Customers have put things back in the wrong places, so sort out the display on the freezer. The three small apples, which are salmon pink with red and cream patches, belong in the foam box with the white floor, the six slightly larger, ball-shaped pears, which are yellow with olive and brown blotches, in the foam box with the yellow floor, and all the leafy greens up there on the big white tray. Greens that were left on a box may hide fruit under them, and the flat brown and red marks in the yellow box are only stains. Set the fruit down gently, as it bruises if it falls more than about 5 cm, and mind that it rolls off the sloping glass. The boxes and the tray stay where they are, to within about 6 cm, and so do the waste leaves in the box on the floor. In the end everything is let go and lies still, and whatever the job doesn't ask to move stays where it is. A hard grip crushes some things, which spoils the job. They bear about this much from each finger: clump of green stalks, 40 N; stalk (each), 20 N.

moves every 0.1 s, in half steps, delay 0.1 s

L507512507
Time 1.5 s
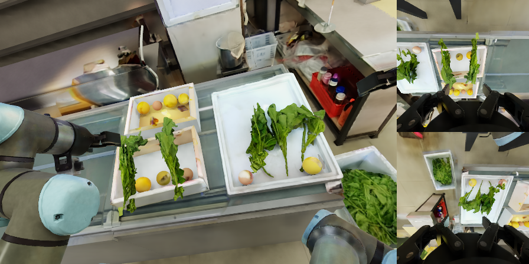C549 R591608356497588547400501492087 L405610345495588546400499491088

L530544523500496500500
L562590542501492501500
L590628553503488500500
L606650548504488501500
L611652534508488500500
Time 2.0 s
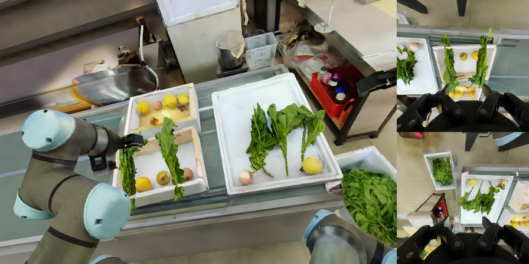C549 R591608356497588547400501492087 L419630353492588547401499485088

L604640519510490501500
L582612506510492498500
L552572500506494500500
L523532499
L506506500
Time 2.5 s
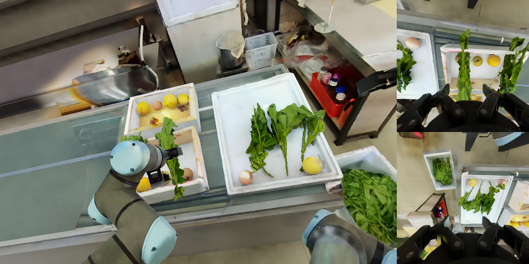C549 R591608356497588547400501492087 L436652355489585552402500479088

hold
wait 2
L499510507
L496520513
L496530518
L496530516
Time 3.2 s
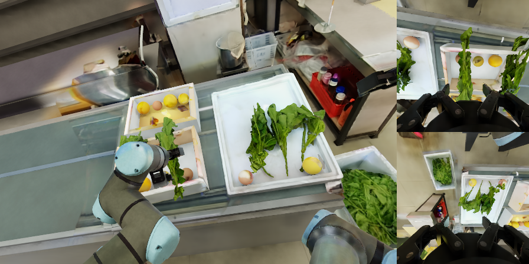C549 R591608356497588547400501492087 L435656358489585552402500479088

L496530516
L496530516
L496528516
L496528516501498499500
L496528516
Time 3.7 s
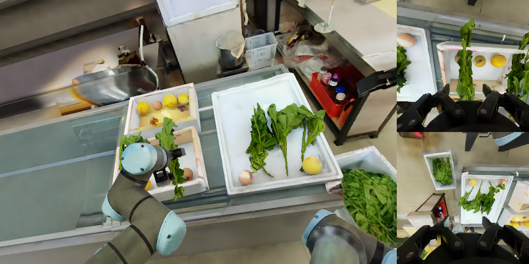C549 R591608356497588547400501492087 L435662361489585552402500479088

L495530517
L495530517
L495530517
L496528516
L498526514
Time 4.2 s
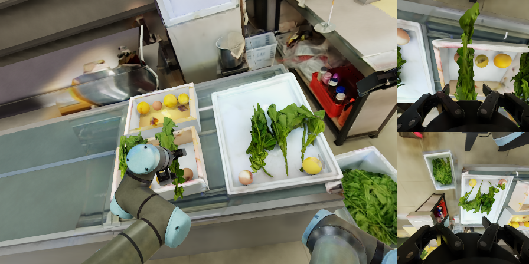C549 R591608356497588547400501492087 L434667365489585552402500478088

L497520511500500500460
L497516509500500500460
L499508504500500500460
L500504500500500500460
L500500500500500500460
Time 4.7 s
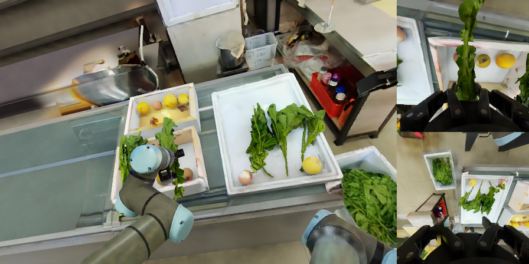C549 R591608356497588547400501492087 L434670367489584552402500478046

L500502500500500500460
L500500500500500500465
L500500500500500500472
L499500499499500501474
L499502499499500501475
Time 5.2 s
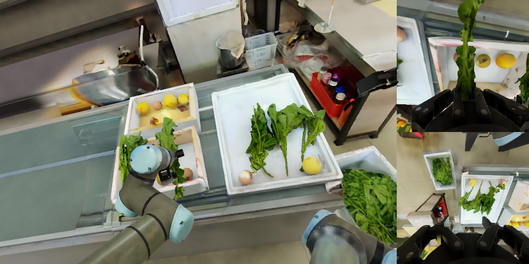C549 R591608356497588547400501492087 L434670367489584552402501478026

L499484499500500500475
L500468500
L501442501
L501428501
L500446500
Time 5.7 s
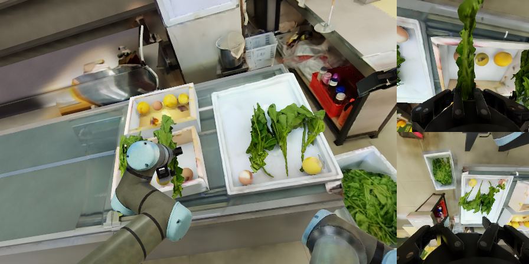C549 R591608356497588547400501492087 L433661366489585552402500478025

L500474500
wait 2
L504498504499500499490
L514492514497506500490
L532486527494512503490
L549480541492520506490
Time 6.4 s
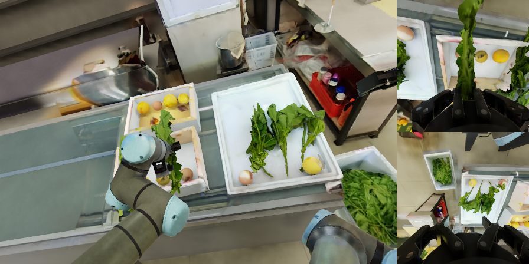C549 R591608356497588547400501492087 L437658369491586551401499483025

L565476556489526506490
L580474570487534505490
L591474581486540506490
L603476592486544506490
L613480602486548506490
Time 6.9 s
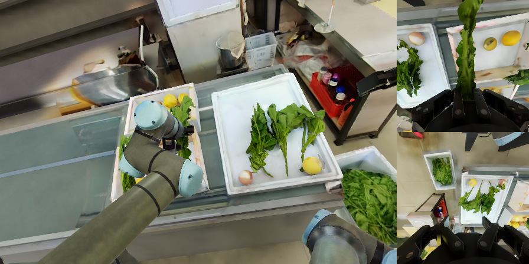C549 R591608356497588547400501492087 L454652384499590544401495509025

L620488609486552506490
L625496613486556503490
L626504617487560502490
L626514620489562500490
L626524620492562500490
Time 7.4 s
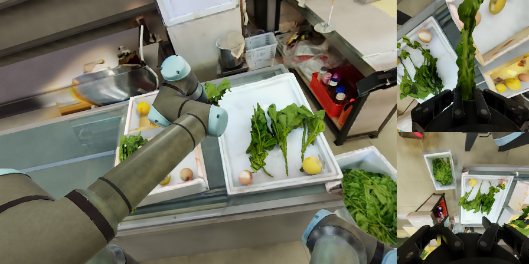C549 R591608356497588547400501492087 L485652413515594531417496556025

L622534619494560497490
L616544613496560496490
L609552606497560494490
L601558596498558493490
L590562588501556490490
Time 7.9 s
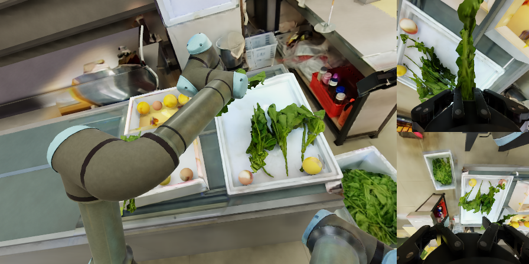C549 R591608356497588547400501492087 L510662437531594517451500587025

L581566577503552489490
L571566568503548489490
L561564558504542490490
L551558548504536490490
L541552539504530490490
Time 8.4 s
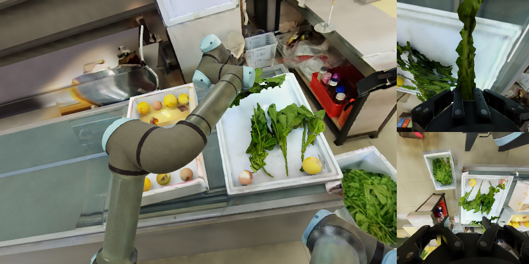C549 R591608356497588547400501492087 L524674450542590508482500598025

L532544527503524491490
L522534521503518494490
L514522511503512497490
L506510506
L500506500
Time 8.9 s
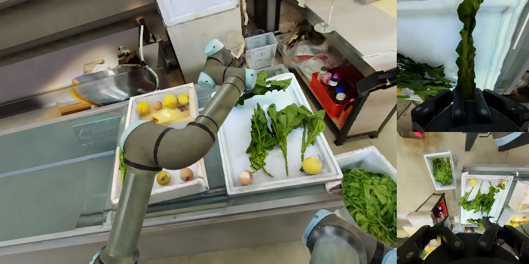C549 R591608356497588547400501492087 L529681454547588504495498600025

hold
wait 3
L506512506497490503490
L510520512496480504490
L512522514496478504490
L509522508499488501490
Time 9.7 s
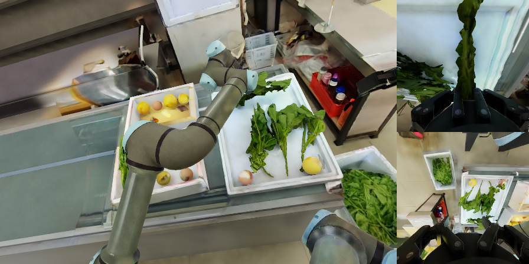C549 R591608356497588547400501492087 L530684456545589506486500599025

L503526503
L503524500
L501518499
L500514500
L500512500500500500540
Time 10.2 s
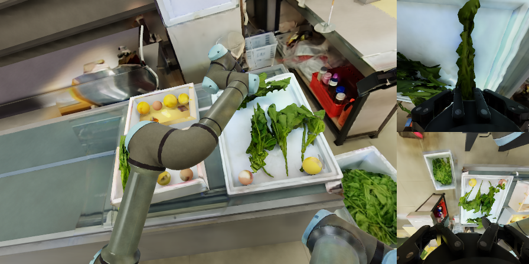C549 R591608356497588547400501492087 L530687457545589507484500599025

L500510500499500501540
L501508499499500501540
L501502499500500500537
L501500499500500500524
L501498499500500500511
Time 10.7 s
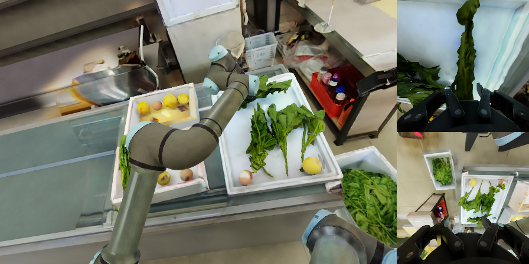C549 R591608356497588547400501492087 L530690457544589507484500599072

L493472499
L482460496
L463424492
L449402493
L454394479
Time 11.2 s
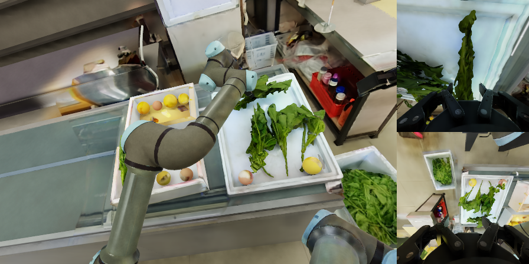C549 R591608356497588547400501492087 L525678456544589507484500599072

L467402465
L484440471
L493474487
hold
hold
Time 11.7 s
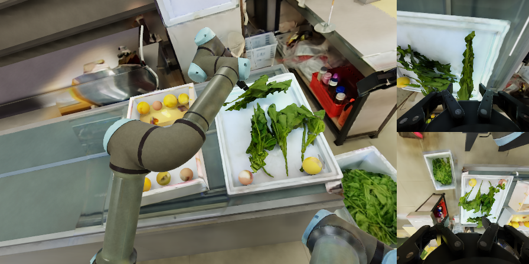C549 R591608356497588547400501492087 L521666451544589507484500599072

hold
L500502497
L500502486497496500500
L501504467493494499500
L502498449490490499500
L501502432487488499500
L498504415486484500500
L495508398484482499500
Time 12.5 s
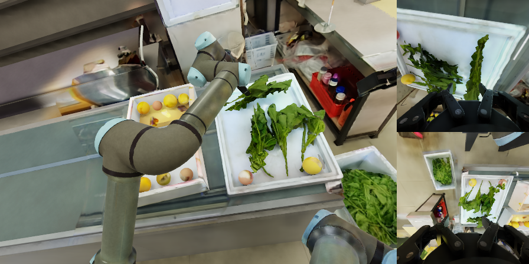C549 R591608356497588547400501492087 L521667440544590503477508597072

L490512383483480500500
L483516370482478502500
L477520359480476503500
L468524351479476502500
L462530345480476500500
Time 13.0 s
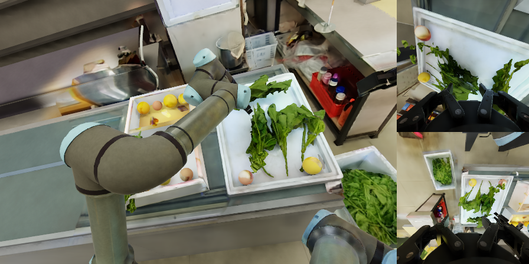C549 R591608356497588547400501492087 L516672410543590497460522589072

L455532344482478502500
L451534343482478505500
L448536349482478505500
L445538357483480503500
L447536370486482503500
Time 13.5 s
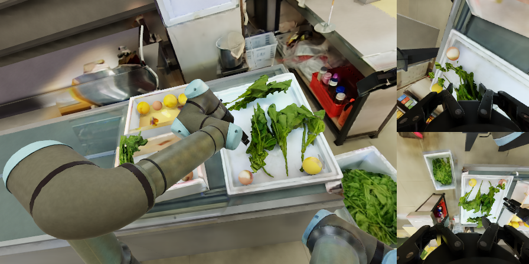C549 R591608356497588547400501492087 L505681375541591491445533577072

L452530385486484503500
L459526406489486503500
L467520430493490502500
L481512457496494502500
L494504480
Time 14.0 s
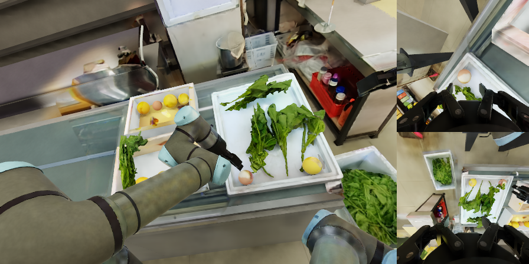C549 R591608356497588547400501492087 L496686355540591488437537568072

L498500496
hold
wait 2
L508520497
L527560492
L535578489
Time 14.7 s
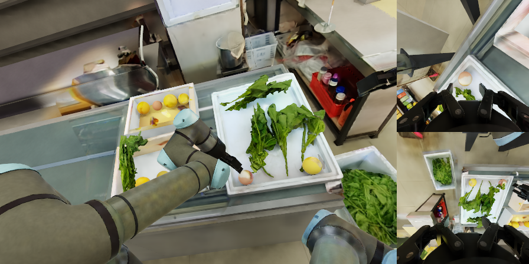C549 R591608356497588547400501492087 L498690354541591488437538568072

L522554491
L507518496
hold
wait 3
L507512501
L513522504501502499500
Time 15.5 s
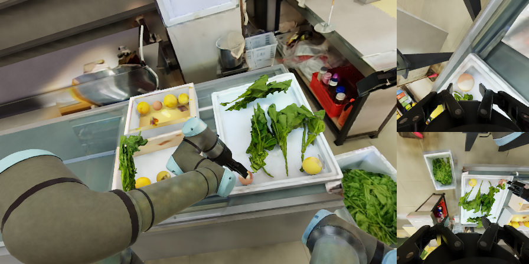C549 R591608356497588547400501492087 L501697353540591488437538568072

L513526504
L513526501
L513528495
L514532494
L513532495
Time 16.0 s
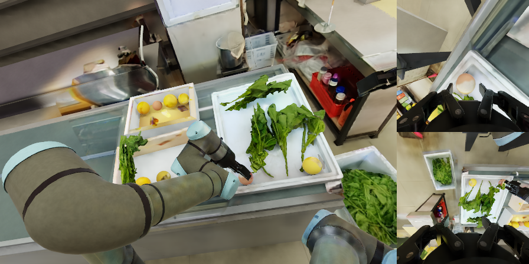C549 R591608356497588547400501492087 L504704353541590488438538569072

L514530497
L514530497
L511526497
L507520496
L506514497
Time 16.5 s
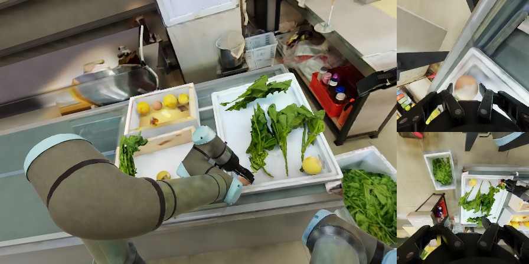C549 R591608356497588547400501492087 L506709353541590488438538568072

L501508499500500500460
L500504500500500500460
L500500500500500500460
L500500500500500500460
L500500500500500500460
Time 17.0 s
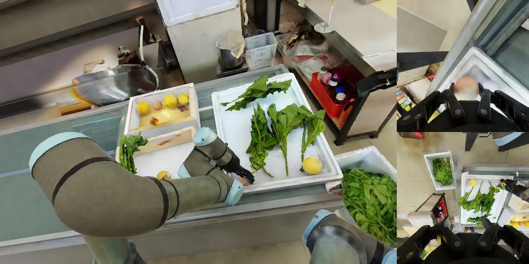C549 R591608356497588547400501492087 L507710352541590488438538568063

L500500500500500500460
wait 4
L487482496
L474466492
L452430484
L437410479
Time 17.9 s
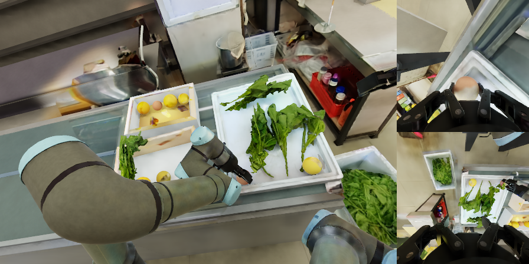C549 R591608356497588547400501492087 L501702350541591487437537568063

L426392476
L426394476
L428392486
L426394496
L427392516
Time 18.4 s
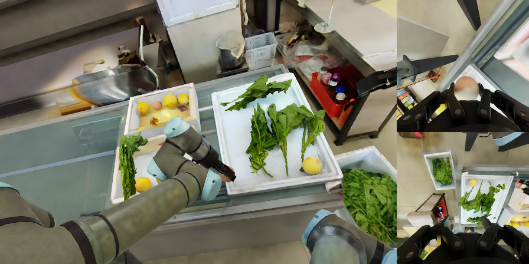C549 R591608356497588547400501492087 L484679347541591487437538568063

L427394524
L429394534
L427396536
L433400536
L437408534
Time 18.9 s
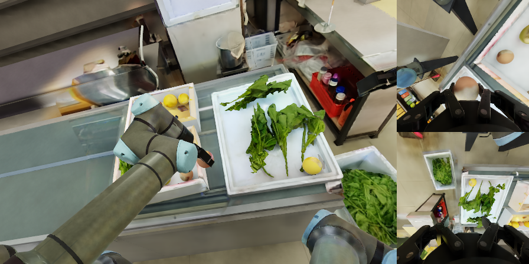C549 R591608356497588547400501492087 L469658354541591487437538568063

L464442521
L483474509
hold
hold
L492514512502498504490
L469552542505490515490
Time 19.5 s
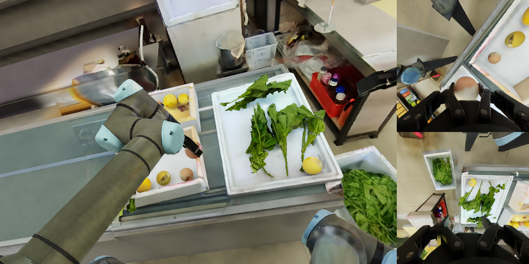C549 R591608356497588547400501492087 L464652358539591489436536568063

L433606582509478528490
L397650612515466539490
L369670621518460545490
L356666611521458548490
L357646590519460543490
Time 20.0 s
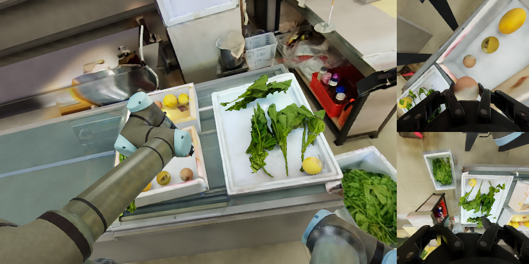C549 R591608356497588547400501492087 L439685381510599508414504550063

L377614565516466535490
L416572539512478522490
L462532517506490511490
L489508503
L500502500
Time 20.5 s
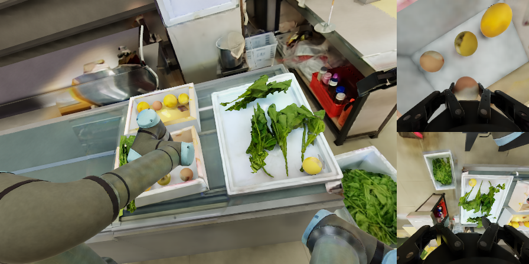C549 R591608356497588547400501492087 L425697388495599515408489539063

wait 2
L499514501
L499524501
L499534501
L499534501
L499532501500500497490
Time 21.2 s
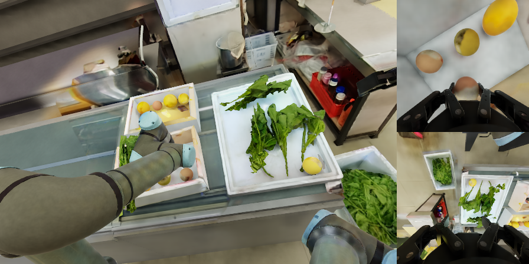C549 R591608356497588547400501492087 L425702388495599515408489539063

L499522501
L500516500
L500508500500500500514
L500506500500500500514
L500502500500500500514
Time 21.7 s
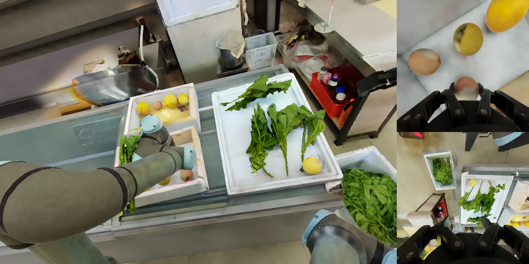C549 R591608356497588547400501492087 L425706388496599515408490539072

L500500500500500500509
L500478497
L501458493
L504416490
L505390486
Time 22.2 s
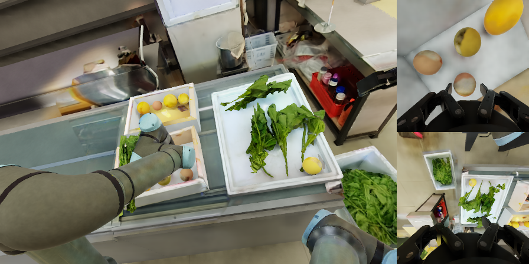C549 R591608356497588547400501492087 L425700387496599514408490539077

L507370484
L507372481
L501372482
L495372479
L482374478
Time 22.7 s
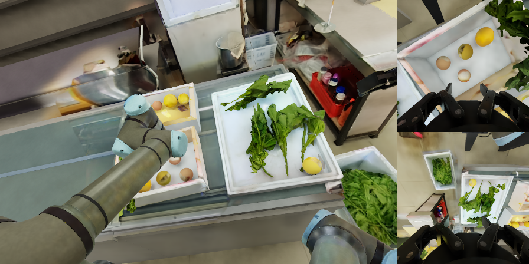C549 R591608356497588547400501492087 L425668382496599514408490539077

L472378474
L467386474500500500511
L470394474500500500511
L481434485500500500511
L493470493
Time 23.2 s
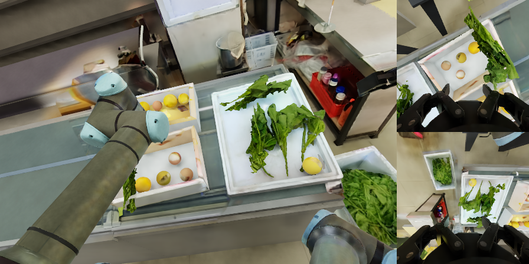C549 R591608356497588547400501492087 L420647377495599514408490539088

hold
hold
L477500486503494497500
L420506451508478491500
L356516402515460484500
L330524366519448480500
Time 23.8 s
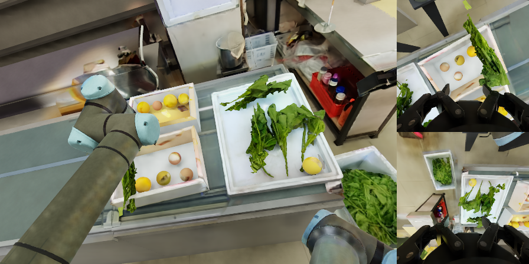C549 R591608356497588547400501492087 L407648370498598518404493527088

L349526359519450483500
L401522395514464488500
L456510447508484494500
L490502488
hold
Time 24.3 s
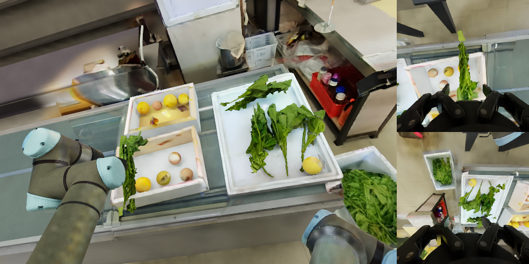C549 R591608356497588547400501492087 L387652350501596528400500504088

hold
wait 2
L500512503
L500524506
L500534508
L500532508
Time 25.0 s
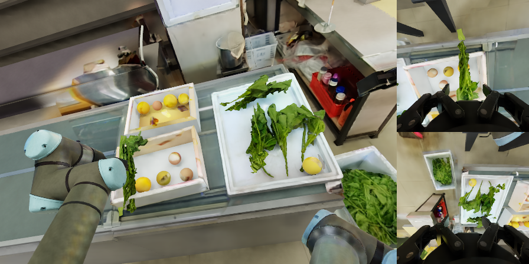C549 R591608356497588547400501492087 L387656351501596528400500504088

L500532508
L500532508
L500528508
L500528508499502501500
L500530508
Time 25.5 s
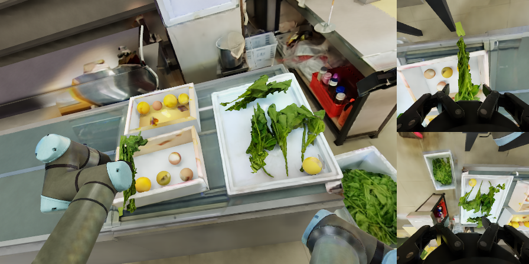C549 R591608356497588547400501492087 L386662353501596528400500504088

L500534508
L500534508
L500532508
L500532508
L500528508
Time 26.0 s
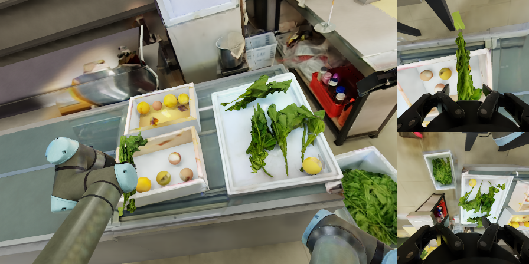C549 R591608356497588547400501492087 L386670355501596527400500504088

L500522506500502500460
L500514503500502500460
L501508501500502500460
L500504500500500500460
L500502500500500500460
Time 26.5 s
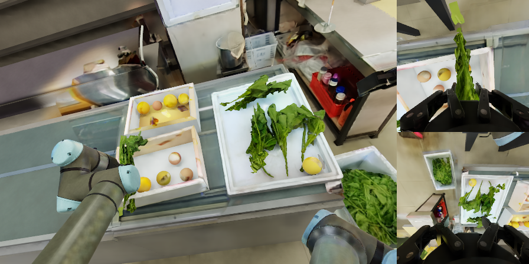C549 R591608356497588547400501492087 L386672356501596528400500505046

L500500500500500500460
L500500500500500500465
L500500500500500500476
L500500500500500500478
L500500500500500500479
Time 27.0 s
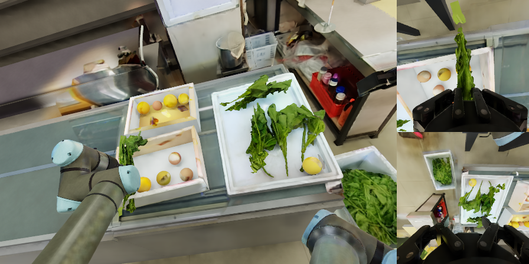C549 R591608356497588547400501492087 L386672356501596528400500505021

L500480500500500500480
L500458500
L514418505
L529396511
L554386518
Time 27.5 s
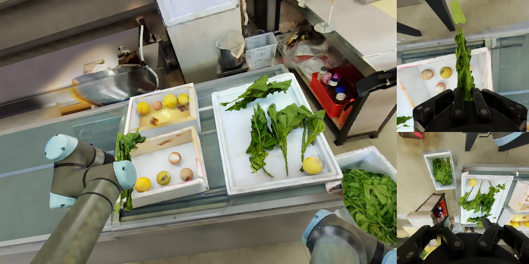C549 R591608356497588547400501492087 L389661356501596527400500505021

L564394522
L576400525
L574400526
L571404524
L567410522
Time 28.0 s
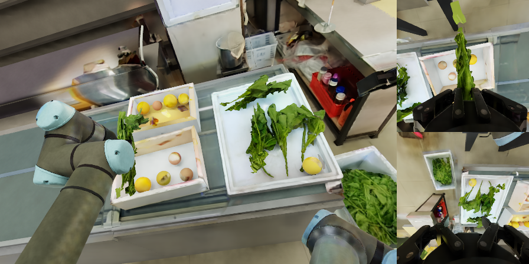C549 R591608356497588547400501492087 L404638361501596527400500505020

L541444512
L517476505
hold
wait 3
L516508515
L559530554500502500490
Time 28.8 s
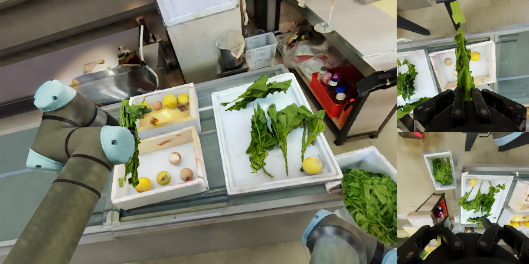C549 R591608356497588547400501492087 L410631363501596528400500505019

L626566600499504501490
L694604632499508501490
L752636632499510501490
L677596580500506500490
L695606559501506501490
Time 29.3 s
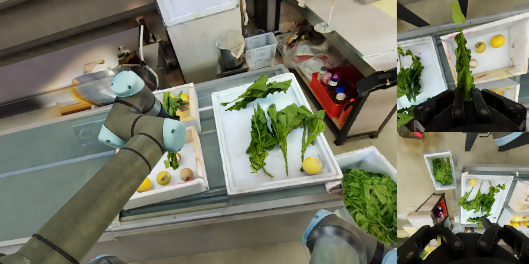C549 R591608356497588547400501492087 L450653387502596527401499511019

L716622540504506501490
L696612529501508501490
L668600506501506501490
L647586493501504501490
L653592491503504500490
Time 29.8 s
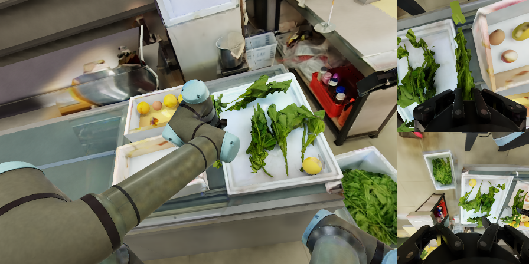C549 R591608356497588547400501492087 L493678392502596529401498516019

L566540494
L517510500
hold
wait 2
L500514500
L500526500
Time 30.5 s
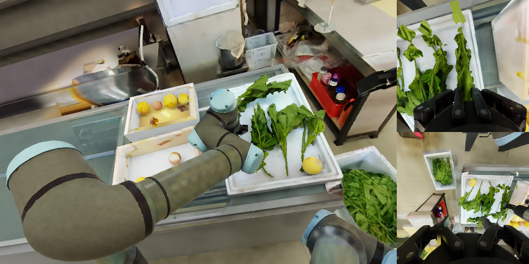C549 R591608356497588547400501492087 L499682391503596529401498516019

L499534501499502501490
L499534501
L499528501
L500528503
L500528503
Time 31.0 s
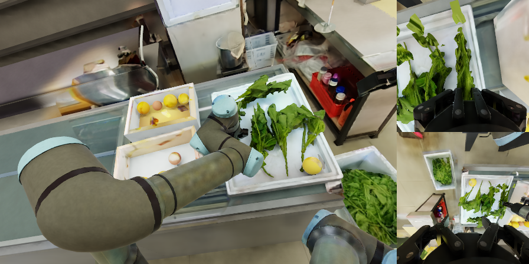C549 R591608356497588547400501492087 L498688391502596529401498517019

L499534501
L499534501500502500490
L499528501
L499520501
L500514500
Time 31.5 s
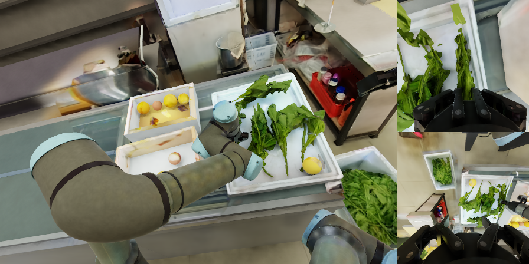C549 R591608356497588547400501492087 L498695392503596529402498517019

L500510500500500500540
L500508500500500500540
L500504500500500500540
L500500500500500500540
L500500500500500500530
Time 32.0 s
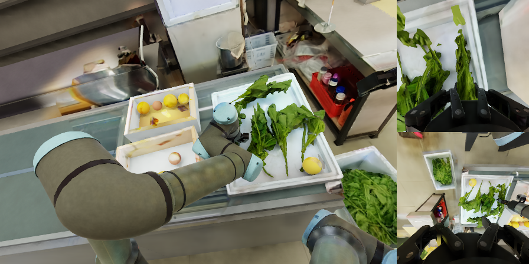C549 R591608356497588547400501492087 L498696392503596529402498517055

L500500500500500500517
L500480494
L500460489
L498420476
L498396470
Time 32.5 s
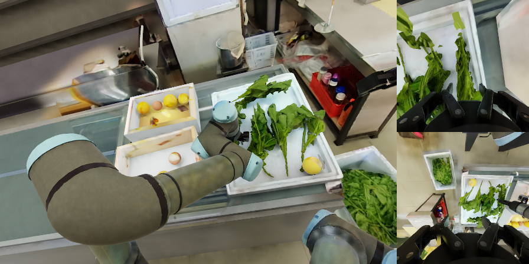C549 R591608356497588547400501492087 L498690390502596529402497517072

L478380468
L461386471
L440392476
L433396478
L433404480500500500516
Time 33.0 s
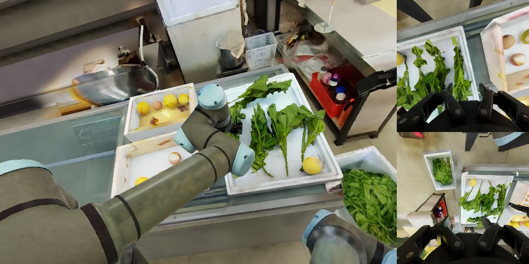C549 R591608356497588547400501492087 L487663383502596529402497517072

L437412482500500500516
L463446490500500500515
L483474495
L500498500
hold
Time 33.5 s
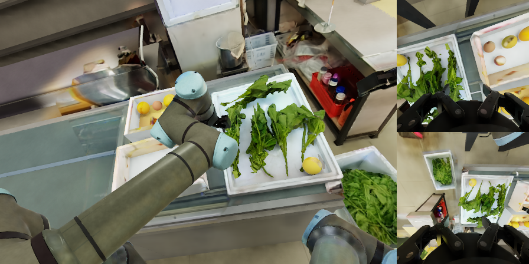C549 R591608356497588547400501492087 L480654381502596529402497517088

hold
L482512502497502503500
L428546506485502510500
L356592504468500519500
L292628490452500521500
L261640464441500516500
L259638434438498507500
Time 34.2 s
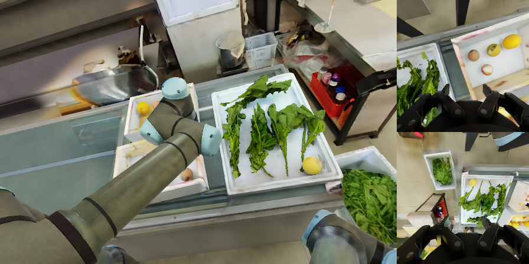C549 R591608356497588547400501492087 L448674380491600504402491520088

L286620415439496500500
L332590415452496493500
L394556438466498492500
L454524470486498495500
L490508490
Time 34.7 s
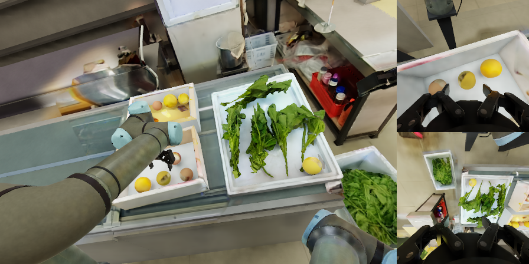C549 R591608356497588547400501492087 L414692364494595470402500519088

hold
hold
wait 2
L496512499
L494522497
L493528496
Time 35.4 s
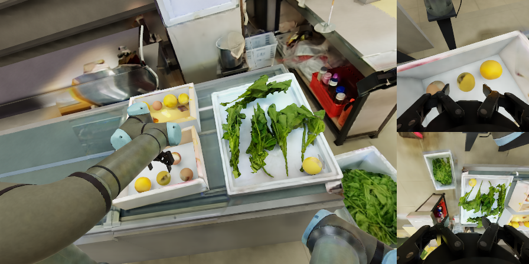C549 R591608356497588547400501492087 L413694364494595470402500519088

L496530493
L496532490
L497534489
L497530492
L497530492
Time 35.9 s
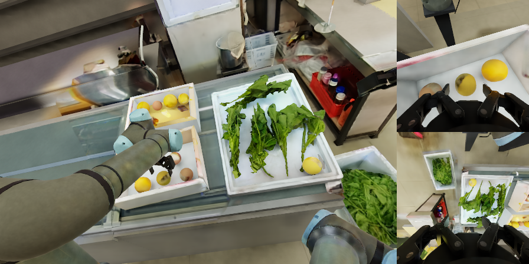C549 R591608356497588547400501492087 L413701362494595470402500519088

L497530492
L497534489
L497534489
L496528490
L497520494
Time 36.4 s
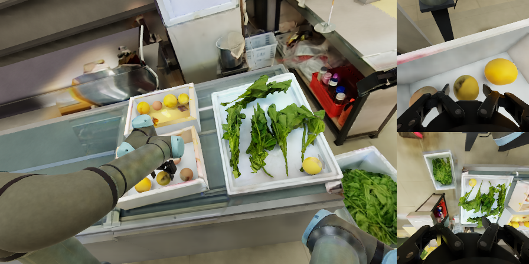C549 R591608356497588547400501492087 L412707360494595470402500519088

L498514496
L498510496499502501460
L500506497499502501460
L499502499500502500460
L500502500499500499460
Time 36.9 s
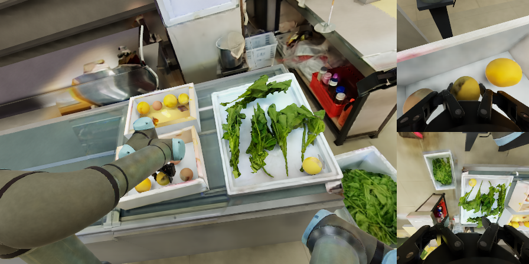C549 R591608356497588547400501492087 L412709360494595470402500520067

L500502500499500499460
L500502500499500501460
L500484500500500500460
L499464499
L497426506
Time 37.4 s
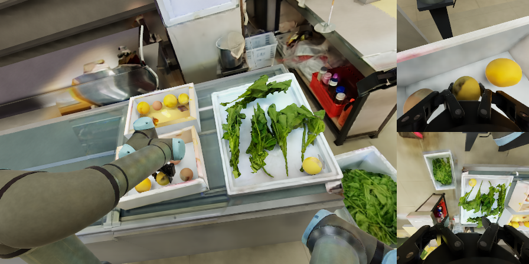C549 R591608356497588547400501492087 L412705360494595469402500519067

L496404513
L491390527
L487394531
L483394539
L484394537
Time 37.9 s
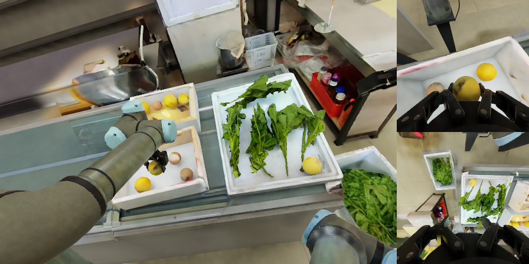C549 R591608356497588547400501492087 L410682366494595469402500519067

L485400539
L487408534
L491444521
L495478509
hold
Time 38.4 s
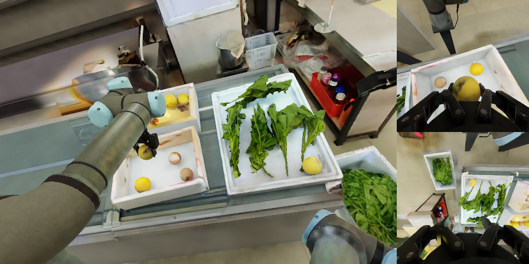C549 R591608356497588547400501492087 L408667371494595470402500519067

hold
L495502520501502501490
L483504570507510498490
L467508642516522498490
L444518704523532497490
L424530740525538499490
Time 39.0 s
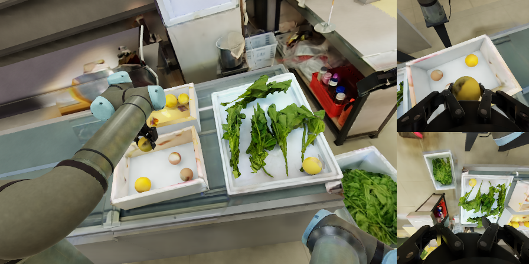C549 R591608356497588547400501492087 L403669392492597478405499530067

L406542747527540501490
L397550733526538505490
L398554701523534508490
L412548654517528508490
L440534595511518505490
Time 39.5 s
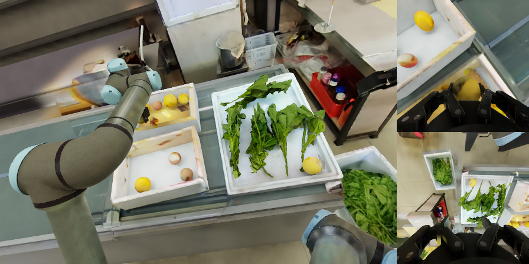C549 R591608356497588547400501492087 L380680443485599501418487556067

L471516542506508503490
L492504512
hold
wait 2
L501514501
L501526501
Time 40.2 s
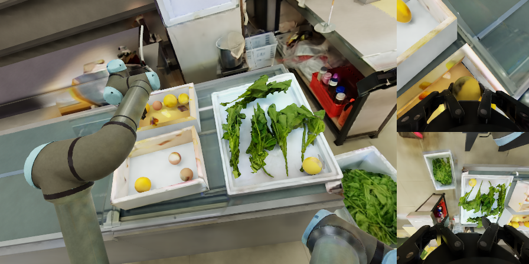C549 R591608356497588547400501492087 L378681446485599503419486557067

L501536501
L501536501
L501534501
L501534501
L501534501
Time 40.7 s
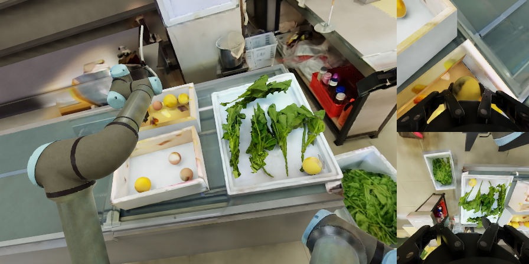C549 R591608356497588547400501492087 L378690447485599503419486557067

L501536501
L501534501
L501534501
L500526500
L501518499
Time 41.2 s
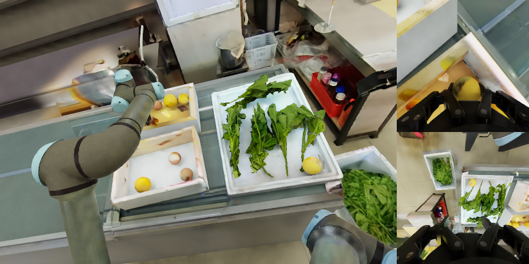C549 R591608356497588547400501492087 L378696447485599503419486557067

L501510499499500499514
L500508500499500499514
L501504501499500499514
L500500500500500500509
L503486500
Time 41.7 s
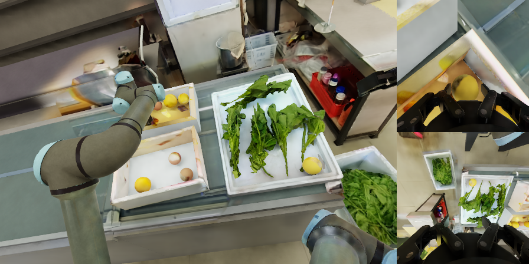C549 R591608356497588547400501492087 L378697447485599503419486557081

L504472498
L510442498
L513420498
L511414500
L506420500
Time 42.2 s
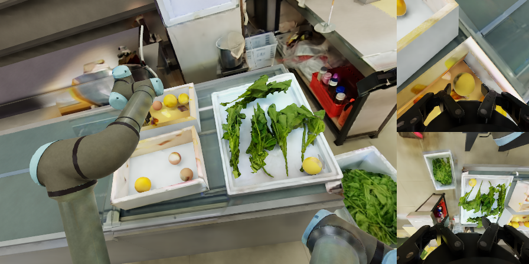C549 R591608356497588547400501492087 L379686446485599502419487557081

L503450503
L501474501
L501494501
L501496499
L503496500
L501496501
L501494501
hold
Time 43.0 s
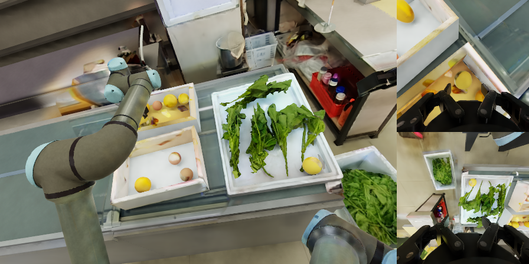C549 R591608356497588547400501492087 L380680447485599503419486557081

hold
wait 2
L519508529507508496500
L563522593524524484500
L604532652539540474500
L600530639538540475500
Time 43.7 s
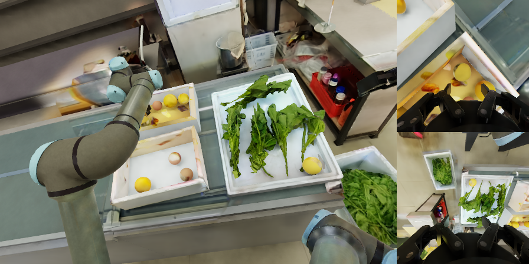C549 R591608356497588547400501492087 L389682460494598516426485565081

L554516574521522487500
L516508518506506497500
L500504500
L500504500
L500504500
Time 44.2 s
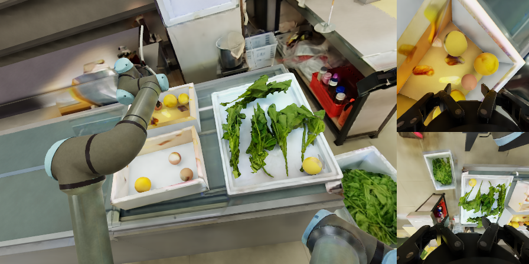C549 R591608356497588547400501492087 L396683469502597525431483570081

L500504500
hold
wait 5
L495508509507504498500
L489514517515508495500
L484518523520510494500
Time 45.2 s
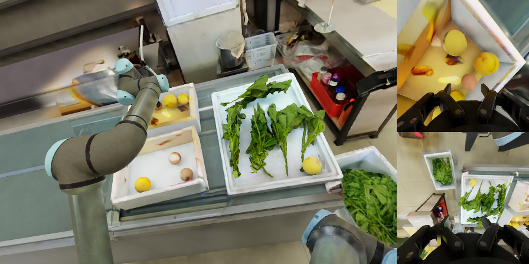C549 R591608356497588547400501492087 L395685471503596529432481571081

L488522519513506495500
L495526514
L500532511
L500526511
L502526513
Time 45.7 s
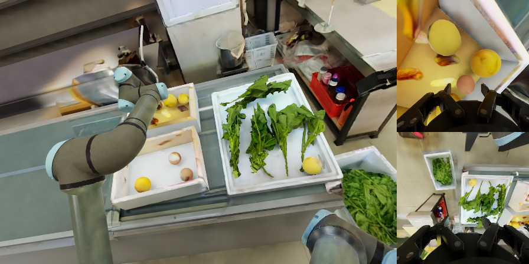C549 R591608356497588547400501492087 L394691474506594534434478572081

L503526511
L505528513
L503528511
L502524513
L502516510
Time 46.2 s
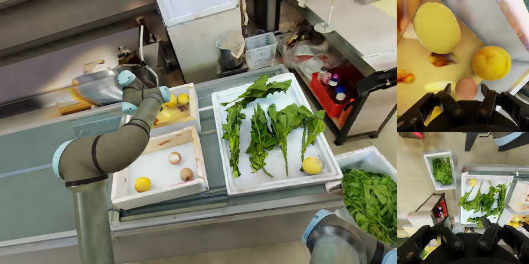C549 R591608356497588547400501492087 L394698477506594534434478572081

L502510507
L502504504500500500460
L500502503500500500460
L501498501500500500460
L500500500500500500460
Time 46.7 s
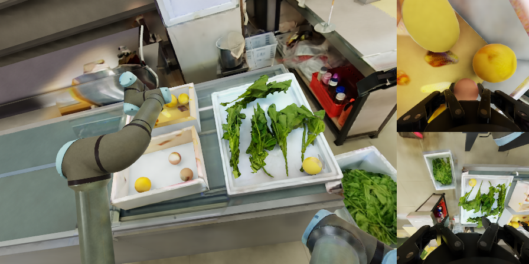C549 R591608356497588547400501492087 L394699477506594534434478572059

L500500500500500500460
L500500500500500500460
L500482500500500500460
L500464500
L503428491
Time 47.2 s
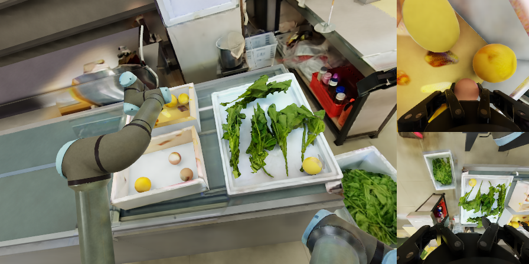C549 R591608356497588547400501492087 L394698477506594533434479572059

L504402484
L505394463
L506404448
L507412440
L509418445
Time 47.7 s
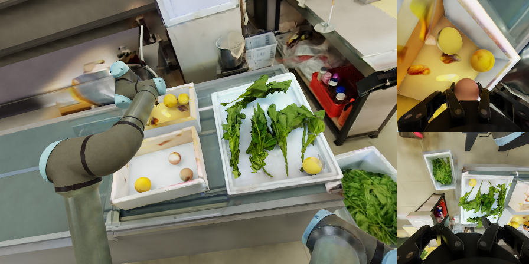C549 R591608356497588547400501492087 L396678469506594534434478572059

L505448466
L502474486
L500494500
L500496500
L500496500
L500496500
L500496500
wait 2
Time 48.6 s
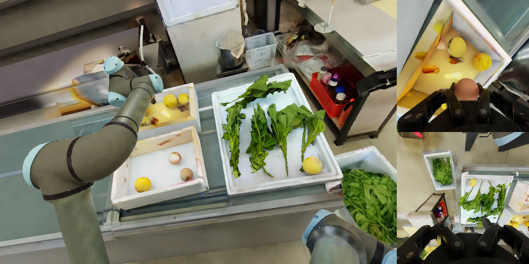C549 R591608356497588547400501492087 L396672465506594534434478572059

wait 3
L501500490497500500490
L509498462493500499490
L518498418486500498490
L527498373479500496490
L531502337474500495490
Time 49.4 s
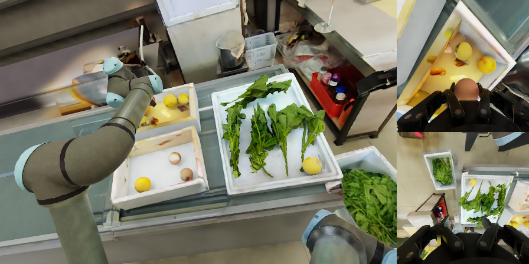C549 R591608356497588547400501492087 L399671452507596527434484573059

L535506307472500495490
L536510283469500495490
L532514271467500497490
L528518270467498497490
L523522284470498497490
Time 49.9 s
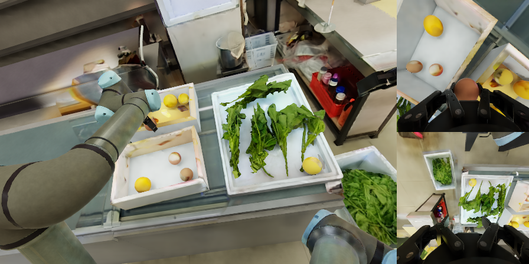C549 R591608356497588547400501492087 L406674404510599503433504574059

L519522311473498496490
L513520353480500498490
L508514405487500499490
L502508458
L501504490
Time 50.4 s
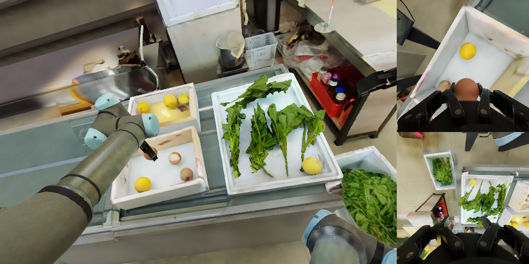C549 R591608356497588547400501492087 L409677374512599490433515573059

hold
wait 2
L500514500
L500524500
L501534501
L501534501
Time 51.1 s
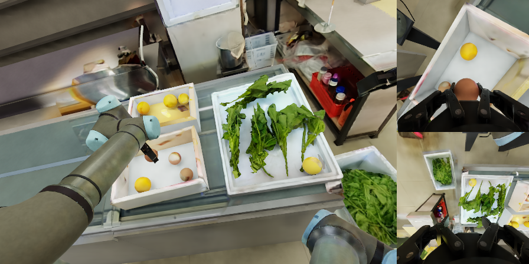C549 R591608356497588547400501492087 L409681374512599489433516572059

L500536503
L499534501
L499534501
L500534500
L499534501
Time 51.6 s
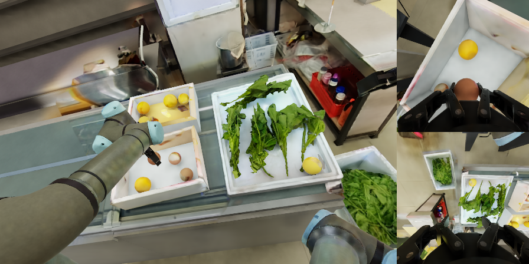C549 R591608356497588547400501492087 L409688375512599489433516572059

L499534501
L499534501
L500536500
L500534500
L499534501
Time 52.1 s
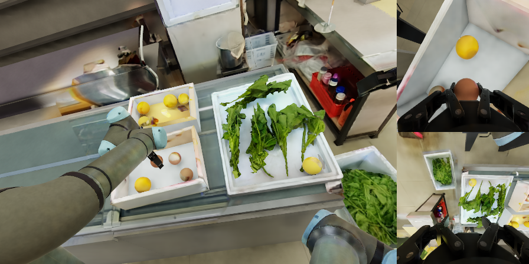C549 R591608356497588547400501492087 L409696375512599489433516572059

L500534503
L499536501
L500534500
L500534500
L499534501
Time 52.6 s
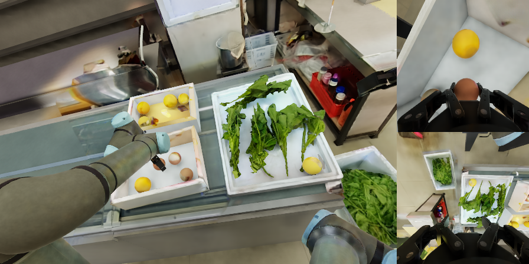C549 R591608356497588547400501492087 L409703376512599489433516572059

L499534501
L500526500
L500518500
L500510500501500499514
L500508500501500499513
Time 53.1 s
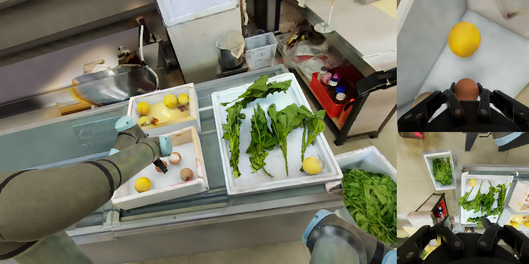C549 R591608356497588547400501492087 L409708376512599490433516572059

L499502499500500500513
L499500499500500500508
L496482502
L496464504
L490434507500500500515
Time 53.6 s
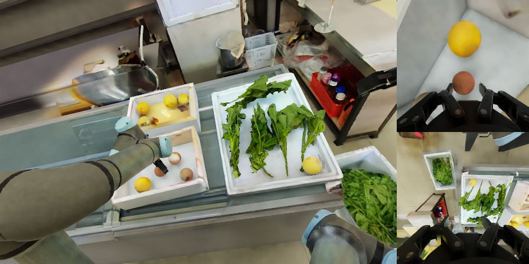C549 R591608356497588547400501492087 L409706376512599490433516573072

L489420509500500500515
L490442507500500500515
L496474504
hold
hold
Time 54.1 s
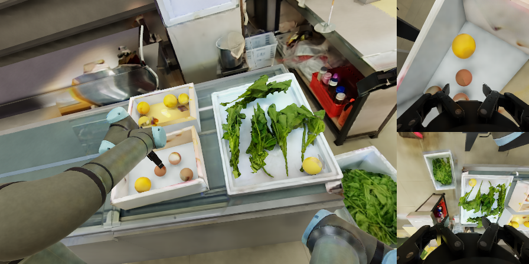C549 R591608356497588547400501492087 L407695377512599490433516572087

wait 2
L454488462496488507500
L374470386489466517500
L346462348486456520500
L400476396490470513500
L471492467497490503500
hold
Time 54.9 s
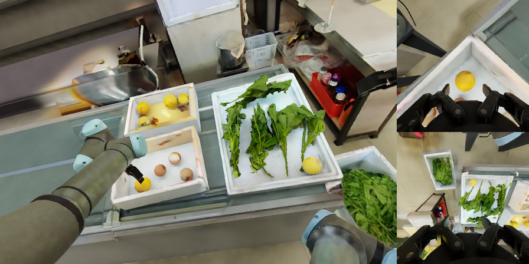C549 R591608356497588547400501492087 L387691357505599485418513556087

hold
hold
hold
L501512499
L501524496
L503534494
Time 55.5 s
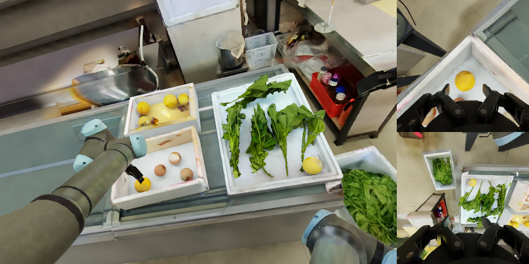C549 R591608356497588547400501492087 L387693357506599485418513556087

L503536494499502501500
L503536494
L503532494
L503530494
L503532494
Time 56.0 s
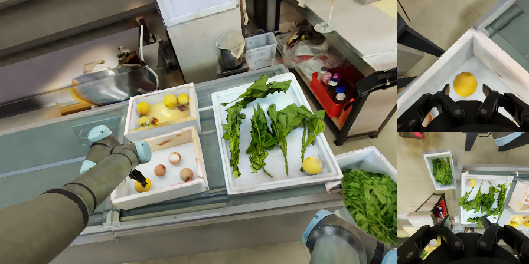C549 R591608356497588547400501492087 L387699356505599485419513557087

L503536494
L503536494
L503534494
L503532494
L501524496
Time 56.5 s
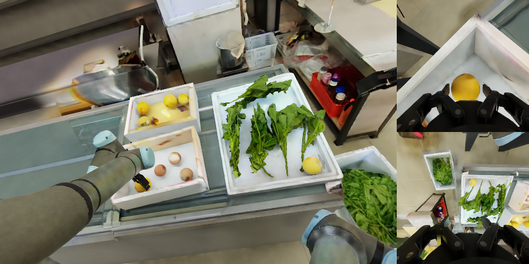C549 R591608356497588547400501492087 L387707355505599485419513557087

L501516496
L501508499500500500460
L501506499500500500460
L501502499500500500460
L500502497500500500460
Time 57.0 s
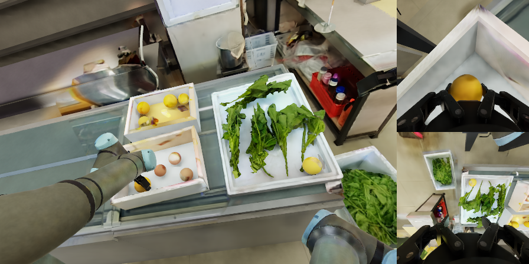C549 R591608356497588547400501492087 L388708355505599485419513557077

L500502497500500500460
L500502497500500500460
L501482499
L501462499
L501422499
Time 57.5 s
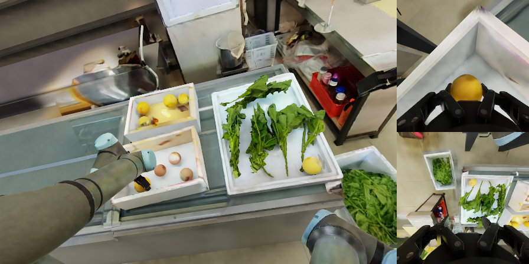C549 R591608356497588547400501492087 L388706355505599485419513557077

L501396499
L503378508
L503380517
L504384531
L502386535
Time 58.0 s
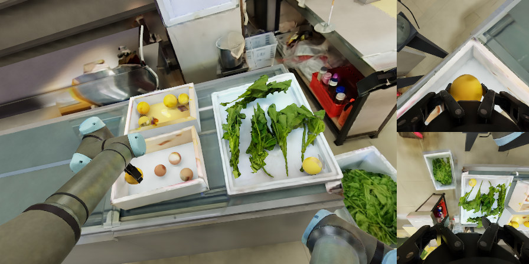C549 R591608356497588547400501492087 L388679358505599485419513557077

L504394540
L505400538
L505440524
L502474510
hold
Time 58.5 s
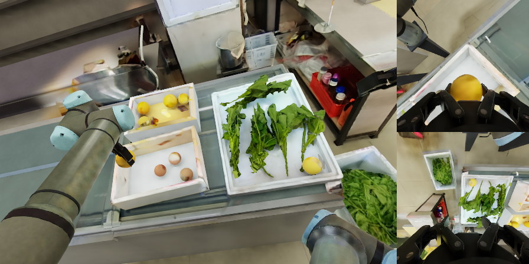C549 R591608356497588547400501492087 L388664364505599485419512557077

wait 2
L499502518501504501490
L498506569510516504490
L494514646521532507490
L494524715531546511490
L498536763536556515490
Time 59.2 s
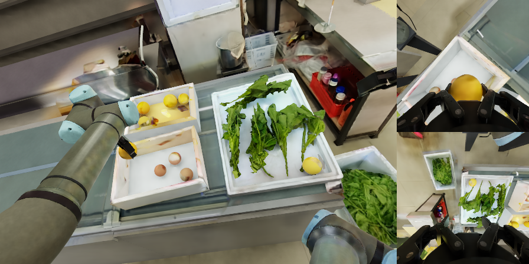C549 R591608356497588547400501492087 L387666385500600496429503570077

L506546787540562519490
L515558795542564523490
L523564781539562526490
L529568751536556529490
L531564706530548526490
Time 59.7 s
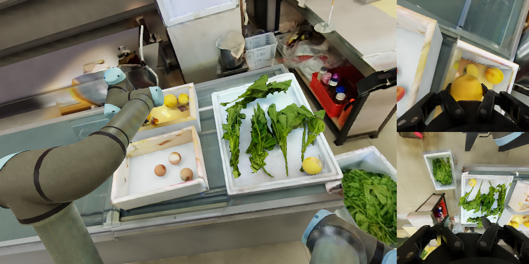C549 R591608356497588547400501492087 L391678449488595530472468590077

L528554653525536521490
L519534596514524514490
L510516542507510507490
L503504511
hold
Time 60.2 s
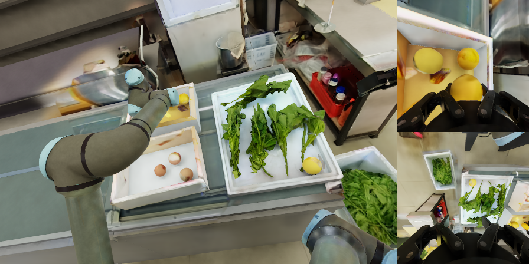C549 R591608356497588547400501492087 L394686470485589543491456589077

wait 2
L500514500
L500526500
L500536500
L500534500
L501534501
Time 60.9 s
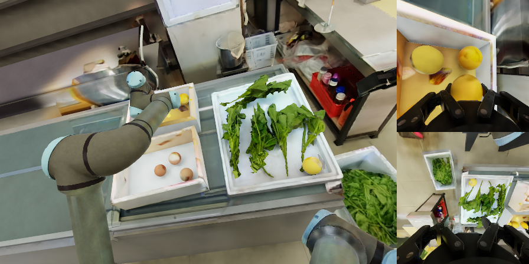C549 R591608356497588547400501492087 L395690470485589543491455589077

L501530501
L500524500
L500516500
L500510500499500501514
L500508500499500501511
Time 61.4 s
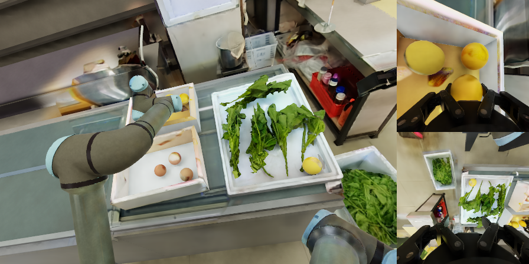C549 R591608356497588547400501492087 L395695470485589543491456589079

L500502500500500500511
L500500500499500499507
L503482491
L504464482
L508436469
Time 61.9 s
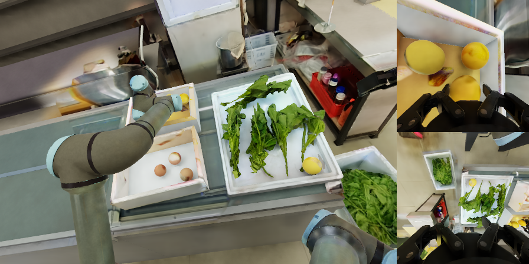C549 R591608356497588547400501492087 L395692468485590542491457590088

L513416463
L509438473
L507470487
L501498499
hold
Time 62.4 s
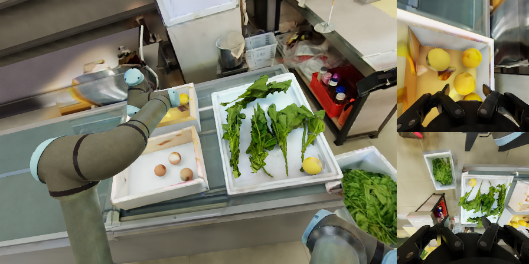C549 R591608356497588547400501492087 L397683464485590542491457590088

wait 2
L501492499
L505478491503496497500
L508458480503490494500
L513436466504484490500
L519414454504478487500
L524398440505474486500
L525386427505468483500
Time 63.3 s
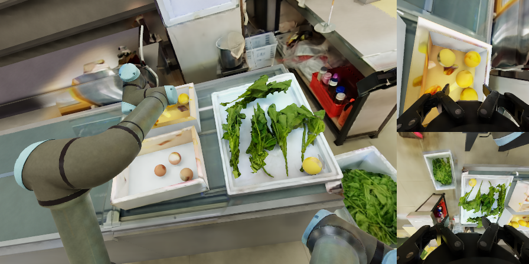C549 R591608356497588547400501492087 L400668456486589543476455586088

L525378413507466481500
L524374399507462479500
L524372385508460477500
L522374372508458474500
L521380362508456474500
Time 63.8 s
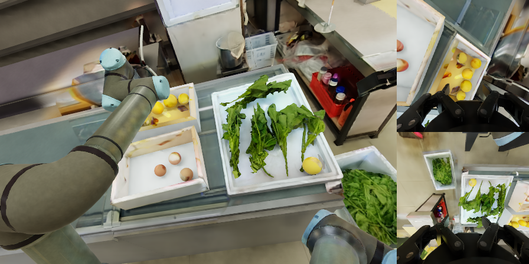C549 R591608356497588547400501492087 L405639433488589544445457572088

L518388354506454473500
L515400345506454473500
L510410341506454473500
L507424339506454473500
L504438341506454473500
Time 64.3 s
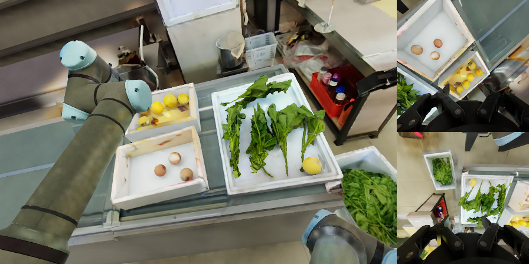C549 R591608356497588547400501492087 L408615395491589545413471540088

L499452344505456474500
L498466352505458474500
L494476362504460476500
L493488371505464477500
L491494384502466480500
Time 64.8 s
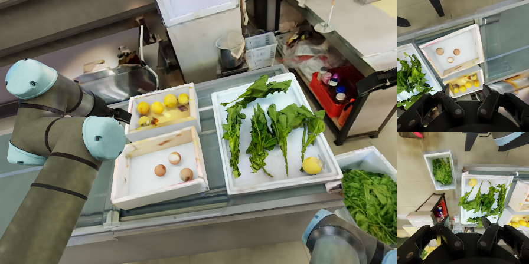C549 R591608356497588547400501492087 L407609365493588546402486512088

L493500397502470483500
L495504415501474484500
L494508434501480487500
L496508452501486490500
L498504470500492494500
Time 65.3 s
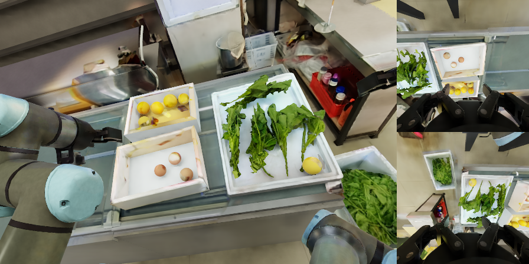C549 R591608356497588547400501492087 L405609346495588547400498492088

L500502486
hold
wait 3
R500508503
R503532511494504503500
R501570523489510506500
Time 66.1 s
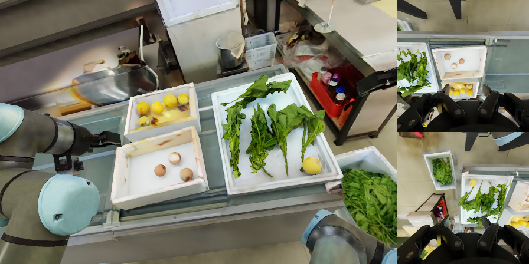C549 R591609357498588547400501493087 L405609345495589546400499491088

R498608534482514508500
R490640537479518508500
R478664534475520506500
R464682526473524505500
R452690515472526501500
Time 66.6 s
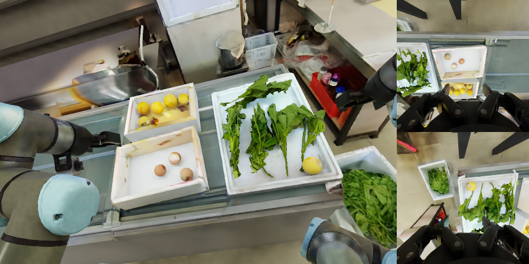C549 R588641364498595532400496507087 L405609345495589546400499491088

R445692500473526496500
R439684483477524492500
R440668468480522489500
R445644459484520488500
R455618457488516489500
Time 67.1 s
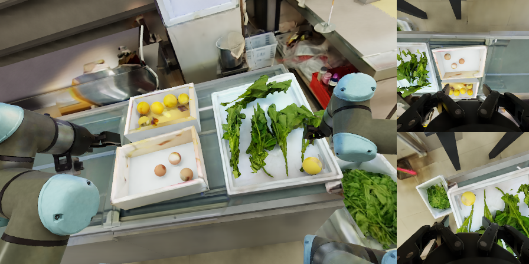C549 R574683360509599513404505527087 L405609345495589546400499491088

R465588461493512490500
R478554474496508493500
R490522488
R498506496
hold
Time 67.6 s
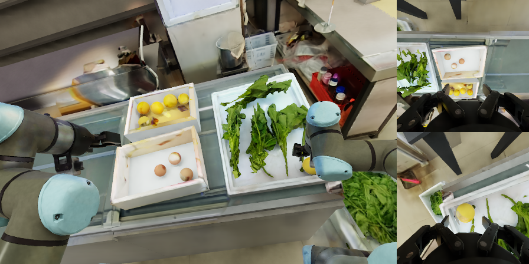C549 R570692355514599510406510532087 L405610345495589546400499491088

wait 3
R500512503
R499524504
R499530504500500503500
R500530503
R503530503
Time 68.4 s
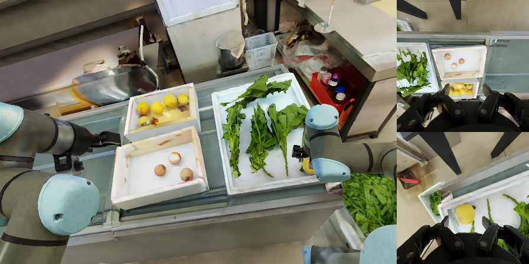C549 R570696356513599510406509532087 L405610345495589546400499491088

R503534503
R503534503
R503534503
R506534503
R506534503
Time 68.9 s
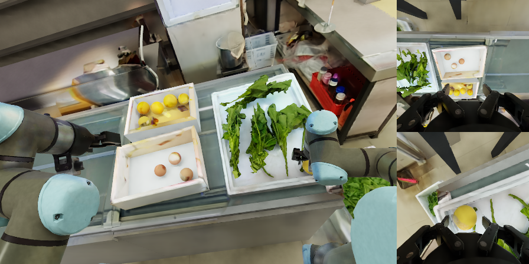C549 R571703357513599510406509532087 L405609345495589546400499491088

R503526503
R500518500
R500512500
R500510500500500500460
R500506500500500500460
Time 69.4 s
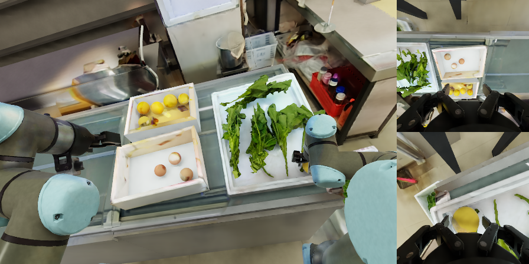C549 R572708357513599510406509532078 L405609345495589546400499491088

R500502500500500500460
R499500499500500500460
R499500499500500500460
R499502499500500500460
hold
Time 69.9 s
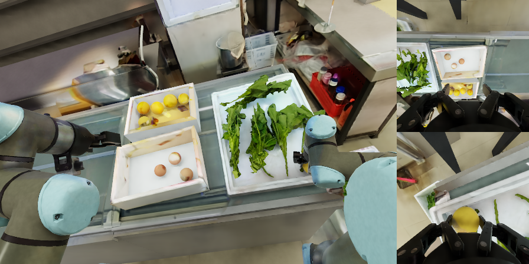C549 R572708357513599510406509532071 L405609345495589546400499491088

hold
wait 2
R494480500
R490460502
R480418506
R476392508
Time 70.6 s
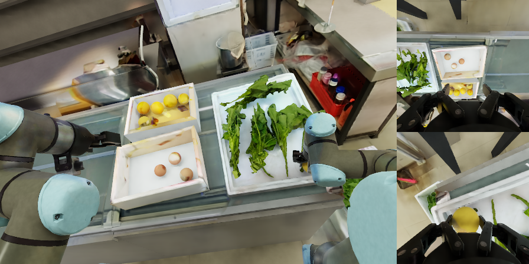C549 R570702357513599510406509532071 L405609345495589546400499491088

R462376517
R457382522
R443390534
R439394538
R433398541
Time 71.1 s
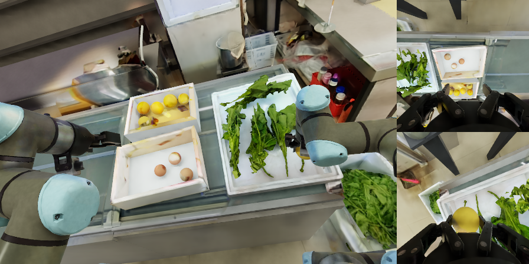C549 R560676362513599510406509532071 L405609345495589546400499491088

R433400541
R437406540
R440412537
R465446522
R485476510
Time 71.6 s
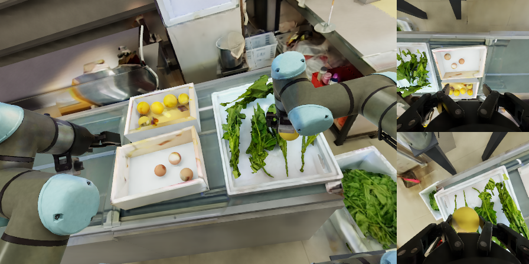C549 R546656370513599510406509532071 L405609345495589546400499491088

hold
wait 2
R495498511
R477492539503496503490
R447486579507492507490
R414482620512486511490
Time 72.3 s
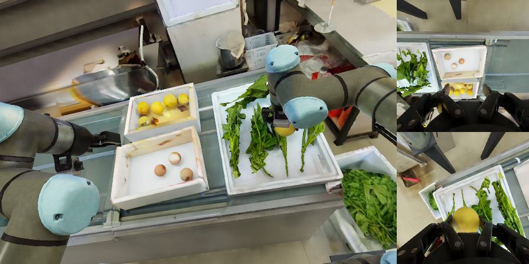C549 R541655379510599513405506529071 L405609345495589546400499491088

R381484652514482514490
R350488672519478515490
R319500684519476518490
R292514686520472519490
R270530678520470522490
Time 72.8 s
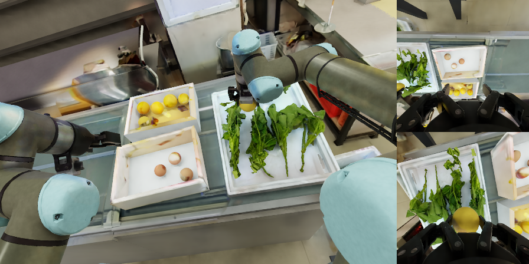C549 R508654415496596526401492514071 L405609345495589546400499491088

R254546660522470524490
R246560637522470524490
R247572607519470524490
R256580577518470522490
R275582551515472519490
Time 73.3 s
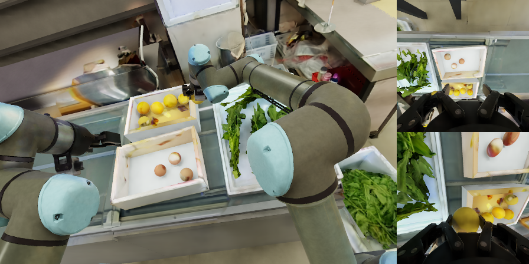C549 R447669445469587538405473485071 L405609345495589546400499491088

R303580528515474517490
R338570511510480515490
R378556500507484513490
R425532498504490507490
R467514497503496503490
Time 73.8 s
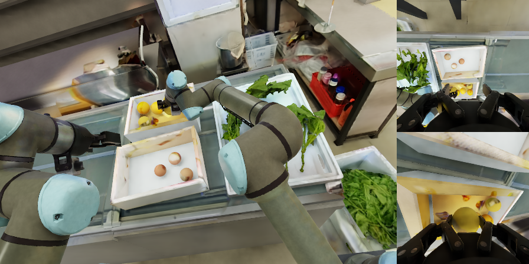C549 R418682448456581538411466471071 L405609345495589546400499491088

R490502499
hold
hold
hold
R499514499
R497542500
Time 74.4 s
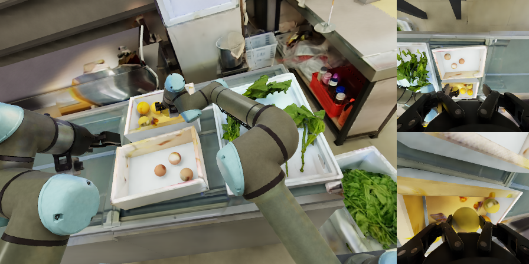C549 R417683448456581539411465471071 L405609345495589546400499491088

R499554501
R500540500
R501514499
hold
hold
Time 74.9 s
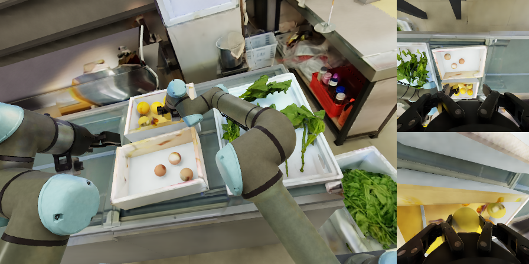C549 R417689448456581539411465471071 L405609345495589546400499491088

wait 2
R500512500
R499524501
R499524501500498500490
R500518500
R500510500
R501510501500500500514
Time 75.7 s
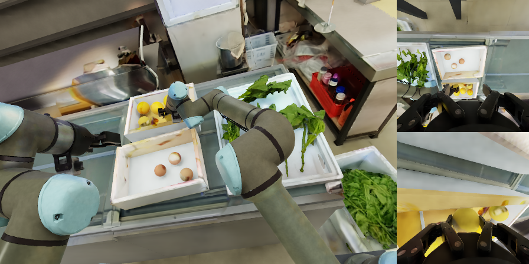C549 R417693448456581539411465470071 L405609345495589546400499491088

R500510500500500500513
R500506500500500500513
R500504500499500499507
R511486491
R518468484
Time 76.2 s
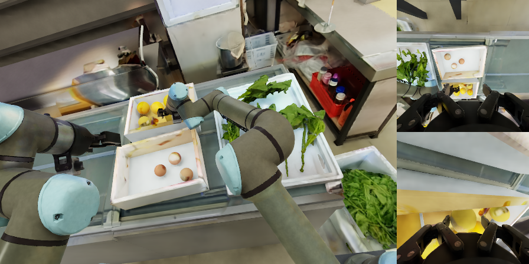C549 R417693448456581538411466470084 L405609345495589546400499491088

R536434468
R547408462
R560394455
R561394456
R564398459
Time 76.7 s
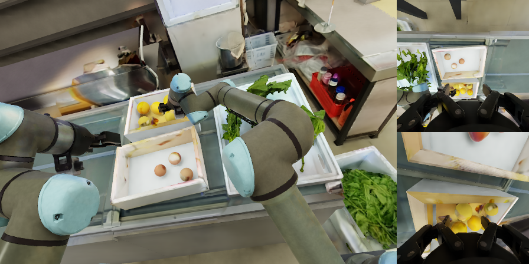C549 R429673438456581538411466470084 L405609345495589546400499491088

R567400462
R568400466
R570400464
R570400464
R570400464
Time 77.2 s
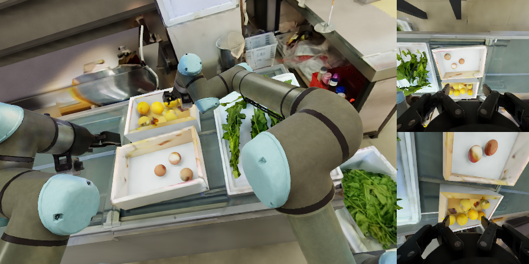C549 R444651430456581538411466470084 L405609345495589546400499491088

R564406467
R560412469
R538446481
R517474491
hold
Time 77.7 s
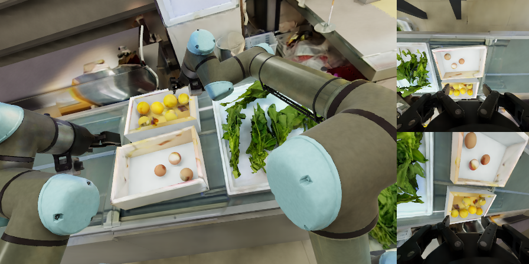C549 R454638426456581538411466470084 L405609345495589546400499491088

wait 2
R517492502
R562474510501502499500
R629448518503504494500
R697424519505508489500
R752408508507510487500
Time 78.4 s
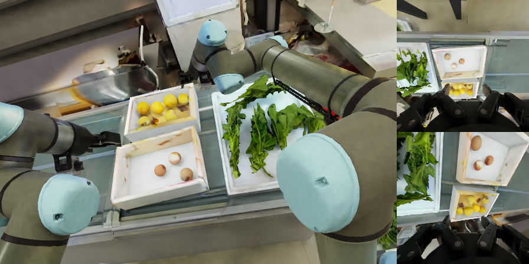C549 R479628428461582541409470472084 L405609345495589546400499491088

R791402481507510484500
R695436478504506490500
R701438454504508487500
R727438424502510486500
R703444428503508489500
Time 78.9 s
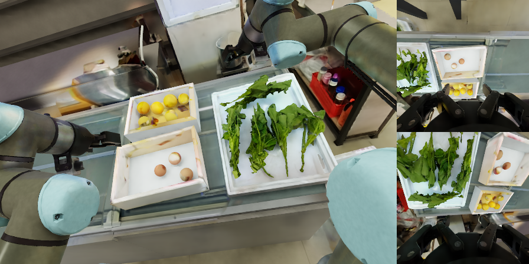C549 R533611419473584546404481478084 L405609345495589546400499491088

R686452406501508487500
R688462378500508486500
R668466390501510487500
R637480382501508490500
R624490364500508489500
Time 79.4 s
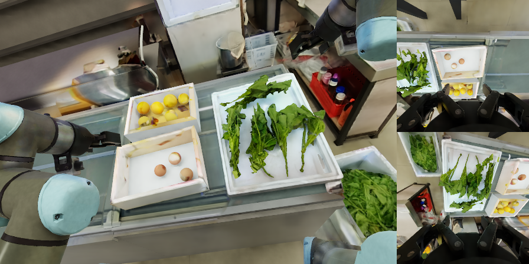C549 R564605399482586548402489483084 L405609345495589546400499491088

R651494315500512483500
R608508332498510484500
R576520354498510487500
R551522383497506492500
R530522413498506493500
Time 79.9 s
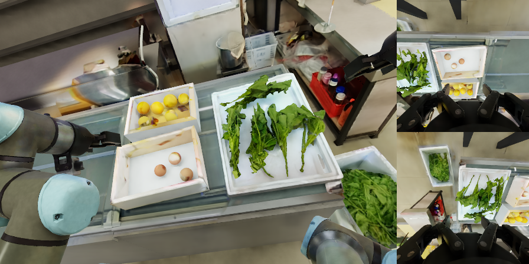C549 R589606363495588548400500491084 L405609345495589546400499491088

R516514449
R505508477
R501502496
hold
hold
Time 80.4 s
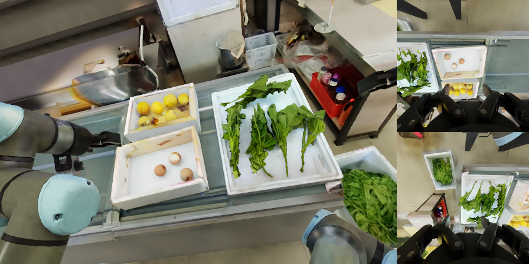C549 R591608356498588547400501492084 L405609345495589546400499491088

hold
hold
hold
hold
hold
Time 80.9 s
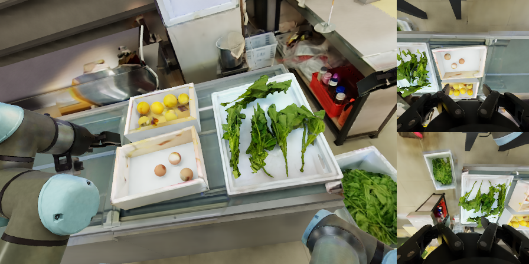C549 R591608356498588547400501493084 L405609345495589546400499491088

hold
hold
hold
hold
hold
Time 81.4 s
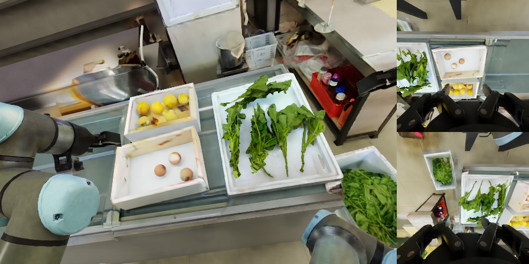C549 R591608356498588547400501493084 L405609345495589546400499491088

done
